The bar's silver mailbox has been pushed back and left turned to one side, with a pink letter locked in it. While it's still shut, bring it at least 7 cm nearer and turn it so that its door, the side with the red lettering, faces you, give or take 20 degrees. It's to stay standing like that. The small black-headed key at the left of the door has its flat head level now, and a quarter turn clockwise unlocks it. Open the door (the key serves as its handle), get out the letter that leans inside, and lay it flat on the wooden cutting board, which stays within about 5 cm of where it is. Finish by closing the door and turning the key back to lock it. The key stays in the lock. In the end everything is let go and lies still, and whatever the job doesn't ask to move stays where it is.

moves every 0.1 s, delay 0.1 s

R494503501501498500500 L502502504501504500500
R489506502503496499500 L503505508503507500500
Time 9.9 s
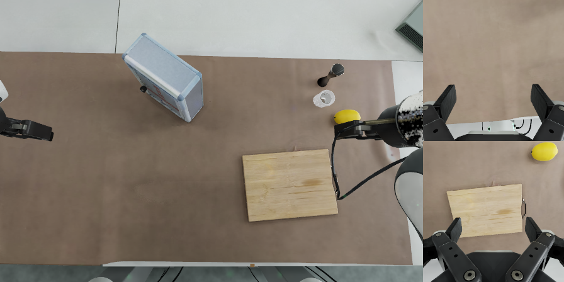C580 R582630277501600504600499497088e595578157 L397636279500600497599500488088e395579162

R478512504505492499495 L506510516506514500495
R469517505507489498495 L509514522508520499495
R465520504508487497492 L511517524509524499493
R465521502509486496500 L513518524510525499500
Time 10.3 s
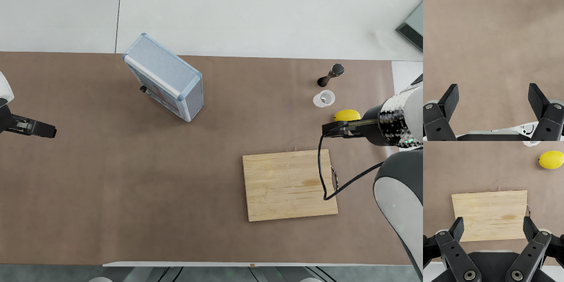C580 R575634280500600508600500503083e594578157 L398638283500600502597501475083e395580162

R467520501509486496494 L515518525510525499494
R469518499510485496500 L516518524510525498500
R470517499510485496494 L517517524510525498494
R471517498510485496500 L516517524510526498500
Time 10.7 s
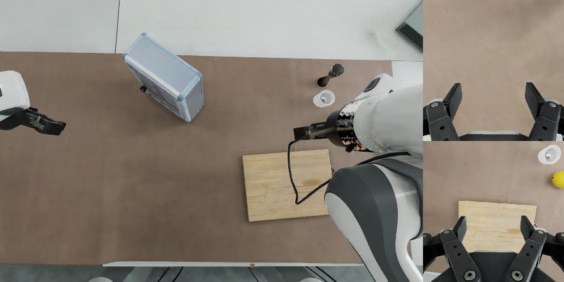C580 R563640283501599517599497516077e593578156 L400644291501599512588504452077e395580163

R470517498510486496494 L516517525510526498495
R470517499510486496500 L516516525510526498500
R470517499510486496494 L516516525510525498494
R469516500510485496500 L517516526510525498500
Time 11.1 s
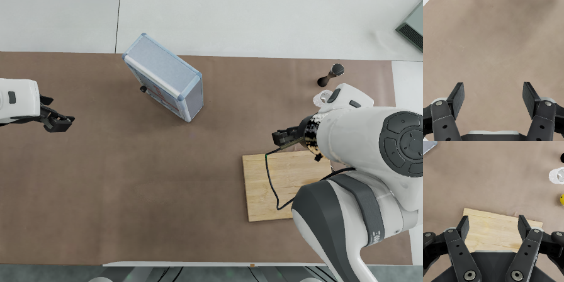C580 R551646285500597526596493528071e591578155 L404649298507598520572509432072e395580165

R469517500510485496494 L517516526510525498494
R468517501510485496500 L517516526511525498500
R468518503510485496494 L516516526511525498494
R467519504509486496500 L516516526511525498500
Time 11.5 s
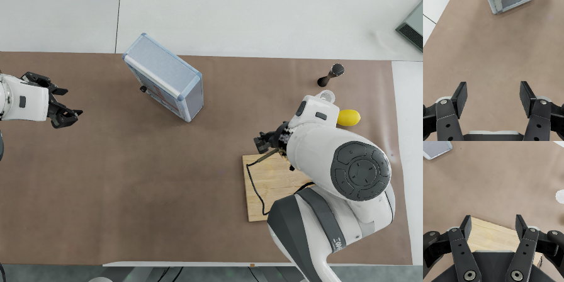C580 R541652286498594535591487540065e590578155 L408654306514595527553516417066e395581168

R466520506509486496493 L516515526511525499494
R465520507509485496500 L515515527511525499500
R464520508509485497493 L515514528511525498494
R464520508509486497500 L514514529511525498500
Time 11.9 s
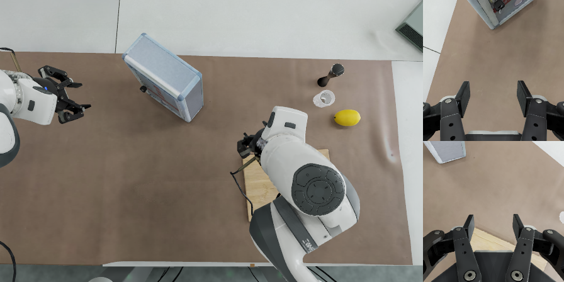C580 R530658287496590542584480550057e589579157 L412659312522592531530524408060e395583173

R464520507509486497494 L513513531511525498494
R463520507509486497500 L512512533511525498500
R463519507509487498494 L513512534511525498495
R462519507509487498500 L513511535512525498500
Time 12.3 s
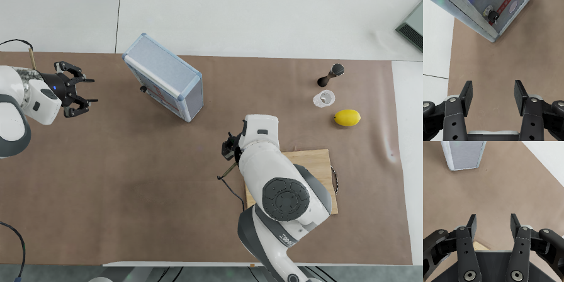C580 R519664290492587549575472560051e586580162 L415664319532589533506533406053e394586180

R462519507509488498494 L513512535512524498494
R461519507509488499500 L514512535512524498500
R460519508509488499494 L514512535512524497494
R459518509509488499500 L514511535511525497500
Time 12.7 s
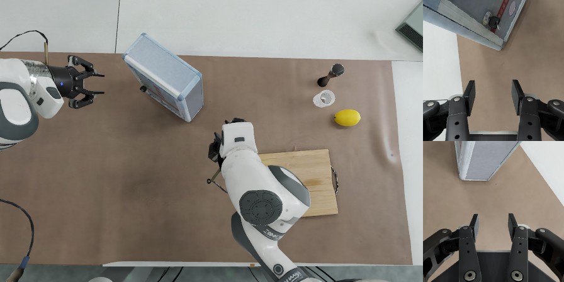C580 R508670291487582556565465567045e584583168 L419669326541585532483542411047e393591188

R463519516508489499494 L514511534511525497494
R466520522508490499500 L514511533510526497500
R479519531506493500500 L520513536510524496494
R489518535504496501500 L524514537509521496500
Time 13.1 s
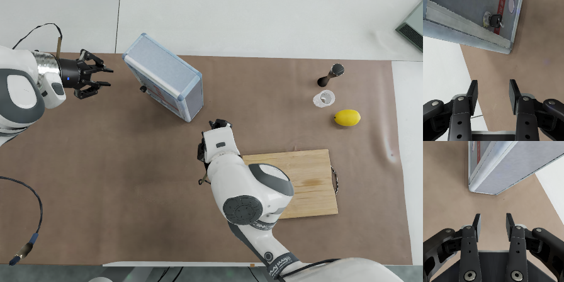C580 R498677294482578560556458572039e581586175 L422674334548582529462550423041e390598197

R495513533502498501500 L523512534507516496500
R498509528 L523511530505511496500
R499505523 L521509525503507497500
R499502519502498500500 L520506520502504499500
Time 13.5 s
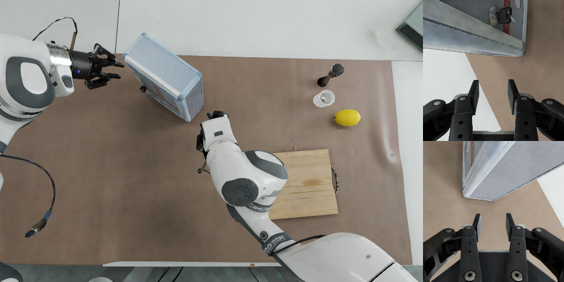C580 R497682301481578560556458572039e579591182 L428680342555579527453556432038e389608206

R500501517502498500500 L518505517502503500500
R500500515502498500500 L516504514
R500500513502498500500 L512503512
R500501512502497500500 L509503511
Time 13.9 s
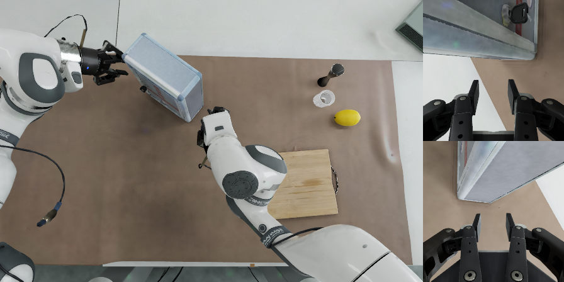C580 R498683305481577560556458572039e578593184 L433682346557578526452557434038e391613210

R500501511502497500500 L507503511
R500501511502498499500 L507504510
R500501511 L508504510
R499499510 L507503508
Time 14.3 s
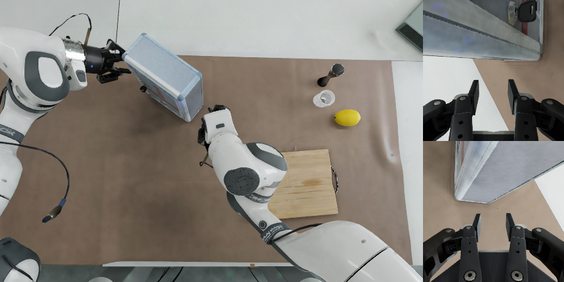C580 R498684306481577560556458572039e578594186 L435683347557578527451558435038e391615212

R499499508 L505502507
R499498507 L503500506
R500498506 L501499505
R500498506 L501499504
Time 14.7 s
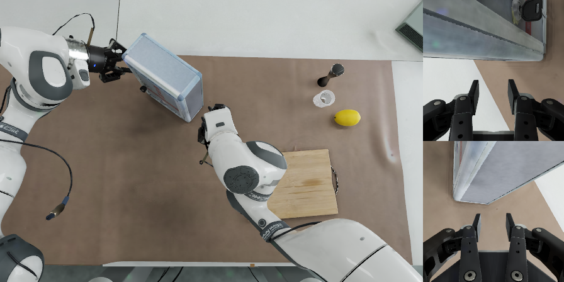C580 R498685307481577561556458572039e578594186 L436684348557578527451558435038e392617213

R500498506 L501499503
R500498505 L501500503
R499498505 L501500503
R499499505 L502500503
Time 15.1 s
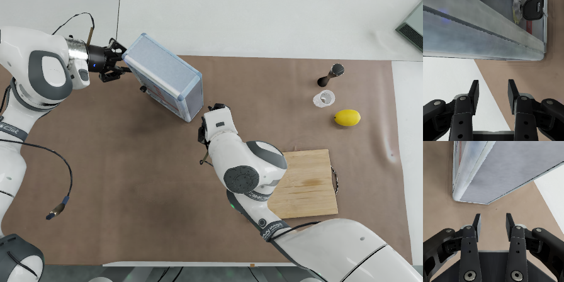C580 R498684307481577561555457572039e578594186 L436683349557578527451558435038e392617213

R499499504 L502500503
R499499504 L502500503
R499499504 L502500503
R499499504 L501500503
R499499503 L502500502
R499499503
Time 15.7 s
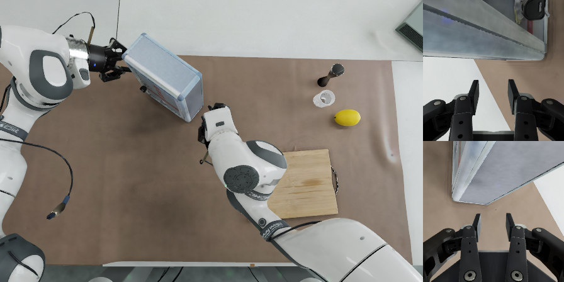C580 R498684308481577561555457572039e578594186 L437683349557578527451558435038e392617213

R500499503
R500499503
R500499502
R499500502
R499500502
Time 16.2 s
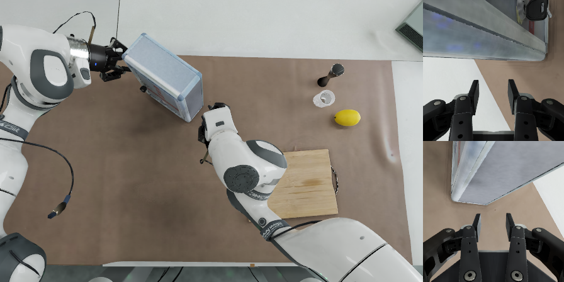C580 R498684308481577561555457572039e578594187 L437683349556578527451558435038e392617213

R499500502
R499499502
R499499502
hold
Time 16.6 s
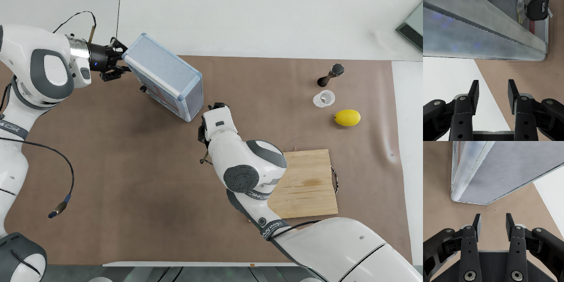C580 R498684308481577561555457572039e578595187 L437683349556578526451557434038e392618213

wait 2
R493501506 L502501498
R486503511 L505503496
R481504514 L510504493
R478505515 L514505489
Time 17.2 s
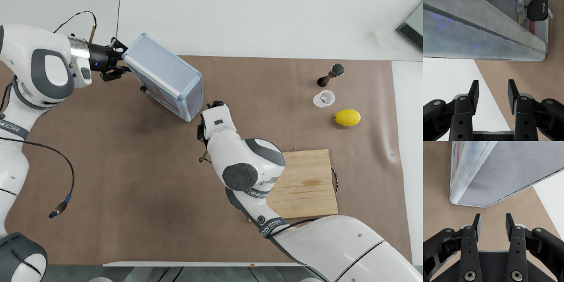C580 R497684310480576562554456572039e577596188 L437684349556579526451557435038e393618213

R481505513 L514504488
R485503511 L512501488
R488501508 L510498487
R490500506 L508496487
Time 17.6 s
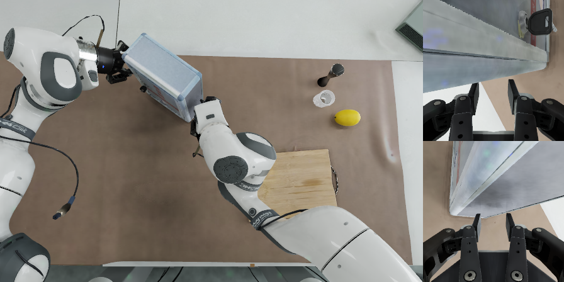C580 R491685314479576562554456572039e575600192 L442686348556579525450557435038e394617213

R491500505 L508495486
R491500504 L508495486
R490500504 L509495485
R487499505 L512494484
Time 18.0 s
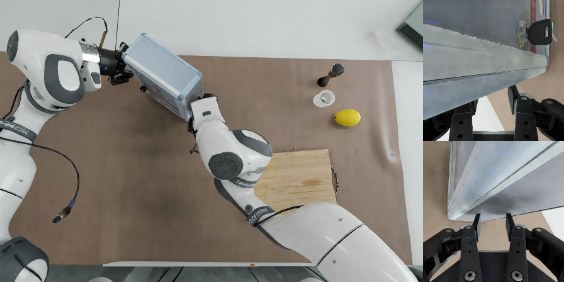C580 R490685316480576562554455571039e574602193 L443686347555579526450556435038e395616212

R484497505 L515493482
R481496506 L518492480
R480491506 L520488479
R478487506499499503500 L522484477499502498500
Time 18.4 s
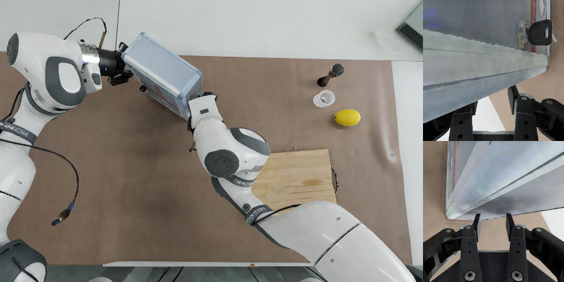C580 R490686317483576562553454571039e573602194 L442686347554579528451557434038e395614211

R480484503499496504500 L522481470498499497500
R482481500499493505500 L523480464498497497500
R484482496499489505500 L523483455498493497500
R486483493500486505500 L523487449498491497500
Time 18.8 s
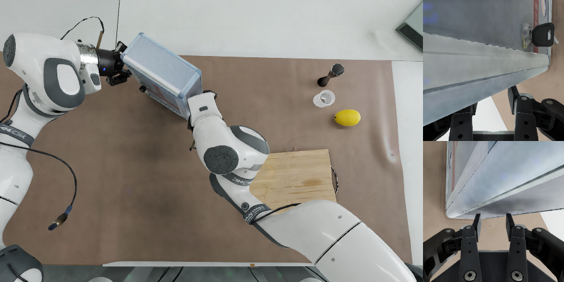C580 R490685318482577561550454573039e574603194 L441683346552579531453557433038e395611209

R488485489500484506500 L524490441498489496500
R488486484500482506500 L525492435498487496500
R489486480499480506500 L527493429498486496500
R489486476499479505500 L528494426498484497500
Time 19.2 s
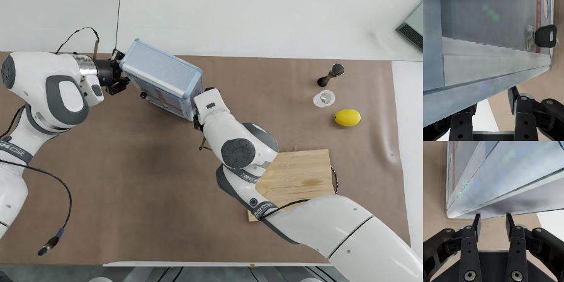C580 R492684318474578557540454580039e579602196 L440681339548579539464558427038e396601200

R486487477499485505500 L529495436497489497500
R484488476500484505500 L530496436498489497500
R482488474499483506500 L529496435498488497500
R482488473499480506500 L530497432499485497500
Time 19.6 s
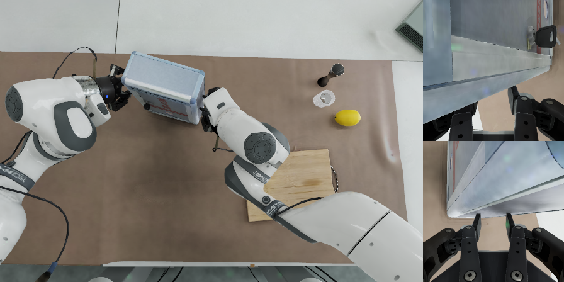C580 R495684316465578552526455585039e587601197 L440681328541579546476558422038e398592190

R482489472499479506500 L531497429499483497500
R479491472499478506500 L530497429499483497500
R476493472498479506500 L528497431499484498500
R471494474497485506500 L525497444499489498500
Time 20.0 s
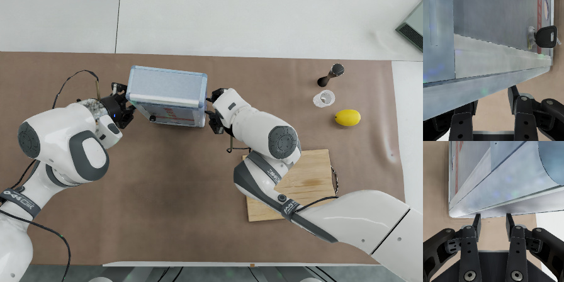C580 R499682313457578545509454588039e596601198 L442680316533578553492558419038e401586180

R469497474496487506500 L524499450499491499500
R467499474496488506500 L523501456499493499500
R467500473496488506500 L524502460500494500500
R468500473495489506500 L525501461500495499500
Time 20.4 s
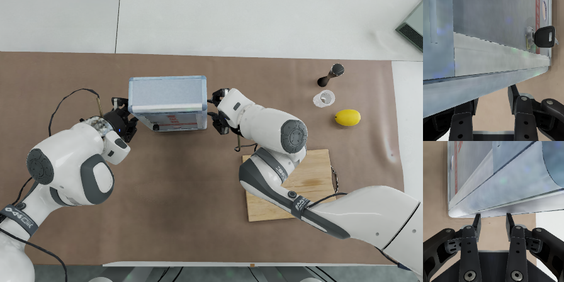C580 R499682312452577541499453588039e602603200 L443681307526579556502557418038e402583172

R469500473494490506500 L525501463500495499500
R469500472494491506500 L525500464500496499500
R469499473494492506500 L525499468
R468502474494493505500 L524502472
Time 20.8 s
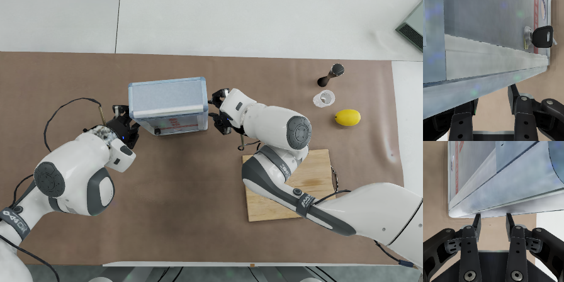C580 R500682311448577538493452588039e605605201 L443681302521579557508557418038e402582169

R468505474494495505500 L524504476
R468508475494495505500 L523507479
R468508475494496505500 L523507480
R468508475494496505500 L523507480
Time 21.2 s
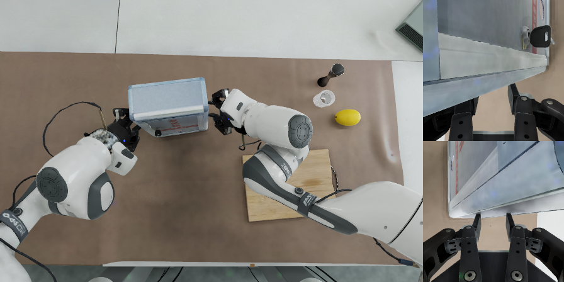C580 R499683311448577537492452588039e606606202 L443682301521579558509557418038e402582168

R468506475494496505500 L523506481
R468505475494496505500 L523505482
R468504476495496505500 L523505482
R468503476495496505500 L523505482
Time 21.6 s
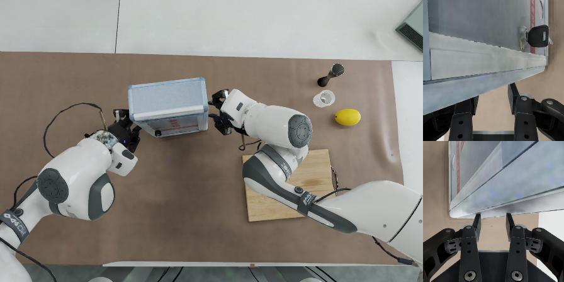C580 R499684310448577536491453588039e606607202 L443682300521579558509557418038e402582168

R468503476495496505500 L523505482
R469503476495496505500 L523505482
R469503476495496505500 L523505482
R476502482495495505500 L517504487500501498500
R484501487495494505500 L511502491500500498500
R494500494494495505500 L504501495
R503500500494496504500 L496500499
R514499501495497503500 L486500498
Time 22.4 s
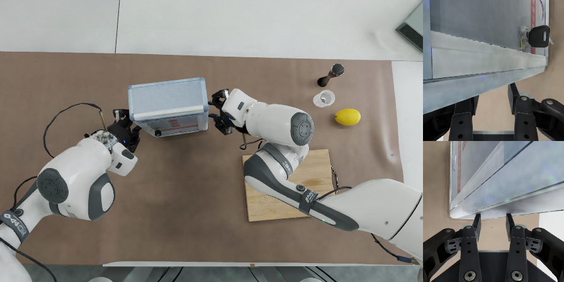C580 R500684311445576535490453588039e608608203 L443682301521579558511557418038e402582168

R523499500496497502500 L476502495
R517484495496497503495 L479503490499500503500
R508484491496497503495 L484504483497496507500
R499473487497497503495 L491503477494493508500
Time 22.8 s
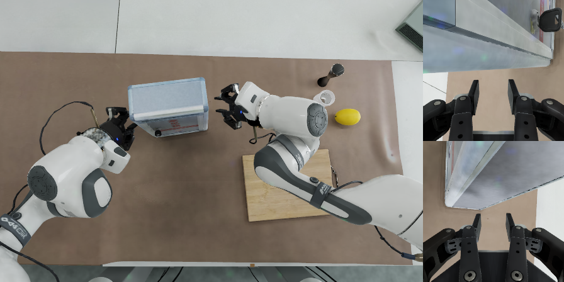C580 R507682315444575534490453588036e613610204 L439682302521579558512557419038e401581168

R494481485497497502500 L491503474494490508500
R494474484497497501495 L489501468492487511505
R496467485497496501495 L488498464491484513505
R499458486498496501490 L492496463493482514508
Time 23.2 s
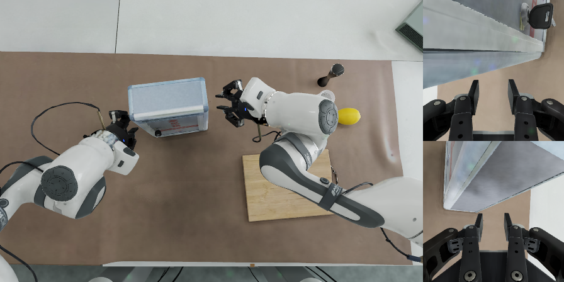C580 R506674314440573533490452587029e616609202 L437684297505585552517551416043e400581166

R501453487499496501494 L497495463496481514500
R502452486499497501489 L507497465504482513500
R501453485499497501494 L514500468511484512500
R500454484498497500490 L518502471516486511500
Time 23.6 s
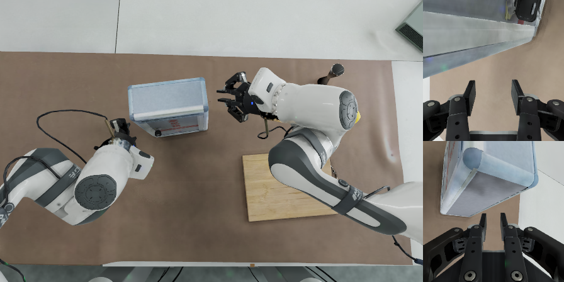C580 R507661314437570534490450586020e618607200 L437683291484584551526554420047e401580162

R499455484498496500495 L519504472518487510500
R488460485499496500490 L518505471518487510500
R477464485499496500494 L518507471518487510500
R464473485499496500490 L518509473519489510500
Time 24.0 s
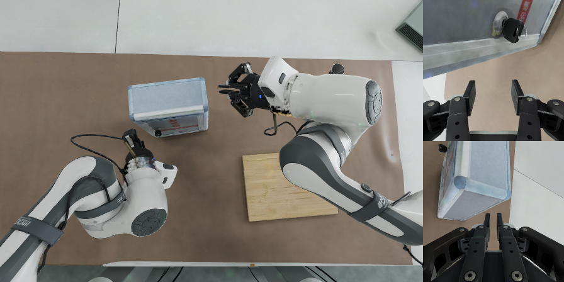C580 R507647314435568534490448585010e619605198 L442682286466570563532572438047e404580161

R455478486499496500495 L520511475519491510500
R451487486499497500494 L519512482519500510500
R451496488 L518512488518507510500
R465500490497499500500 L510513491511508507500
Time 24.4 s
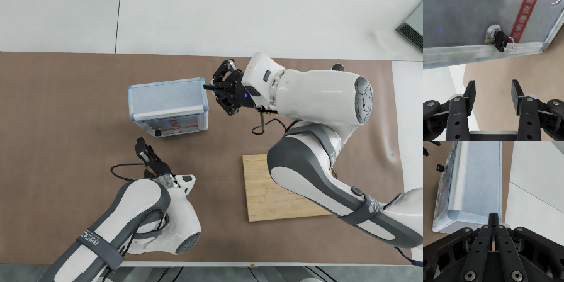C580 R495641312432566533487446583002e614605199 L448681282455549574529587460047e408581163

R473507491497501500500 L506512491510510507500
R480512492497501500500 L506509491511513508500
R486512493497502500500 L504508489509511507500
R488513492497502500500 L507510486510513508500
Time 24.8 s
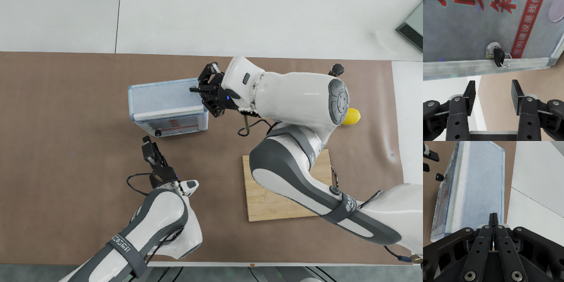C580 R488643312432566532486446583001e608606201 L452681284460535585521593471047e410582166

R490514492497501500500 L510509487512515509500
R491515491497501500500 L510510488513516509500
R492515491497501501500 L509512487512514509500
R492515490497501501500 L508513487510512508500
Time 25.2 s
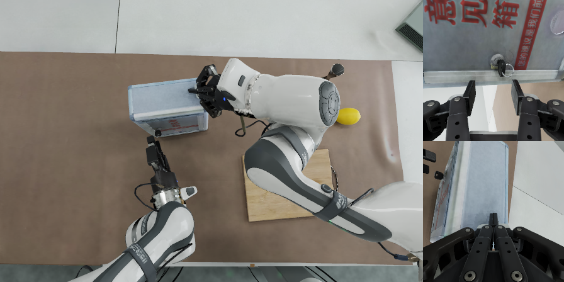C580 R487647312433567532486446583001e607606202 L455680284471519594512598484047e411583167

R493513489497501500500 L505513486506508506500
R493516488497500500500 L504512487505508506500
R494519488496500499500 L504510488506509507500
R494522488496500499500 L504510488507510507500
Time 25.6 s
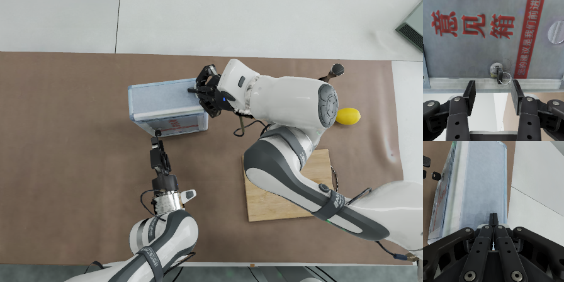C580 R487647313432565533487445582001e607607202 L458681285478508597506600493047e413584171

R494524488496500499500 L503512487506509507500
R494524487496500499500 L500514486503506505500
R495524487496500498500 L498513486500504504500
R495524487495499498500 L497511487499503504500
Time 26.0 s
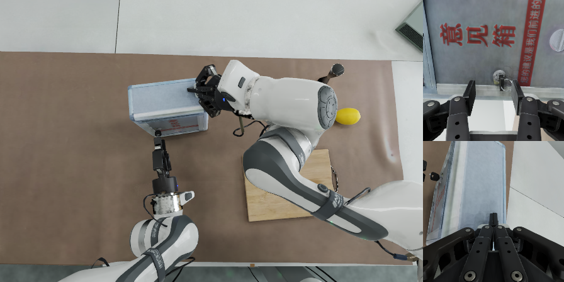C580 R486647313431564534488444582000e607607202 L460681285486499599503600501047e414586173

R495524486495499498500 L496510487498502504500
R495524486495499498500 L495510487498502503500
R495524486495499498500 L494510487498501503500
R495524486495499498500 L494510487498501503500
R495524486495499498500 L494510487498501503500
R495524486495499498500 L494511491498501503500
R495524486495499498500 L493512496498501504500
R495524486495499498500 L493512502498501504500
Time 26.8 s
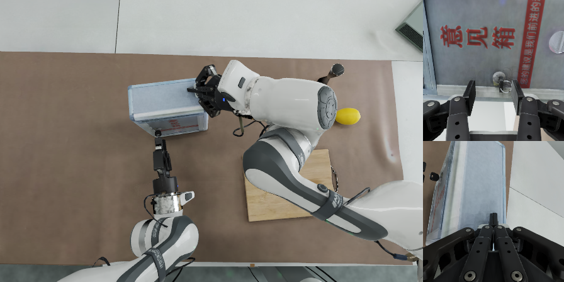C580 R486647313431564534488444582000e607607202 L460681285486498599503600502047e414586174

R495524486495499498500 L492513505498501503500
R495524486495499498500 L493514507497501503500
R495524486495499498500 L494515505497501503500
R495524486495499498500 L495515504496501503492
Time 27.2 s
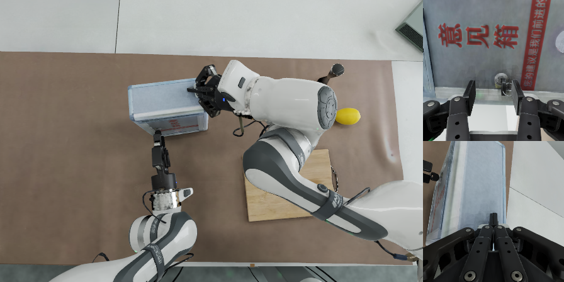C580 R486647313431564534488444582000e607607202 L459680288486497599502600503047e414586175

R495524486495499498500 L495515503496501503492
R495524486495499498500 L495515503496501503492
R495524486495499498500 L495515504496501503500
R495524486495499498500 L495515502495501503500
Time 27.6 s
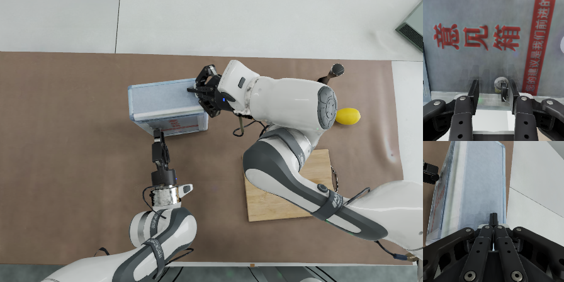C580 R486647313431564534488444582000e607607202 L459680291486496599502600504038e414587177

R495524486495499498500 L495515499495501503500
R495524486495499498500 L496516496495501503500
R495524486495499498500 L496515494495501503500
R495524486495499498500 L496515494495501503500
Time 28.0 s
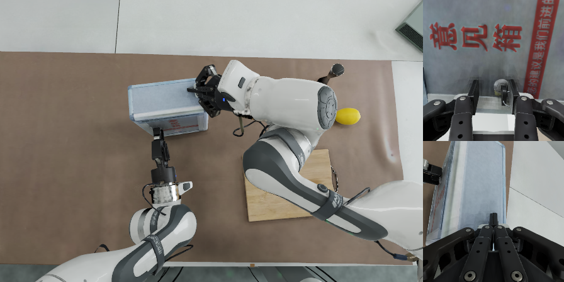C580 R486647313431564534488444582000e607607202 L459680293486496599502600504038e414588178

R495524486495499498500 L496515494495501503500
R495524486495499498500 L496515494495501503500
R495524486495499498500 L496515494495501503462
R495524486495499498500 L496515494495501503462
R495524486495499498500 L496513494496501503463
R495524486495499498500 L497508494497501503479
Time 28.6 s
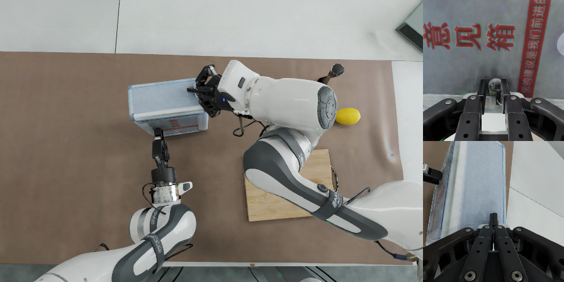C580 R486647313431564534488444582000e607607202 L458683292486498599502600502014e414588178

R495524486495499498500 L498503495498501503494
R495524486495499498500 L498503495498501502495
R495524486495499498500 L498503495498501502495
R495524486495499498500 L498503495498501502495
R495524486495499498500 L498503494
R495524486495499498500 L498503494
R495524486495499498500 L498503494
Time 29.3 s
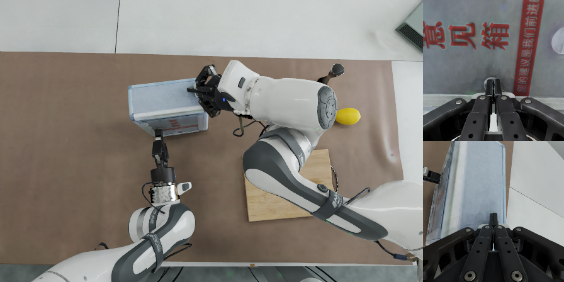C580 R486647313431564534488444582000e607607202 L458683293487499599502600501005e414588178

R495524486495499498500 L498503494497500514495
R495524486495499498500 L498503494495500526495
R495524486495499498500 L498503494492500544495
R495524486495499498500 L498503494490500557495
R495524486495499498500 L498502494489500566495
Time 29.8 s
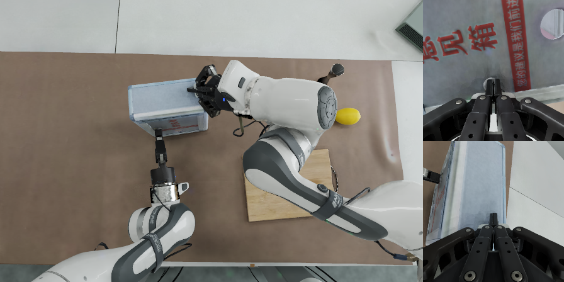C580 R486647313431564534488444582000e607607202 L458684292487499599471596497005e414588178

R495524486495499498500 L498502494489500571495
R495524486495499498500 L498502494489499572495
R495524486495499498500 L499502494489499572495
R495524486495499498500 L499501494490499561495
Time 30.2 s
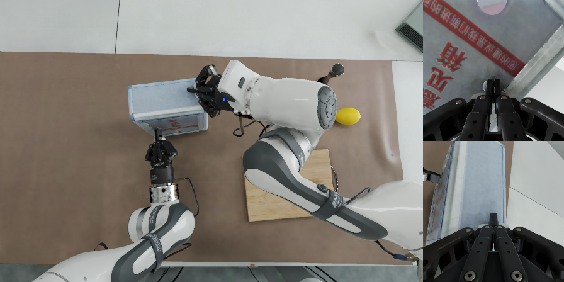C580 R486647313431564534488444582000e607607202 L458684293488499599414551490005e414588178

R495524486495499498500 L499501494492499551495
R495524486495499498500 L499501494494499532495
R495524486495499498500 L500501494496499517495
R495524486495499498500 L500501494498499507495
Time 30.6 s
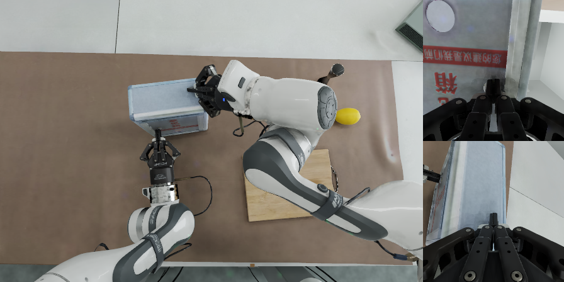C580 R486647313431564534488444582000e607607202 L458684292488499599401503488005e415588178

R495524486495499498500 L500501494498499503495
R495524486495499498500 L500501494
R495524486495499498500 L500501494
R495524486495499498500 L500501494
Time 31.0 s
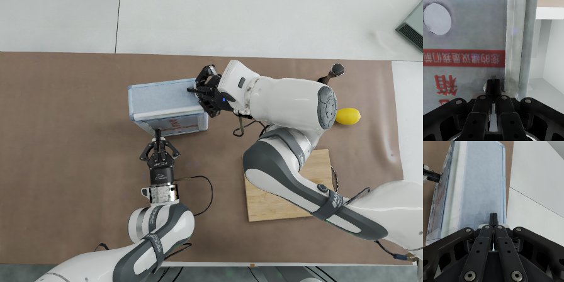C580 R486647313431564534488444582000e607607202 L458684292488499599401499488005e415588178

R495524486495499498500 L500501494
R495524486495499498500 L500501494
R495524486495499498500 L500501493499497499495
R495524486495499498500 L500501493499495498495
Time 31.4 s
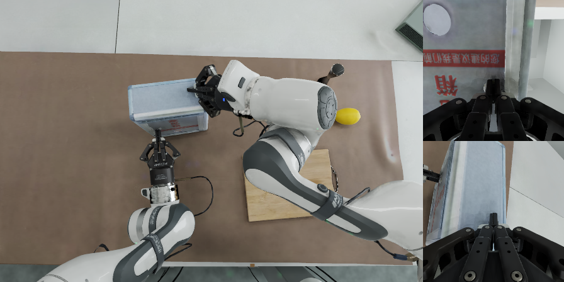C580 R486647313431564534488444582000e607607202 L458684292488499599401498488005e415588177

R495524486495499498500 L501501491500492498495
R495524486495499498500 L502501488500489499495
R495524486495499498500 L504501485501485500495
R495524486495499498500 L505501482502482501495
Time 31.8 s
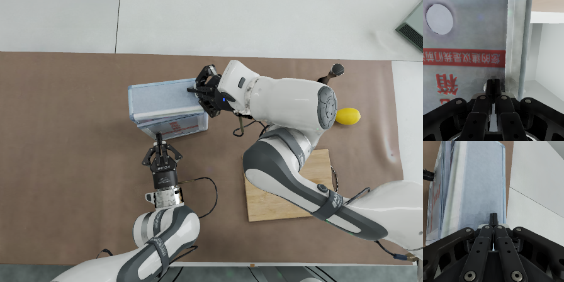C580 R486647313431564534488444582000e607607202 L459684288481502598402500481005e417588176

R495524486495499498500 L507501481503479501495
R496524487495499498500 L509501481503476501495
R497524487495499497500 L511500482503474501495
R497524487495499497500 L513500482503473502495
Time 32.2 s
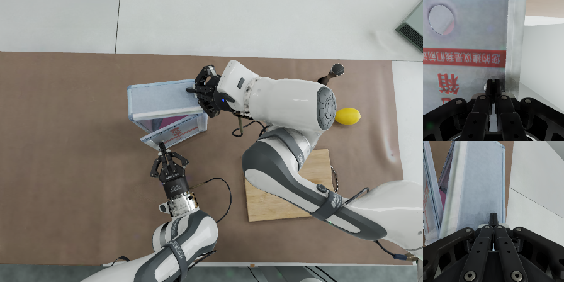C580 R486647313431564534488444582000e607607202 L461684280462503593407500462005e422590176

R497524487495499497500 L515500482503473502495
R497524487495499497500 L517500483503472502495
R497524487495499497500 L518500483503471502495
R497524487495499497500 L520500484502471502495
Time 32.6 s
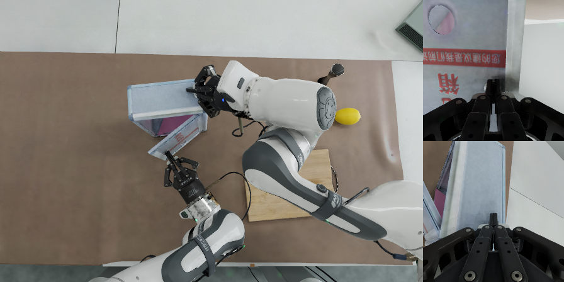C580 R486647313431564534488444582000e607607202 L466684273441503581419500441005e432597181

R497524487495500497500 L522500484502470502495
R497524487495499497500 L523501485502470502495
R497524487495500497500 L523501487502470502495
R497524487495499497500 L523500489502471502495
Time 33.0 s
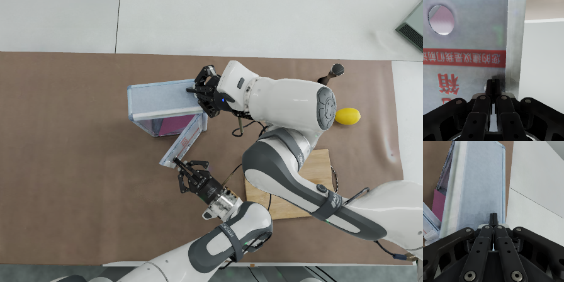C580 R486647313431564534488444582000e607607202 L473684268423502564436500423005e442609185

R497524487495499497500 L521500491502474502495
R497524487495499497500 L519500493501476502495
R497524487495499497500 L512500497501482502495
R497524487495499497500 L505501499501487502495
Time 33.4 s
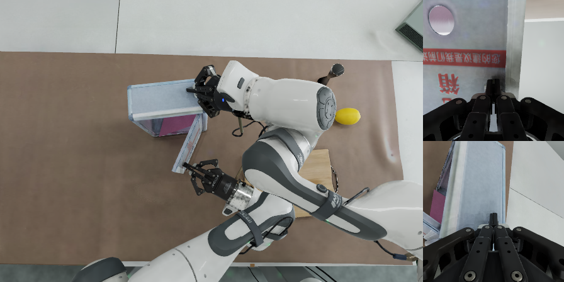C580 R486647313431564534488444582000e607607202 L480684264412502547453499412005e452622187

R497524487495500497500 L500501501501491502521
R497524487495499497500 L497500502501494501521
R497524487495499497500 L495500503501495501521
R497524487495500497500 L494500502501495502510
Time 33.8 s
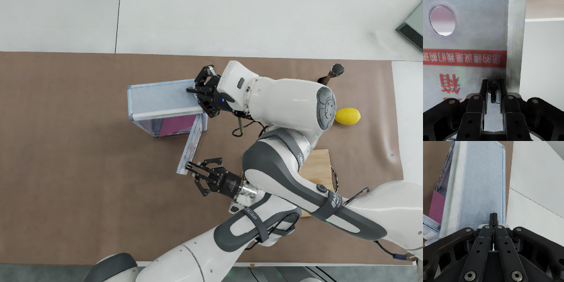C580 R486647313431564534488444582000e607607202 L482684264410502543457499410021e455628187

R497524487495499497500 L493500503501495502500
R497524487495499497500 L492501503502495502500
R497524487495499497500 L492501503502495502500
R497524487495499497500 L492501503502495502500
R497524487495499497500 L492501503502495502500
R497524487495499497500 L492501503502495502500
R497524487495500497500 L492500503502495502500
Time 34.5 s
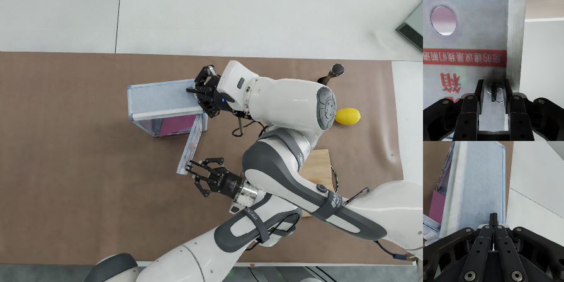C580 R486647313431564534488444582000e607607202 L482684264410502543457499410026e455628187

R497524487495499497500 L500500498502499502500
R497524487495499497500 L510501494501504501500
R497524487495499497500 L518501485501512501500
R497524487495499497500 L524501479501519500500
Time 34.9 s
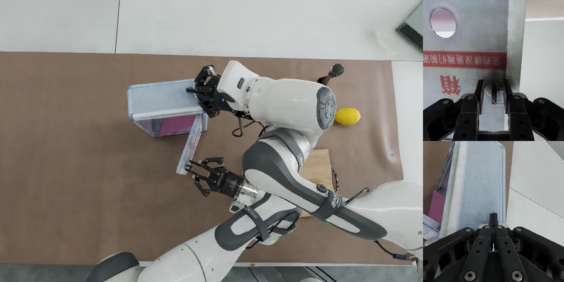C580 R486647313431564534488444582000e607607202 L483685263409501542458499409026e456628187

R497524487495499497500 L514500474500525499500
R497524487495499497500 L500497471501528498500
R497524487495499497500 L486494470501529497500
R497524487495499497500 L477491470501530496500
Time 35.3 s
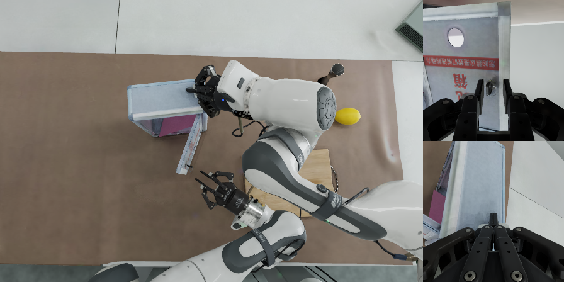C580 R486647313431564534488444582000e607607202 L490689253421504562438497422026e453619182

R497524487495499497500 L470492474500530496500
R497524487495499497500 L466493477500530496500
R497524487495499497500 L459494486499530496496
R497524487495499497500 L454496493499529495500
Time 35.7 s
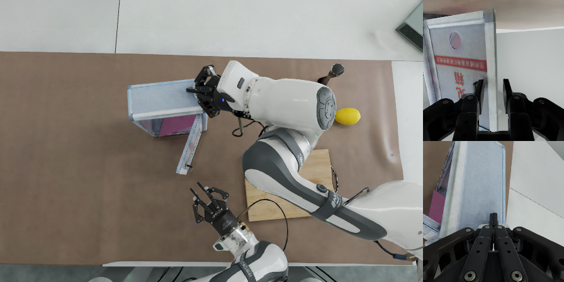C580 R486647313431564534488444582000e607607202 L486690247438508578422497438026e444604177

R497524487495499497500 L450496498498529495493
R497524487495499497500 L448496499498528495500
R497524487495499497500 L450496504498528496494
R497524487495499497500 L454496508498527496500
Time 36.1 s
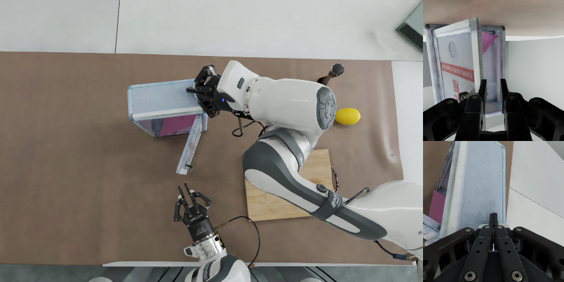C580 R486647313431564534488444582000e607607202 L476692248461515591408497461019e429590169

R497524487495499497500 L464494505499520497500
R497524487495499497500 L471495509499515497494
R497524487495499497500 L481495511500512497494
R497524487495499497500 L487497513500511497495
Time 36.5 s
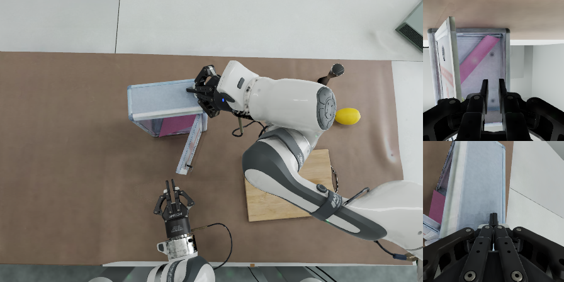C580 R486647313431564534488444582000e607607202 L467693252480518596402497480013e417583161

R497524487495499497500 L488499512500509497500
R497524487495499497500 L488499510500508497500
R497524487495499497500 L489498507500507497500
R497524487495499497500 L490497505500506497500
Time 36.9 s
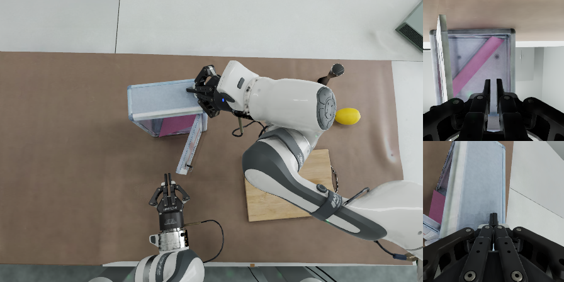C580 R486647313431564534488444582000e607607202 L465694257487520597401498487010e414582161

R497524487495499497500 L491496503500506497500
R497524487495499497500 L491495503500506497500
R497524487495499497500 L491495502501506497500
R497524487495499497500 L491495500501504497500
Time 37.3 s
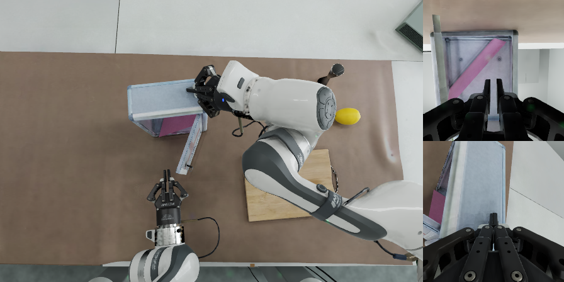C580 R486647313431564534488444582000e607607202 L464694260491522597400498491010e413581161

R497524487495499497500 L492495497501503498500
R497524487495499497500 L494495495501503498500
R497524487495499497500 L495495495501503498500
R497524487495499497500 L495494495501503498500
R497524487495500497500 L495494495501503498500
R497524487495499497500 L495494495501503498500
R497524487495499497500 L495494495502503498500
R497524487495499497500 L494494495502503498500
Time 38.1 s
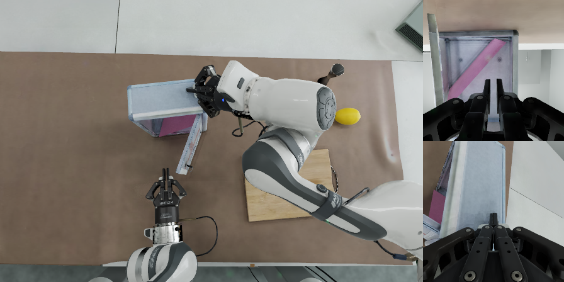C580 R486647313431564534488444582000e607607202 L463694261492522597400498492010e412581161

R497524487495499497500 L494495495501502498500
R497524487495499497500 L495496496501502498500
R497524487495499497500 L496496496501502498500
R497524487495499497500 L496496496
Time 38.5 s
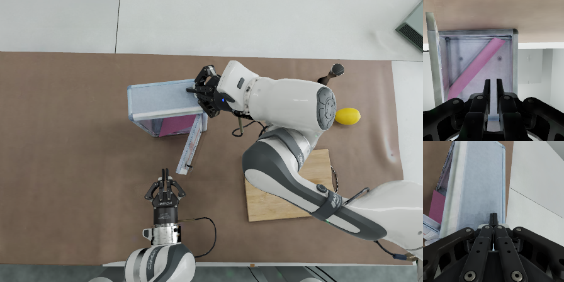C580 R486647313431564534488444582000e607607202 L463694261493521597400498493010e412581160

R497524487495499497500 L496497496
R497524487495499497500 L497497497
R497524487495499497500 L504497498501503501500
R497524487495499497500 L512497500500504505500
R497524487495499497500 L526497500500505511500
R497524487495499497500 L541497500499506517500
R497524487495499497500 L538500500499505514500
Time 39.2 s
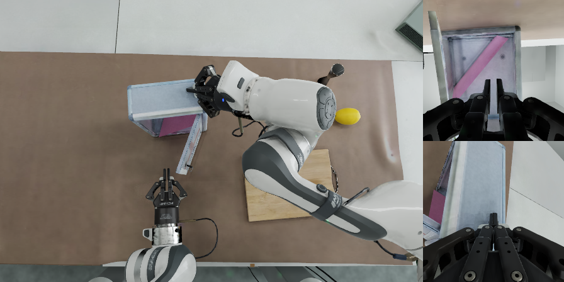C580 R486647313431564534488444582000e607607202 L466692261495521598400492496010e412581160

R497524487495499497500 L542505497499504515500
R497524487495499497500 L543508495498503517500
R497524487495499497500 L537509494499501516500
R497524487495499497500 L541508495499502518500
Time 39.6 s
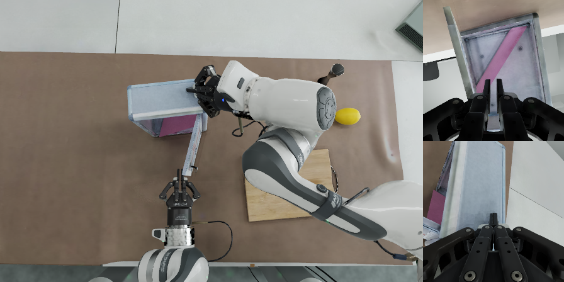C580 R486647313431564534488444582000e607607202 L477691260498521598403477503010e415582162

R497524487495499497500 L544508497499502520500
R497524487495499497500 L533508498499501516500
R497524487495499497500 L536508501499500516500
R497524487495499497500 L539508504499501517500
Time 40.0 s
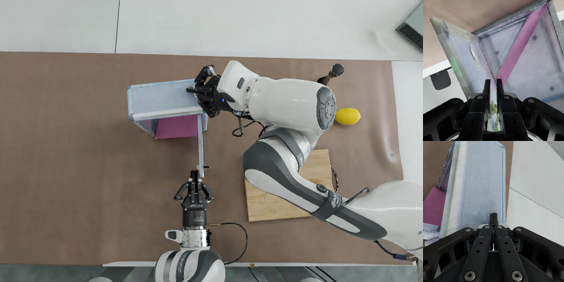C580 R486647313431564534488444582000e607607202 L488691259498521598408460507010e420585166

R497524487495499497500 L535507503499500514500
R497524487495499497500 L510508504498498513515
R497524487495499497500 L483508505497496512515
R497524487495499497500 L471506504497495511514
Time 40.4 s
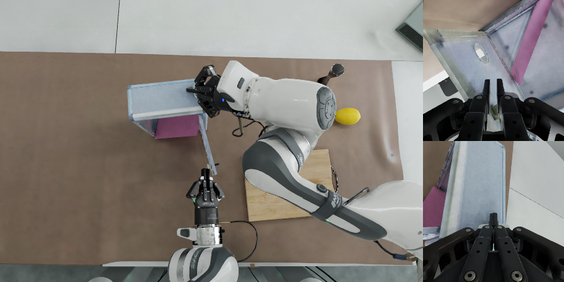C580 R486647313431564534488444582000e607607202 L496692261497521598415448509017e423588170

R497524487495499497500 L460502508497495509516
R497524487495499497500 L454499509497496507514
R497524487495499497500 L453496509497496506513
R497524487495499497500 L463495505498498505500
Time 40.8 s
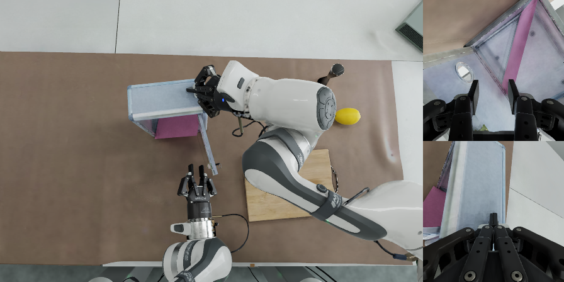C580 R486647313431564534488444582000e607607202 L487694265491523597419442506039e422587171

R497524487495499497500 L471492506499499503510
R497524487495499497500 L479492507499501502511
R497524487495499497500 L482493509499501502510
R497524487495499497500 L484494510
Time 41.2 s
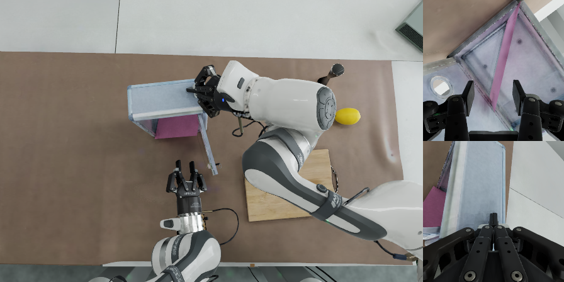C580 R486647313431564534488444582000e607607202 L479692268488524596420441505050e418585169

R497524487495499497500 L486495508
R497524487495499497500 L488496506500502502500
R497524487495499497500 L490496505500502502500
R497524487495499497500 L490496504500503502500
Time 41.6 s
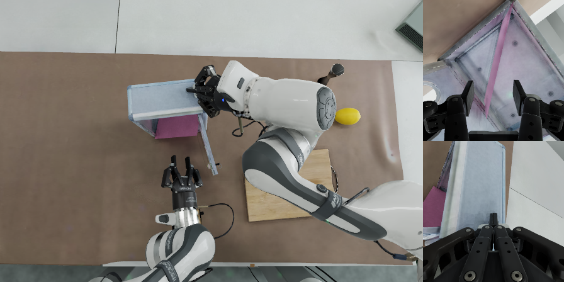C580 R486647313431564534488444582000e607607202 L475692272487525596420440505050e417585169

R497524487495499497500 L491495504500503502500
R497524487495499497500 L491495503
R497524487495499497500 L492496501
R497524487495499497500 L494497499
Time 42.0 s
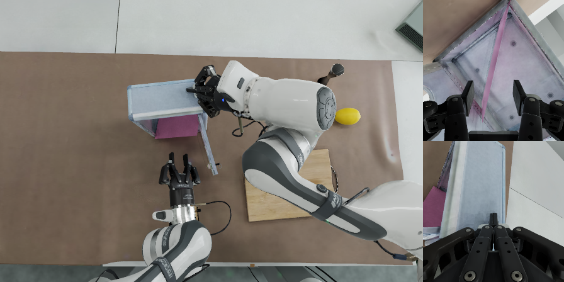C580 R486647313431564534488444582000e607607202 L474691274488525596420440505050e416585169

R497524487495499497500 L496497497
R497524487495499497500 L496497497
R497524487495499497500 L496497497
R497524487495499497500 L496497497
R497524487495499497500 L496497497
R497524487495499497500 L496497497
R497524487495499497500 L496497497
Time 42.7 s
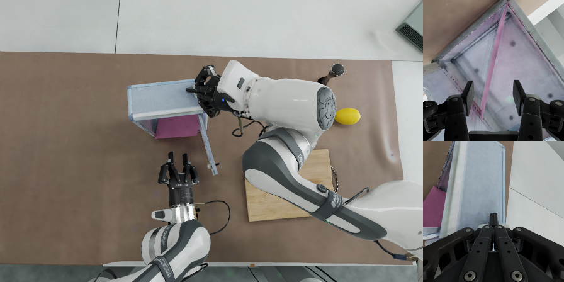C580 R486647313431564534488444582000e607607202 L473691274489525596420440506050e416585169

R497524487495499497500 L498498497
R497524487495499497500 L500498498
R497524487495499497500
R497524487495499497500 L502500500
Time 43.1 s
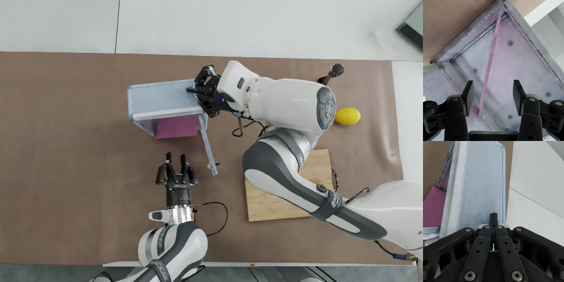C580 R486647313431564534488444582000e607607202 L472690274489525596421439507050e415584167

R497524487495499497500 L502501500
R497524487495499497500 L502502500
R497524487495499497500 L502502500
R497524487495499497500 L502503505501502502500
R497524487495499497500 L501505510502504504500
R497524487495499497500 L500510520504508508500
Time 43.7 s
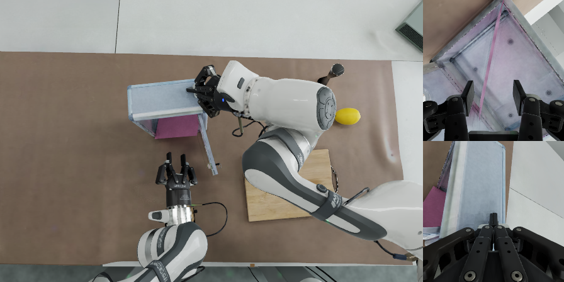C580 R486647313431564534488444582000e607607202 L472690274491524597422438508050e415584168

R497524487495499497500 L498515529505511511500
R497524487495499497500 L498520534505512513500
R497524487495499497500 L498523535504511512500
R497524487495499497500 L501522530503508510500
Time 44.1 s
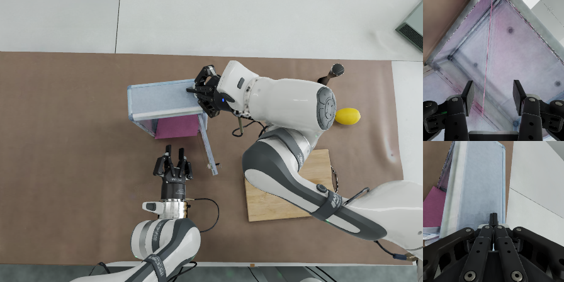C580 R486647313431564534488444582000e607607202 L471691282503516599432428514050e414585171

R497524487495499497500 L505518528502504506494
R497524487495499497500 L508513526501502503494
R497524487495499497500 L509510525501500501494
R497524487495499497500 L508510520
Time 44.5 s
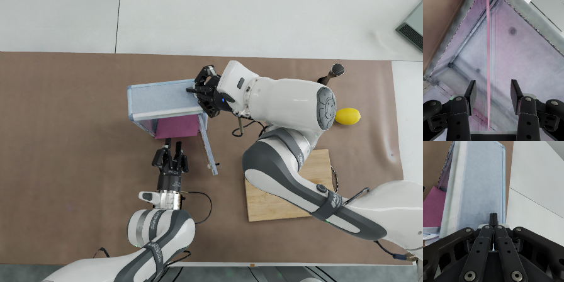C580 R486647313431564534488444582000e607607202 L470693286506515599436424515044e414587176

R497524487495499497500 L507511519
R497524487495499497500 L507511518
R497524487495499497500 L506511519
R497524487495499497500 L506512519
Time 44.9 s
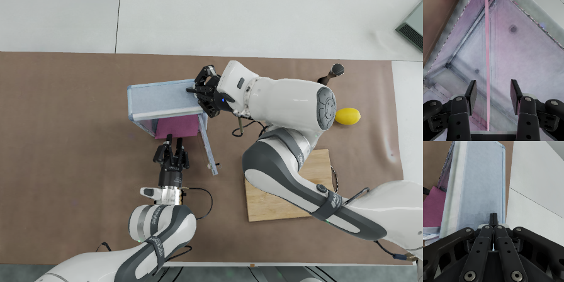C580 R486647313431564534488444582000e607607202 L471693289506514599437424515044e415588178

R497524487495499497500 L506512520
R497524487495499497500 L506512517
R497524487495499497500 L506512514
R497524487495499497500 L506511511
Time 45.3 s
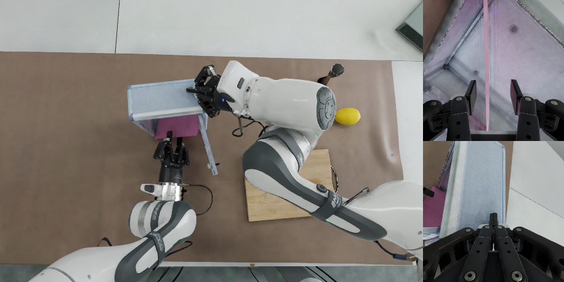C580 R486647313431564534488444582000e607607202 L471693292506514599437424515044e415589180

R497524487495499497500 L505511510499500500460
R497524487495499497500 L505509508499500500460
R497524487495499497500 L504508507499500500460
R497524487495499497500 L503506506500500500473
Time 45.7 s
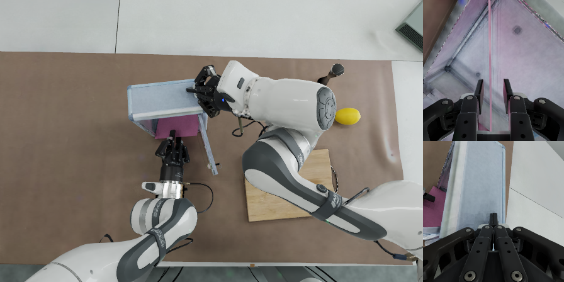C580 R486647313431564534488444582000e607607202 L471695293506515599437424515019e416590181

R497524487495499497500 L503505506500500500488
R497524487495499497500 L503505505
R497524487495499497500 L503505505
R497524487495499497500 L503505505
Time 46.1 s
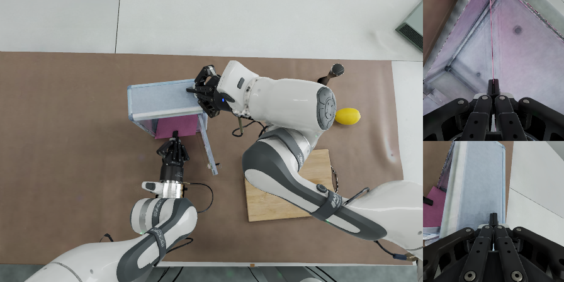C580 R486647313431564534488444582000e607607202 L472695293506515599437424515002e416590181

R497524487495499497500 L503505505
R497524487495499497500 L503505505
R497524487495499497500 L503505505
R497524487495499497500 L503505505
R497524487495499497500 L502505504
R497524487495499497500 L501504502
R497524486495499497500 L499504501
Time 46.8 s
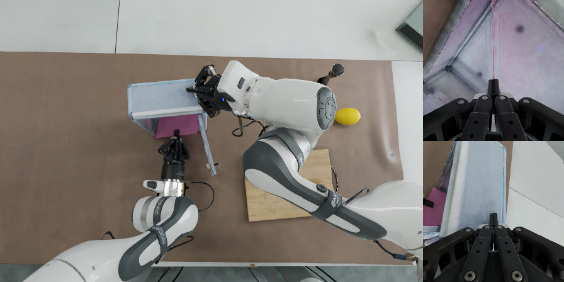C580 R486647313431564534489444582000e607607202 L472695294506515599437424515002e416591182

R497524486495499497500 L499503500
R497524486495499497500 L499503500
R497524486495499497500 L499503500
R497524486495499497500 L499503500
R497524486495499497500 L499503500
R497524486495499497500 L499499499501497497498
R497524486495499497500 L499495498501495494498
R497524486495499497500 L498487495503490489498
R497524486495499497500 L498479492505486484498
R497524486495499497500 L499473487506484481498
R497524486495499497500 L501470482507483480498
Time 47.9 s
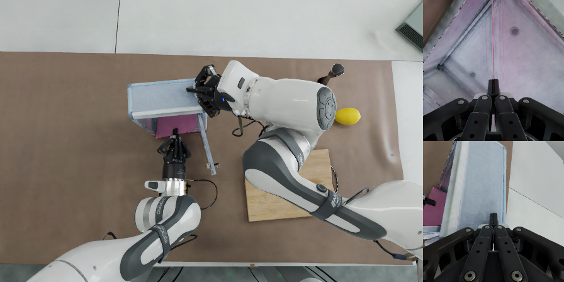C580 R486647313431564534489444582000e607607202 L472693295499513599430429509002e417591182

R497524486495499497500 L501474469506486485498
R497524486495499497500 L501478457504490489498
R497524486495499497500 L498482457503493493498
R497524486495499497500 L494482452503495495498
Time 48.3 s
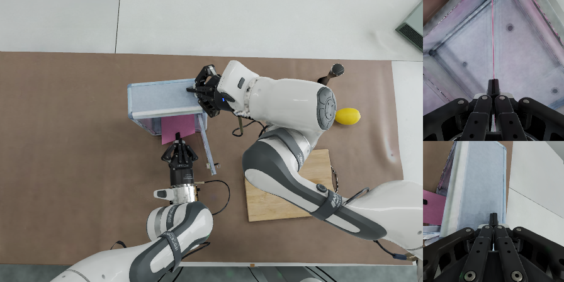C580 R486647313431564534489444582000e607607202 L475689288489511599421438498002e419590179

R497524486495499497500 L490481450503495496498
R497524486495499497500 L489481450503495497498
R497524486495499497500 L489482460503496497498
R497524486495499497500 L489482464503497497498
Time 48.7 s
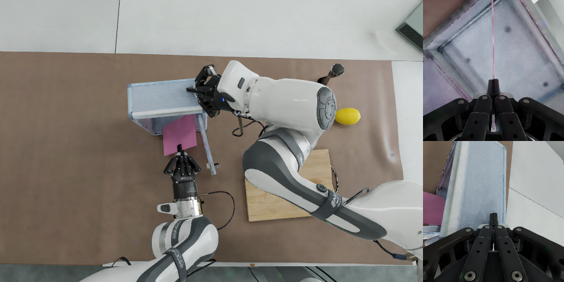C580 R486647313431564534489444582000e607607202 L476688279487511599421439496002e420588175

R497524486495499497500 L487484468503496497498
R497524486495499497500 L487485469503496498498
R497524486495499497500 L488485470503496498498
R497524486495499497500 L489485472503497498498
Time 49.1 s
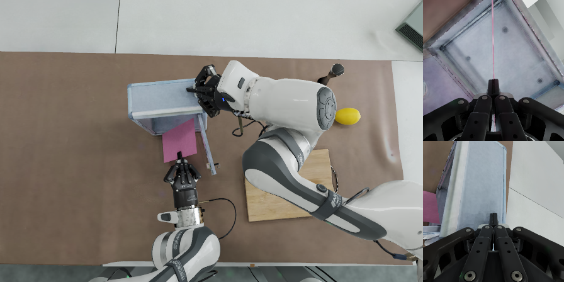C580 R486647313431564534489444582000e607607202 L476687274486511598421439495002e420587172

R497524486495499497500 L489485473503497498498
R497524486495499497500 L488485475503497498498
R497524486495499497500 L487485475503497498498
R497524486495499497500 L487485476503497498498
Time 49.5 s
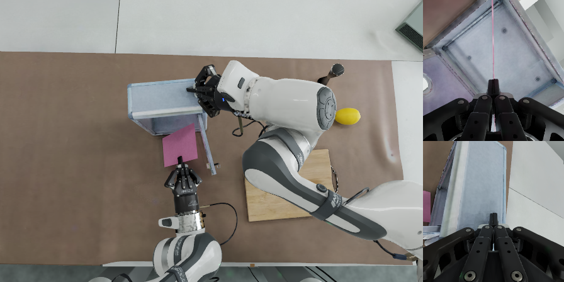C580 R486647313431564534489444582000e607607202 L476687270485511598421439495002e420586170

R497524486495499497500 L487485478503497498498
R497524486495499497500 L487485481503497497498
R497524486495499497500 L487485483503497497498
R497524486495499497500 L487485484503497498498
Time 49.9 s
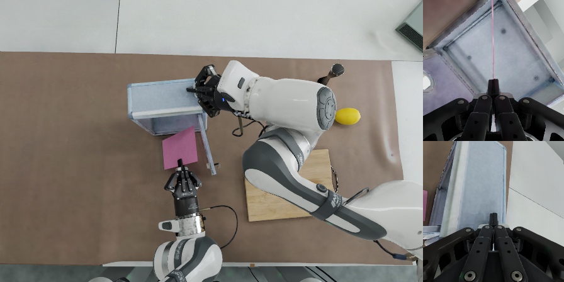C580 R486647313431564534489444582000e607607202 L476687269485511598421439494002e420586169

R497524486495499497500 L488486485503498498498
R497524486495499497500 L488486485503498498498
R497524486495499497500 L488486485503498498498
R497524486495499497500 L488486485503498498498
R497524486495499497500 L489485473501499500498
R497524486495499497500 L491485461500500502498
R500517485495500497500 L494484449498501505498
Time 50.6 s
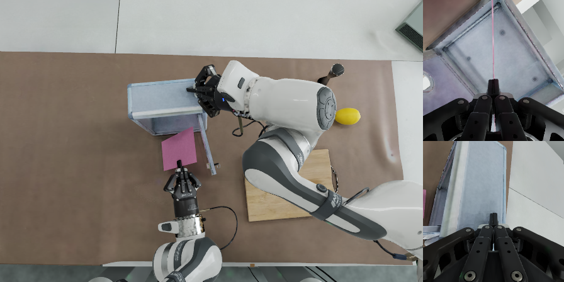C580 R486647313431564534489443582000e607607202 L476687265484512598421439494002e419585167

R502511484495500497500 L496483444496503507498
R505505483495501497500 L496483442495504509498
R506504482495501497500 L494484456496503508498
R514497477495502497500 L494485457496503508498
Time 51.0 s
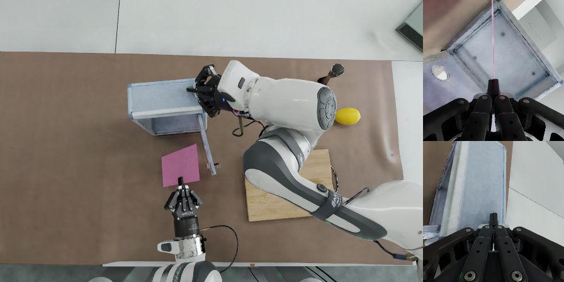C580 R486647313431564534489444582000e608607202 L477686252486515598424435499002e417582160

R522491472495502497500 L494488455495503509498
R528486468495502497500 L495490450493503509498
R524490469495502496500 L495490459495503508498
R527500465495502496500 L497488458495504508498
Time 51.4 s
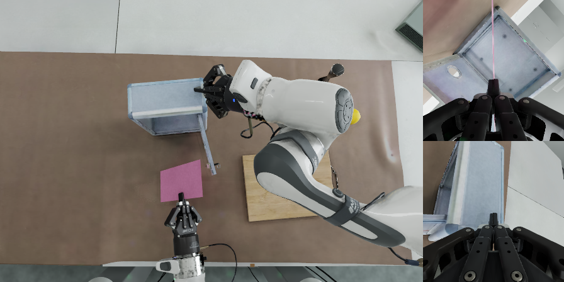C580 R492642311431563535490444582000e612605199 L478685240488521597429430506002e413580151

R529509461495502496500 L498489456495504509498
R534515458495501497500 L500490451494505511498
R527515464496501497500 L499490461496504508498
R525519464496500498500 L510492472497506509498
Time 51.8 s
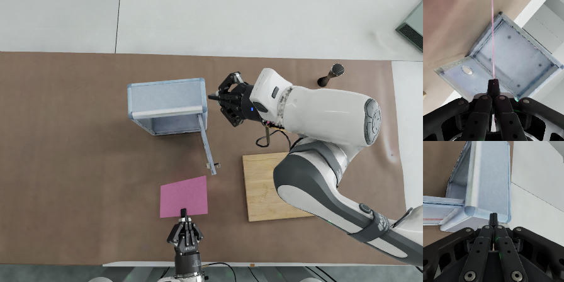C580 R502641305432565535490445583000e620601193 L480684228490526596435425514002e410579144

R522522462497498498500 L520496481497507511498
R522524458498496498500 L530501484496508513498
R516520464498496499500 L526502488496506510498
R507526463498493500500 L532506490495506510498
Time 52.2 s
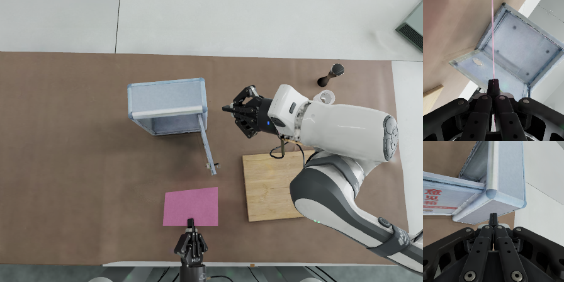C580 R510645299433566534488446583000e628599187 L487683222496527596444420520002e409579141

R498531461498490501500 L537510491495507512498
R492537458498487502500 L544511491495509513498
R491530463498488503500 L537510493496507511498
R492529463498488503500 L540510495497508511498
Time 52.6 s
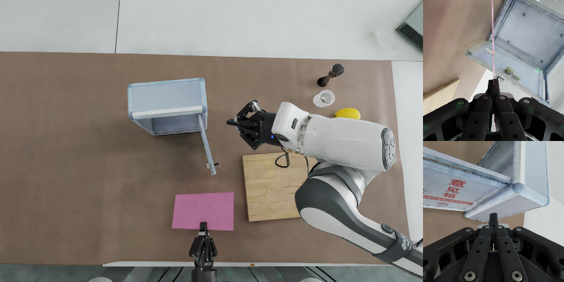C580 R512654291431567528481446582000e633601185 L497684219500531595454416527002e412579145

R493530462498487503500 L543509497497509512498
R493534459499486503500 L549509497497510513498
R494529465499488502500 L540507497498508510498
R485524467499491502500 L541507502498508509498
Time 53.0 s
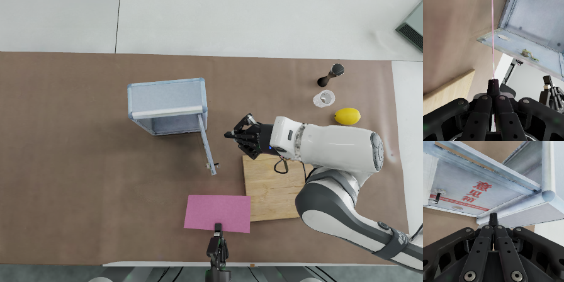C580 R511662284427565520473446580000e638606188 L508686218504535594466413534002e418581151

R476519470499493502500 L542507508499508509498
R467517469499493501500 L547506512499508510498
R470515474499495500500 L538505512499506508498
R465511478500500499500 L539506515498506508498
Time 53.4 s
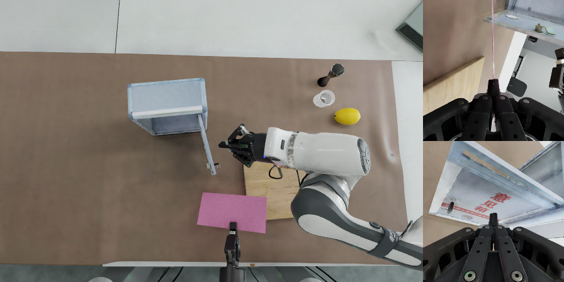C580 R506667278424564515470446578000e640610190 L520688219509537592475411538002e424584157

R461508481500506499500 L540506518498506509498
R457507482499510498500 L545506519498507509498
R466509484499510495500 L538506516498506507498
R466509490499512493500 L540507516498506507498
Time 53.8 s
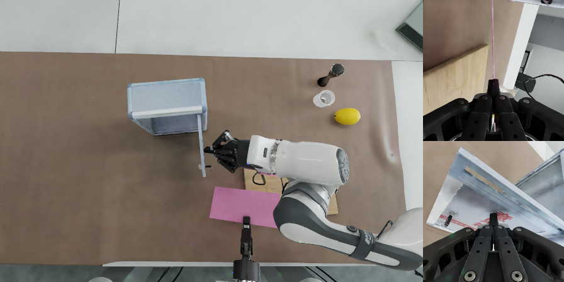C580 R495667274422560517475444579000e633608194 L531689223511540591484410541002e430588163

R466508496499514493500 L543507516498507508498
R462508502499517494500 L548506518498508509498
R469505503499514494500 L540505514498507507498
R470501510500515494500 L542506515498507507498
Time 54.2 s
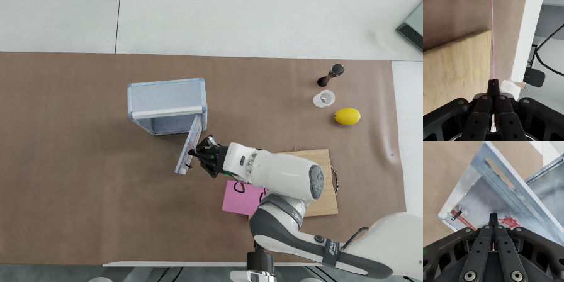C580 R483669274425561525482445582000e620601194 L541690228513543589493410544002e435593169

R471498518499516495500 L544506516498507508498
R469498524499518496500 L549505517499508509498
R475496518500515497500 L542504514499506507498
R478492518500514498500 L543506515499507507498
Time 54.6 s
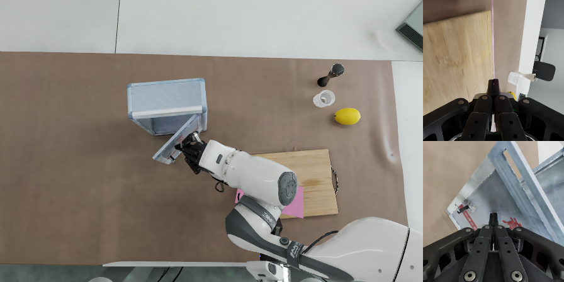C580 R474671279430563534491446583000e602596193 L552692232515546587502411546002e440599173

R484491519499514499500 L545508516499507507498
R486492523499514499500 L549508519498508508498
R490493517498512499500 L541506516499506506498
R490493517498511500500 L533510515499505504498
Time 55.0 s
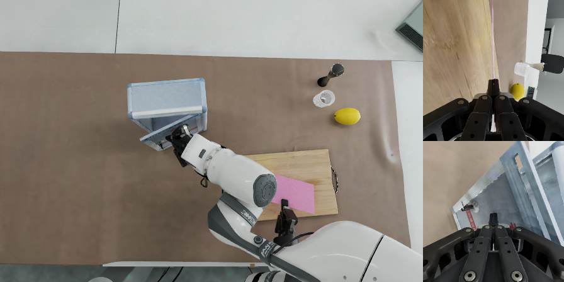C580 R468671286435564542499445583000e589595191 L563694235517549585511413548002e446606177

R491493518498511501500 L525515513500504503498
R497487506497508501500 L519517511500503502498
R501479492497505501500 L515518510
R508470477497502500500 L512516508
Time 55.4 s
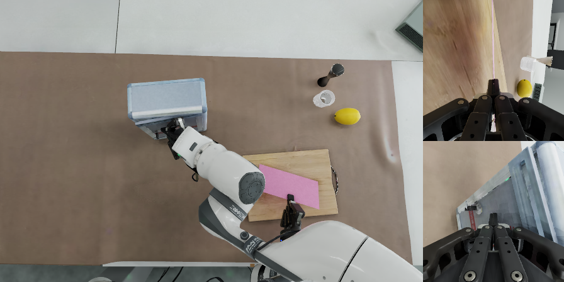C580 R465670291438563547505444583000e582596190 L569699239518551584515414549002e450612179

R511476477497502499500e512479475 L510509506e510510497
R516476469496500498500 L509507506
R516488473496500497500e513479474 L508501505e508503492
R517487469496500497500 L507503504
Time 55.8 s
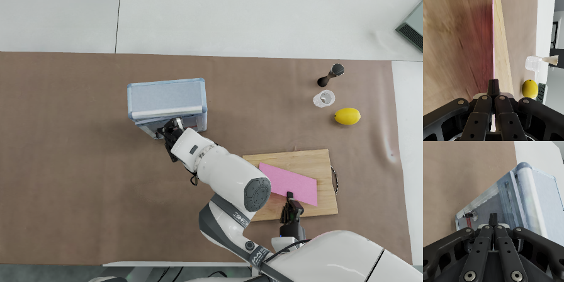C580 R465660288436561547506444582000e585593186 L570704240518551584517414548002e453615180

R525485479497498496500 L506503503501500499514
R533480486497496495500 L504503501500500499508
R538480494497495495500 L504502501499499499508
R541481502497494495500 L503503501499499499506
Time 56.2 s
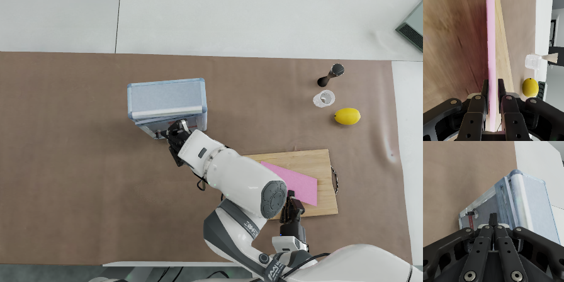C580 R472651286435562544503444583000e593589182 L571705240519550585518413547010e454616178

R539484504497494495500 L503503501499499498510
R533486504496493497500 L503504501499499498509
R528485507495492498500 L503505498
R524482511495491499500 L502507497
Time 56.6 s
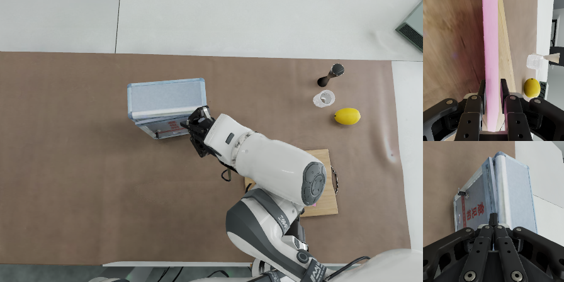C580 R484645290436565542497444583000e601588181 L571706240519550584518414547020e454616178

R520481512495491500500 L502507495
R505489519495493501500 L501506493
R491497525496495501500 L499505492
R480504527496496501500 L498504491
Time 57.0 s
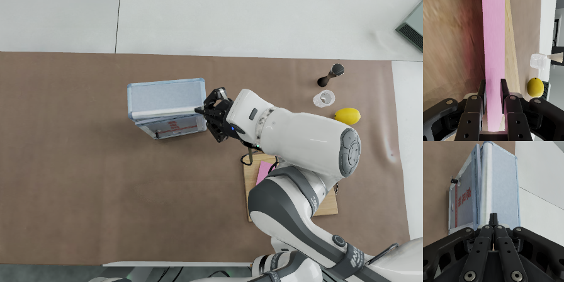C580 R492639298435566538492445583000e607590184 L571708239519551584518414548020e455617178

R474514528497496500500 L495501487
R474519526497496500500 L493499484
R479517518497497500500 L492497487
R485520509497497500500 L490492484
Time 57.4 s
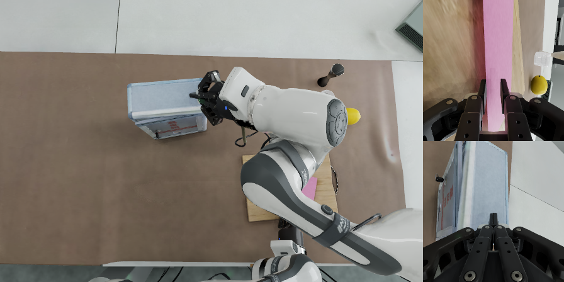C580 R488642308434566536491446583000e603596193 L571711235520552583518414549020e455617177

R490521501497498500500 L488486483
R493517496498498499500 L487485485
R494514495 L486481487502498499508
R494515493 L486478489501498499508
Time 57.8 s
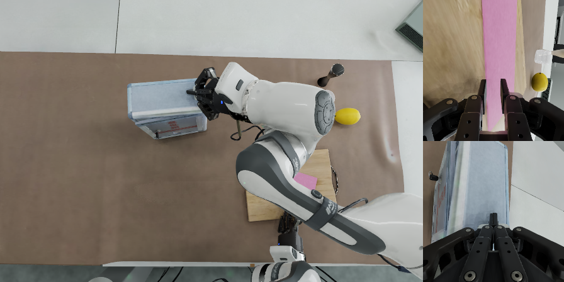C580 R486647312433566535491446584000e602601197 L571710231521551584518414548020e455616176

R495517493 L487478491501497499508
R495519492 L487479492500497499500
R495521492498498498500 L487481492500497499500
R495523491498498498500 L487483492
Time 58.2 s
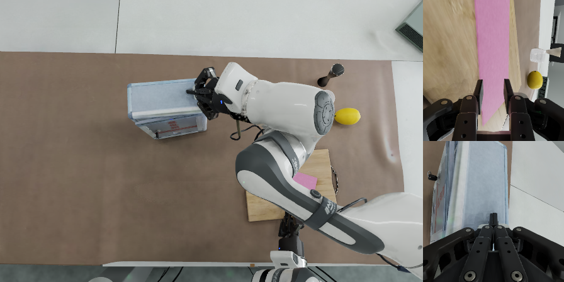C580 R486647312433565536492446584000e602601198 L571706229521550584518413547028e454613175

R495525491498498498500 L486484492
R495526491497498498500 L486485493
R496526490497498498500 L487487494
R496526489497498497500 L487489495
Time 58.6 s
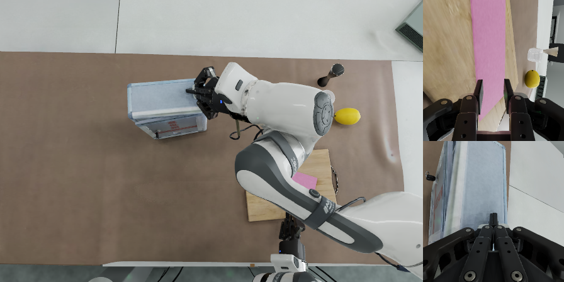C580 R485647312433564536492445583000e602601198 L570704228521550584517413547028e453612174

R496526489497498497500 L488491496
R496526489497498497500 L488493496
R497526489497498497500 L488493497499497500500
R497526489497498497500 L488493497500497500500
R497526489496498497500 L489493497e495490493
R497526489496498497500 L489492497
R497526489496498497500 L489492497
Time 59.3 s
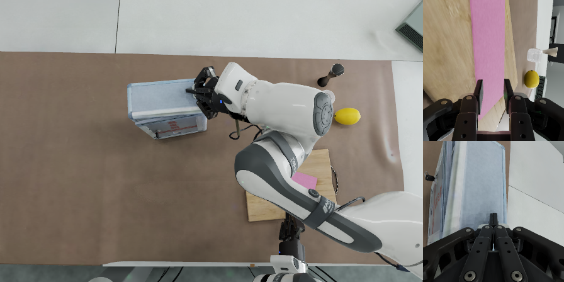C580 R485647313433564537493445583000e602601198 L570703228521550584517413547028e453611174

R497526488496498497500 L490492497
R497526489496498497500 L490492498
R497526489496498497500 L489492498
R497526489496498497500 L489492498
R497526489496498497500 L481490502501496497500
R497526489496498497500 L473488506501494493500
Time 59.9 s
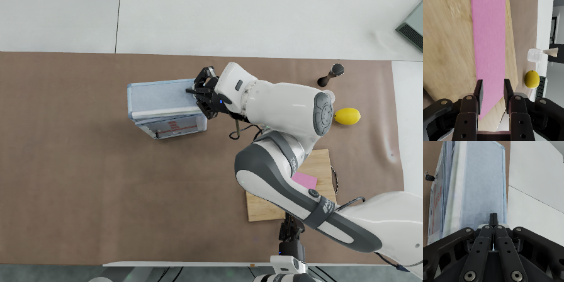C580 R485647313433564537493445583000e602601198 L570704228521550584517413547028e453611173

R497526489496498497500 L461485511503492488500
R497526489496498497500 L452481515504491484500
R497526489496498497500 L455481515504493485500
R497526489496498497500 L452480516505494484505
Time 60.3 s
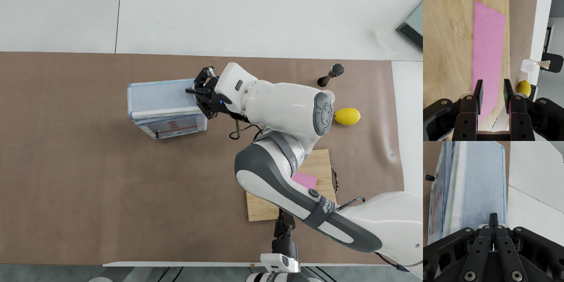C580 R485647313433564537493445583000e602601198 L562702231519546586504412547028e450607173

R497526489496498497500 L450480517505494482505
R497526489496498497500 L455483514504495484500
R497526489496498497500 L453483514504494483500
R497526489496498497500 L453482514504494482500
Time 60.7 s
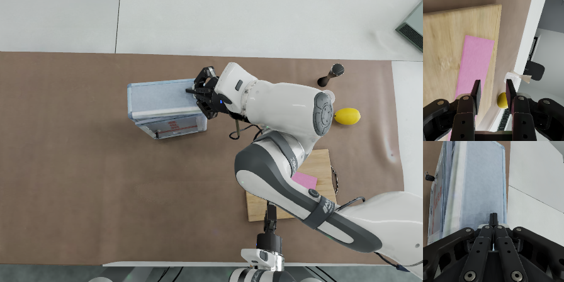C580 R485647313433564537493445583000e602601198 L551699237520540590487410542033e444601172

R497526489496498497500 L458483512504495484500
R497526489496498497500 L455483513504494484500
R497526489496498497500 L453481515505494483500
R497526489496498497500 L458482513505494484500
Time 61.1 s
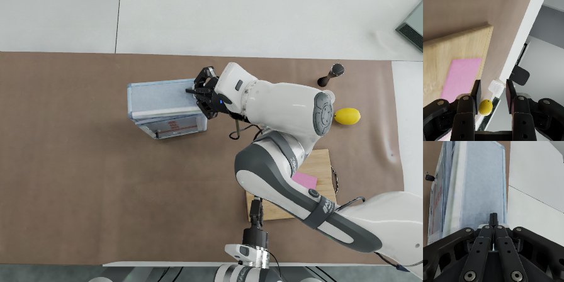C580 R485647313433564537493445583000e602601198 L540697242519534592470413539033e439596171

R497526489496498497500 L455481514506494483506
R497526489496498497500 L453480515506493482506
R497526489496498497500 L457481512506494484505
R497526489496498497500 L455481513506494484500
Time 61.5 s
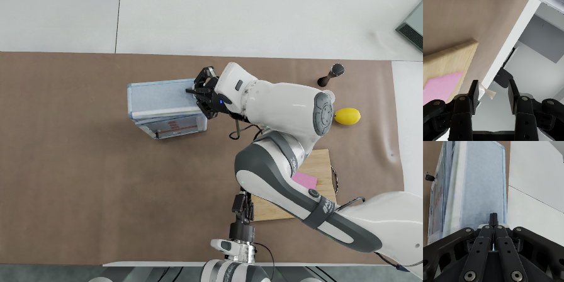C580 R485647313433564537493445583000e602601198 L529695247517528594453418533039e434593170

R497526489496498497500 L453480514506494482500
R497526489496498497500 L458481512505494484500
R497526489496498497500 L455481513505494483500
R497526489496498497500 L454479514506494482500
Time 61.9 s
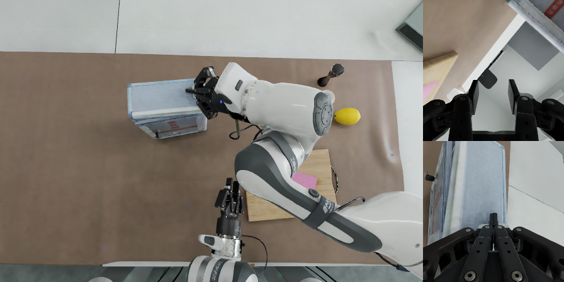C580 R485647313433564537493445583000e602601198 L518692253514522596439425526039e430590169

R497526489496498497500 L458481512506495484500
R497526489496498497500 L456482513506494484506
R497526489496498497500 L454483514506493483506
R497526489496498497500 L459484512506494484506
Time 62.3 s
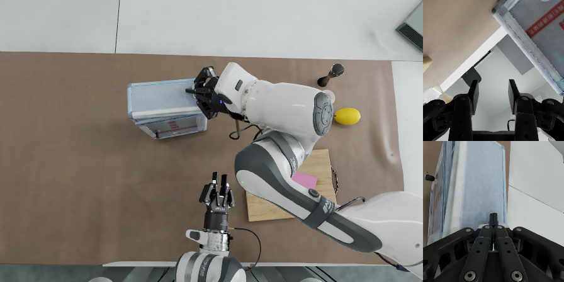C580 R485647313433564537493445583000e602601198 L506690259509516598425437517045e427588168

R497526489496498497500 L457485513506494483500
R497526489496498497500 L455486514506494482500
R497526489496498497500 L460487512506495484500
R497526489496498497500 L458488513506495484500
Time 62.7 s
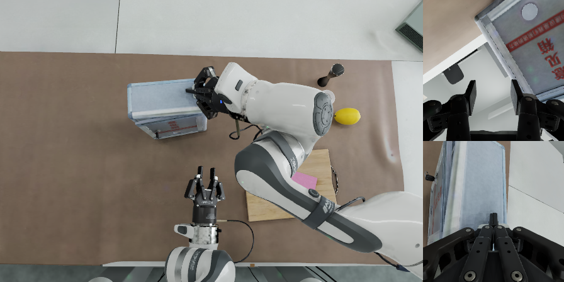C580 R485647313433564537493445583000e602601198 L495688264504511599414449509045e424587168

R497526489496498497500 L455487513506494482500
R497526489496498497500 L460488511506495484500
R497526489496498497500 L458487512506495484506
R497526489496498497500 L456487513506494483506
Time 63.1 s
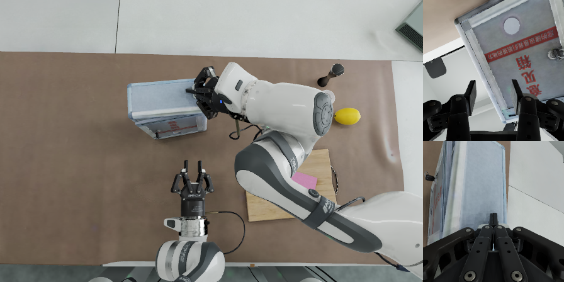C580 R485647313433564537493445583000e602601198 L485688268499507600408461502045e423587169

R497526489496498497500 L461487511506495484505
R497526489496498497500 L459488512506495483500
R497526489496498497500 L457488513506494482500
R497526489496498497500 L461488511506495485500
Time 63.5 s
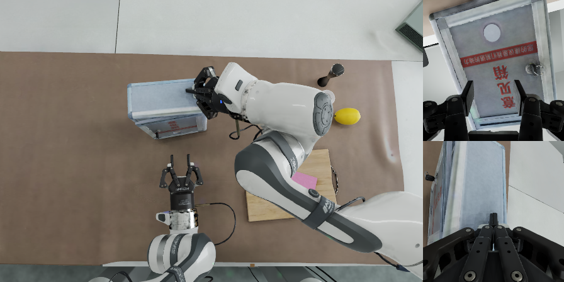C580 R485647313433564537493445583000e602601198 L474687274492504600403477494051e421587170

R497526489496498497500 L460488513506495485500
R497526489496498497500 L462488514506496485500
R497526489496498497500 L465488514505496486500
R497526489496498497500 L472489515504497490500
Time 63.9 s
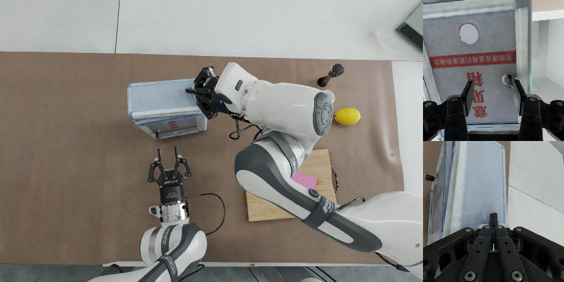C580 R485647313433564537493445583000e602601198 L464687279486502599401492486051e419587172

R497526489496498497500 L481489515503499493500
R497526489496498497500 L488490515503500495500
R497526489496498497500 L494491511502501497500
R497526489496498497500 L496493511501501497500
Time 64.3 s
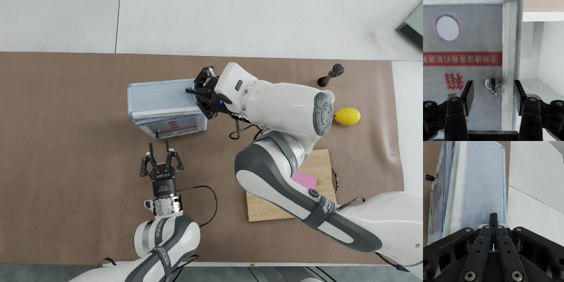C580 R485647313433564537493445583000e602601198 L458686284483500599401497483051e418587173

R497526489496498497500 L498496510
R497526489496498497500 L498497511
R497526489496498497500 L498498512
R497526489496498497500 L497499513
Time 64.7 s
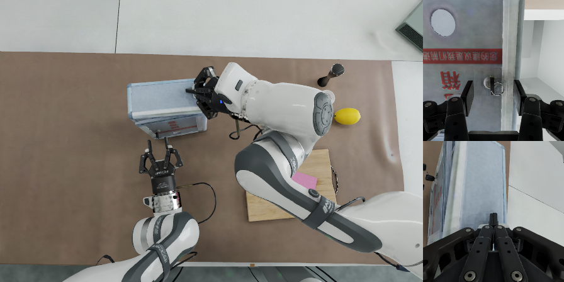C580 R485647313433564537493445583000e602601198 L457684286484500599401498484051e418587173

R497526489496498497500 L497500513
R497526489496498497500 L498501511
R497526489496498497500 L499502508
R497526489496498497500 L500503506
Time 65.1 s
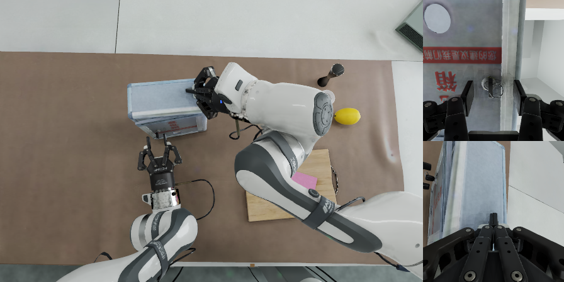C580 R485647313433564537493445583000e602601198 L457683288483500599401499483051e417587174

R497526489496498497500 L501503505
R497526489496498497500 L501503505
R497526489496498497500 L501502505
R497526489496498497500 L501502504
R497526489496498497500 L500502504
R497526488496498497500 L500502504
R497526489496498497500 L500502504
R497526489496498497500 L500502504
R497526489496498497500 L500502504
R497526488496498497500 L500502504
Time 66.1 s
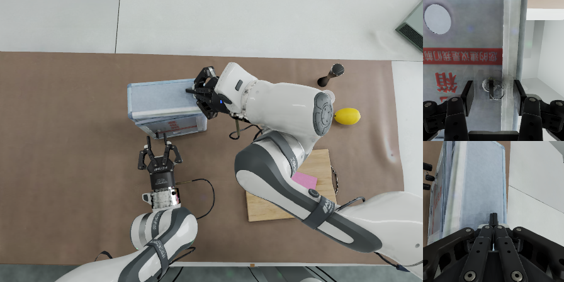C580 R485647313433564537493445583000e602601198 L457684289484500599401499484051e417587174

R497526489496498497500 L500502503
R497526489496498497500 L500501502
R497526489496498497500
R497526489496498497500
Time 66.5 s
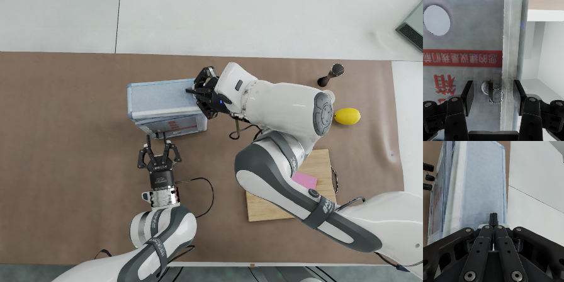C580 R485647313433564537493445583000e602601198 L457684290484500599401500484051e417587174

R497526489496498497500
R497526489496498497500 L501500500500500500460
R497526489496498497500 L501500500500500500460
R497526489496498497500 L501500500500500500460
R497526489496498497500 L501500500500500500467
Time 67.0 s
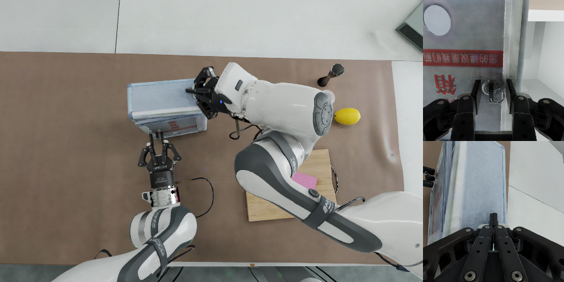C580 R485647313433564537493445583000e602601198 L457684290484500599401500484026e417587175

R497526489496498497500 L501500500500500500482
R497526489496498497500 L500500500500500500492
R497526489496498497500 L499500499500500500495
R497526489496498497500 L499500499500500500495
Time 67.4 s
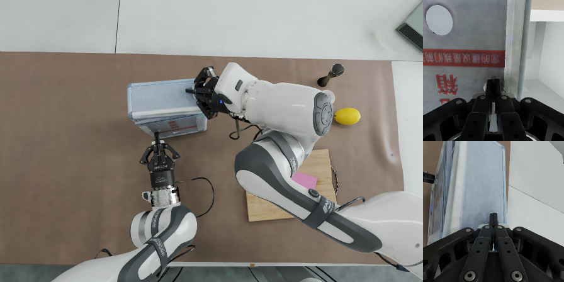C580 R485647313433564537493445583000e602601198 L457684290485500599401500485005e417587175

R497526489496498497500 L499500499500500500495
R497526489496498497500
R497526489496498497500
R497526489496498497500
R497526489496498497500
R497526489496498497500 L498500502500502500495
R497526489496498497500 L498500505500504500495
R497526489496498497500 L498500506500506500495
R497526489496498497500 L498500507500505498495
R497526489496498497500 L498500506500504496495
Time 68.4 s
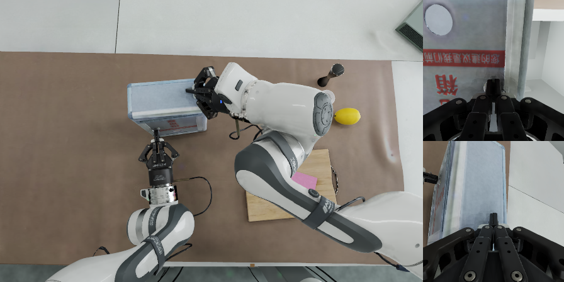C580 R485647313433564537493445583000e602601198 L457684292488500599401500488005e416587175

R497526489496498497500 L499500503500503497495
R497526488496498497500 L499500503500502491495
R497526488496497497500 L499500503501501485495
R497526488496497497500 L499500502501501479495
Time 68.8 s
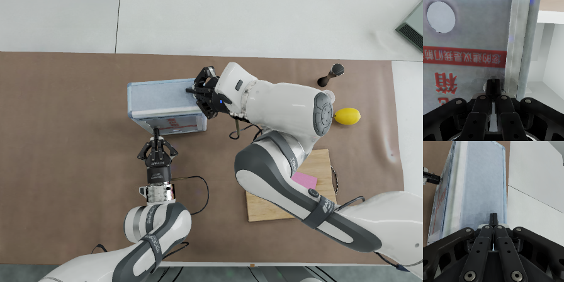C580 R485647313433564537493445583000e602601198 L456684293491499600401507491005e416587176

R497526488496497497500 L500500502502501477495
R497526488496497497500 L499500501503501465495
R497526488496497497500 L499500501504500455495
R497526487496497497500 L499500501505500444495
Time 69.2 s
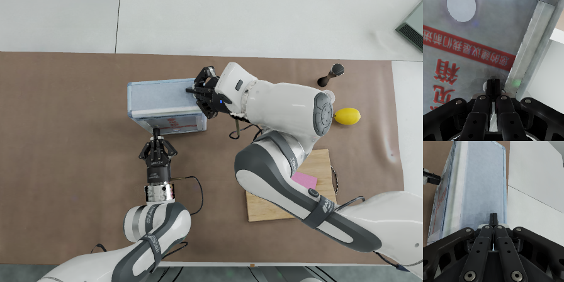C580 R485647313433564537493445583000e602601198 L457684294491499600407536492005e416587176

R497526487496497497500 L499500501505500438495
R497526487496497497500 L499500501506500435495
R497526487496497497500 L498501501506500434495
R497526487496497497500 L498501500505500438495
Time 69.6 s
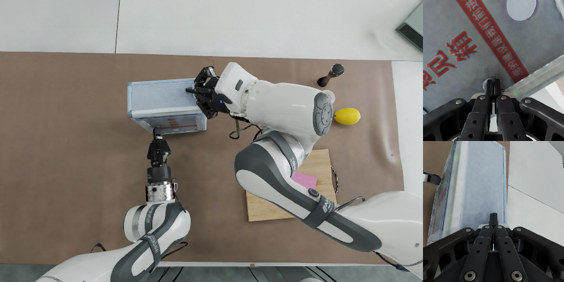C580 R485647313433564537493445583000e602601198 L457684294492499600449586496005e415587176

R497526487496497497500 L498501500505500443495
R497526487496497497500 L497501500503500462495
R497526487496497497500 L497502500501500479495
R497526487496497497500 L497502500500499492495
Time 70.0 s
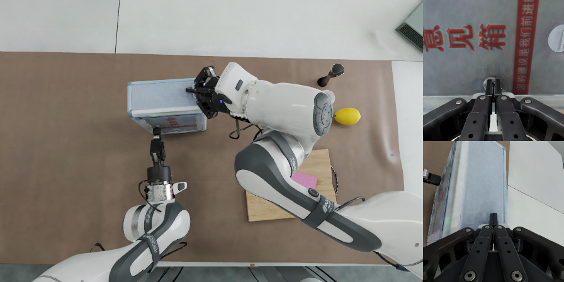C580 R485647313432564537493444583000e602601198 L457684294492499600502600501005e414587176

R497526487496497497500 L497502499500499497495
R497526487496497497500 L497502499
R497526487496497497500 L497502499
R497526487496497497500 L497502499
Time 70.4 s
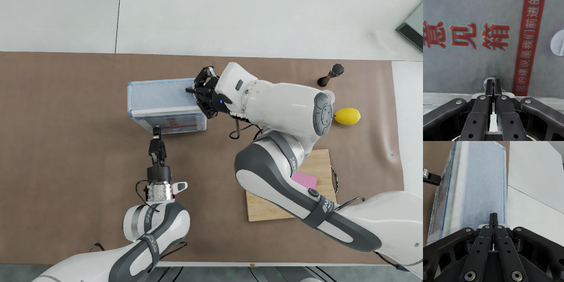C580 R485647313432564537493444583000e602601198 L457684294492500600504600501005e414587176

R497526487496497497500 L497502499
R497526487496497497500 L497502499499499499523
R497526487496497497500 L497502499499499499523
R497526487496497497500 L497502499499499499523
R497526487496497497500 L499501499500500500511
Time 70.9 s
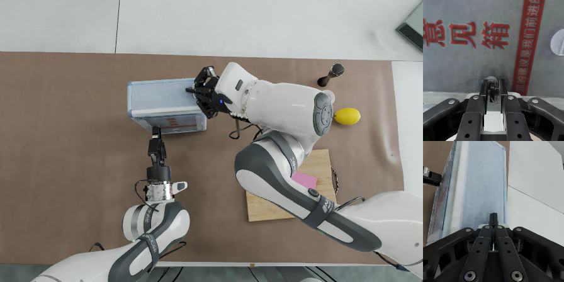C580 R485647313432564537493444583000e602601198 L456684294491500600505600500022e414587177

R497526487496497497500 L501500498
R497526487496497497500 L502500498
R497526487496497497500 L502499498
R497526487496497497500 L502499498
R497526487496497497500 L502499498
R497526487496497497500 L502499498
R497526487496497497500 L502499498
R497516487496497497500 L503498487
R497506487496497497500 L503498477
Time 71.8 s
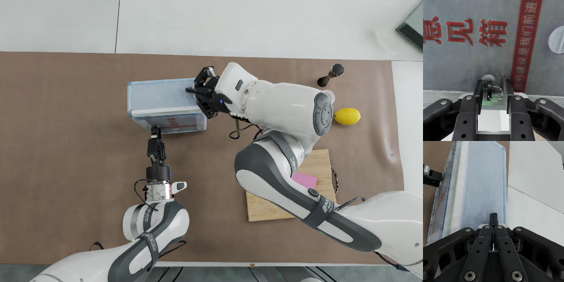C580 R485647313432564537493444583000e602601198 L456685294491501600505600500028e414587176

R505488484496497497514 L499487462497498501500
R512471481496498497500 L492473450493496501500
R524466477497498497511 L486460449489494502500
R533470474497498497500 L482450453488495504500
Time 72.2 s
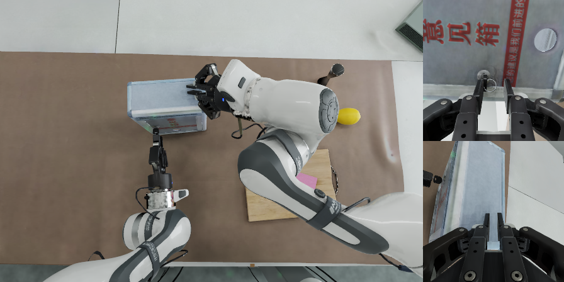C580 R487643312432564536492445583014e603600197 L457685286490506599506600495028e413585172

R535480471497499497500 L481446460488495504500
R527494471497499496500 L483456470491496504500
R521502471497499496508 L487472479495498503500
R516505471496499496508 L490487487497498502500
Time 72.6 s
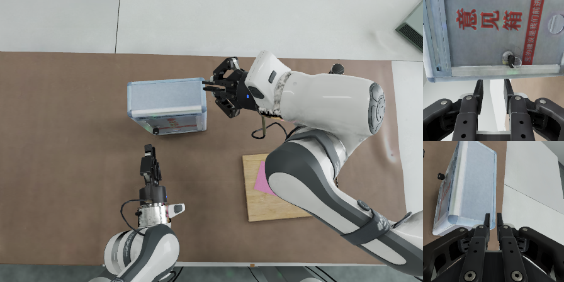C580 R498633310432564536492445583013e610596191 L454673277486515598504599485028e405579154

R514504473496498497508 L492498492497498502500
R513504475497499497500 L494501495497498502500
R511504477497499497500 L495499496498498502500
R508505478497499497500 L496498497498498502500
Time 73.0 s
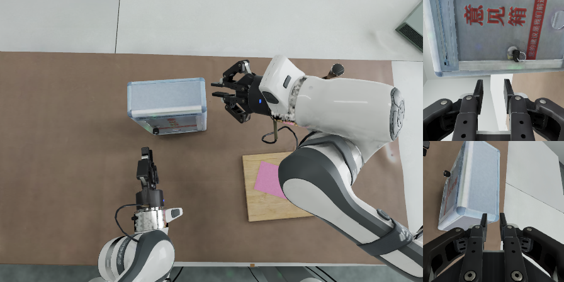C580 R503631307432564536492445583021e614594187 L453671275486516598504599485028e403578150

R506506479497499496500 L496498497498498502500
R506506479497499496500 L496498497498498502500
R506506479497499496500 L496498497498498502500
R505506480497499497500 L496498497498498502500
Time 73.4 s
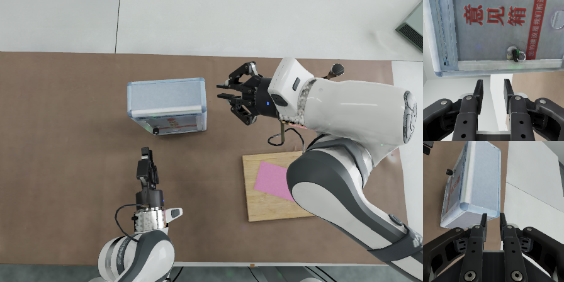C580 R505630306432564535492445583021e616593185 L453671275486516598504599484028e403578150

R503507482497499497500 L497497497
R500509483497499496500 L499496498
R498509483497499496500 L501495498
R496509483497499497500 L501495498
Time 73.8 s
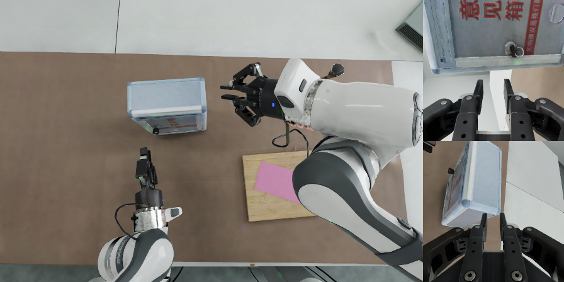C580 R507630305432564535491445583021e617592184 L451672275484517597503598483028e403578150

R496508484497500497500 L502495498
R497508484497500497500 L502495498
R497508485497500497500 L502495498
R498508485497500497500 L501495498
R498508485497500497500 L501495498
R498508485497500497500 L501495498
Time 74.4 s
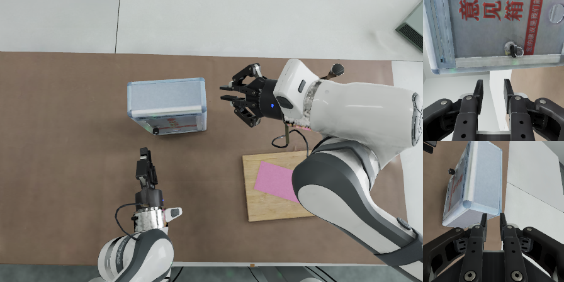C580 R507630305432564535491445583021e617592184 L451672275484517597503598483028e403578150

R497508485497500496500 L501495498
R497508485497500496500 L501496498
R498507487498500496500 L500496499
R499506489498500497500 L500497499
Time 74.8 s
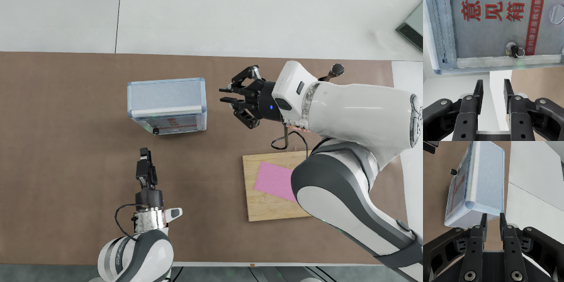C580 R507630303432565534491446584021e617592184 L452671275484517597503598483028e403578149

R499505490498500498500 L500498499
R499505491
R499505491
R498505491
R498504491
R498504491
R498504491
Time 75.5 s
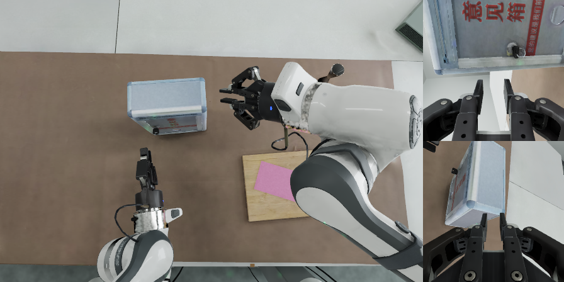C580 R507631303433565534491446584021e616591183 L452671275484517597503598483028e403578149

R498504491
R498504491
R499504492
R500503494
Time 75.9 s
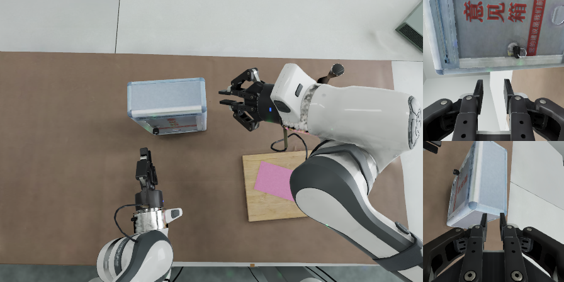C580 R506631302432566533490447584021e616591182 L452671275484517597503598483028e403578149

R500501497
hold
hold
hold
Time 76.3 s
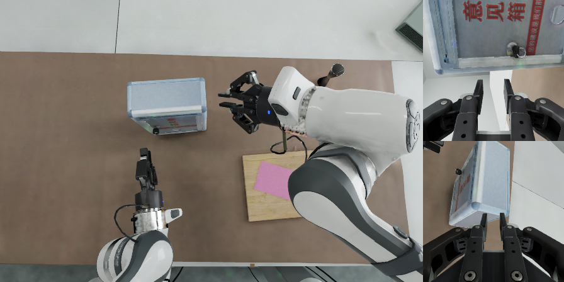C580 R506632301433567533490447584021e615590181 L452671274484517597503598483028e403578149

hold
hold
hold
hold
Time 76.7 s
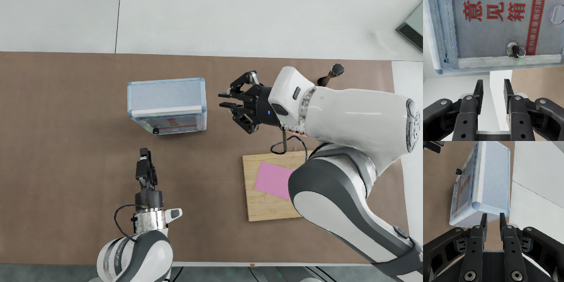C580 R506632301433567533490448585021e615590181 L452671274484517597503598483028e403578149

hold
hold
hold
hold
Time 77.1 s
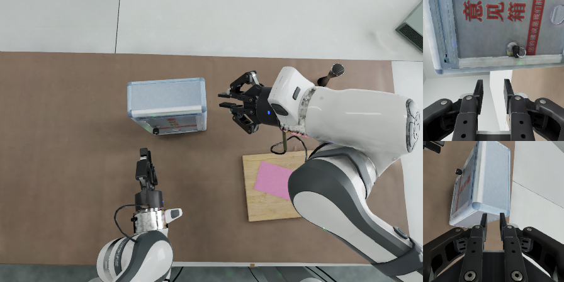C580 R506632301433567533490448585021e615590181 L452671274484517597503598483028e403578149

hold
hold
hold
hold
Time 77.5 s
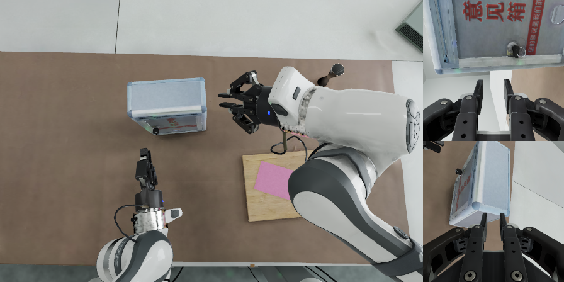C580 R506632301433567533490448585021e615590181 L452671274484517597503598483028e403578149

done
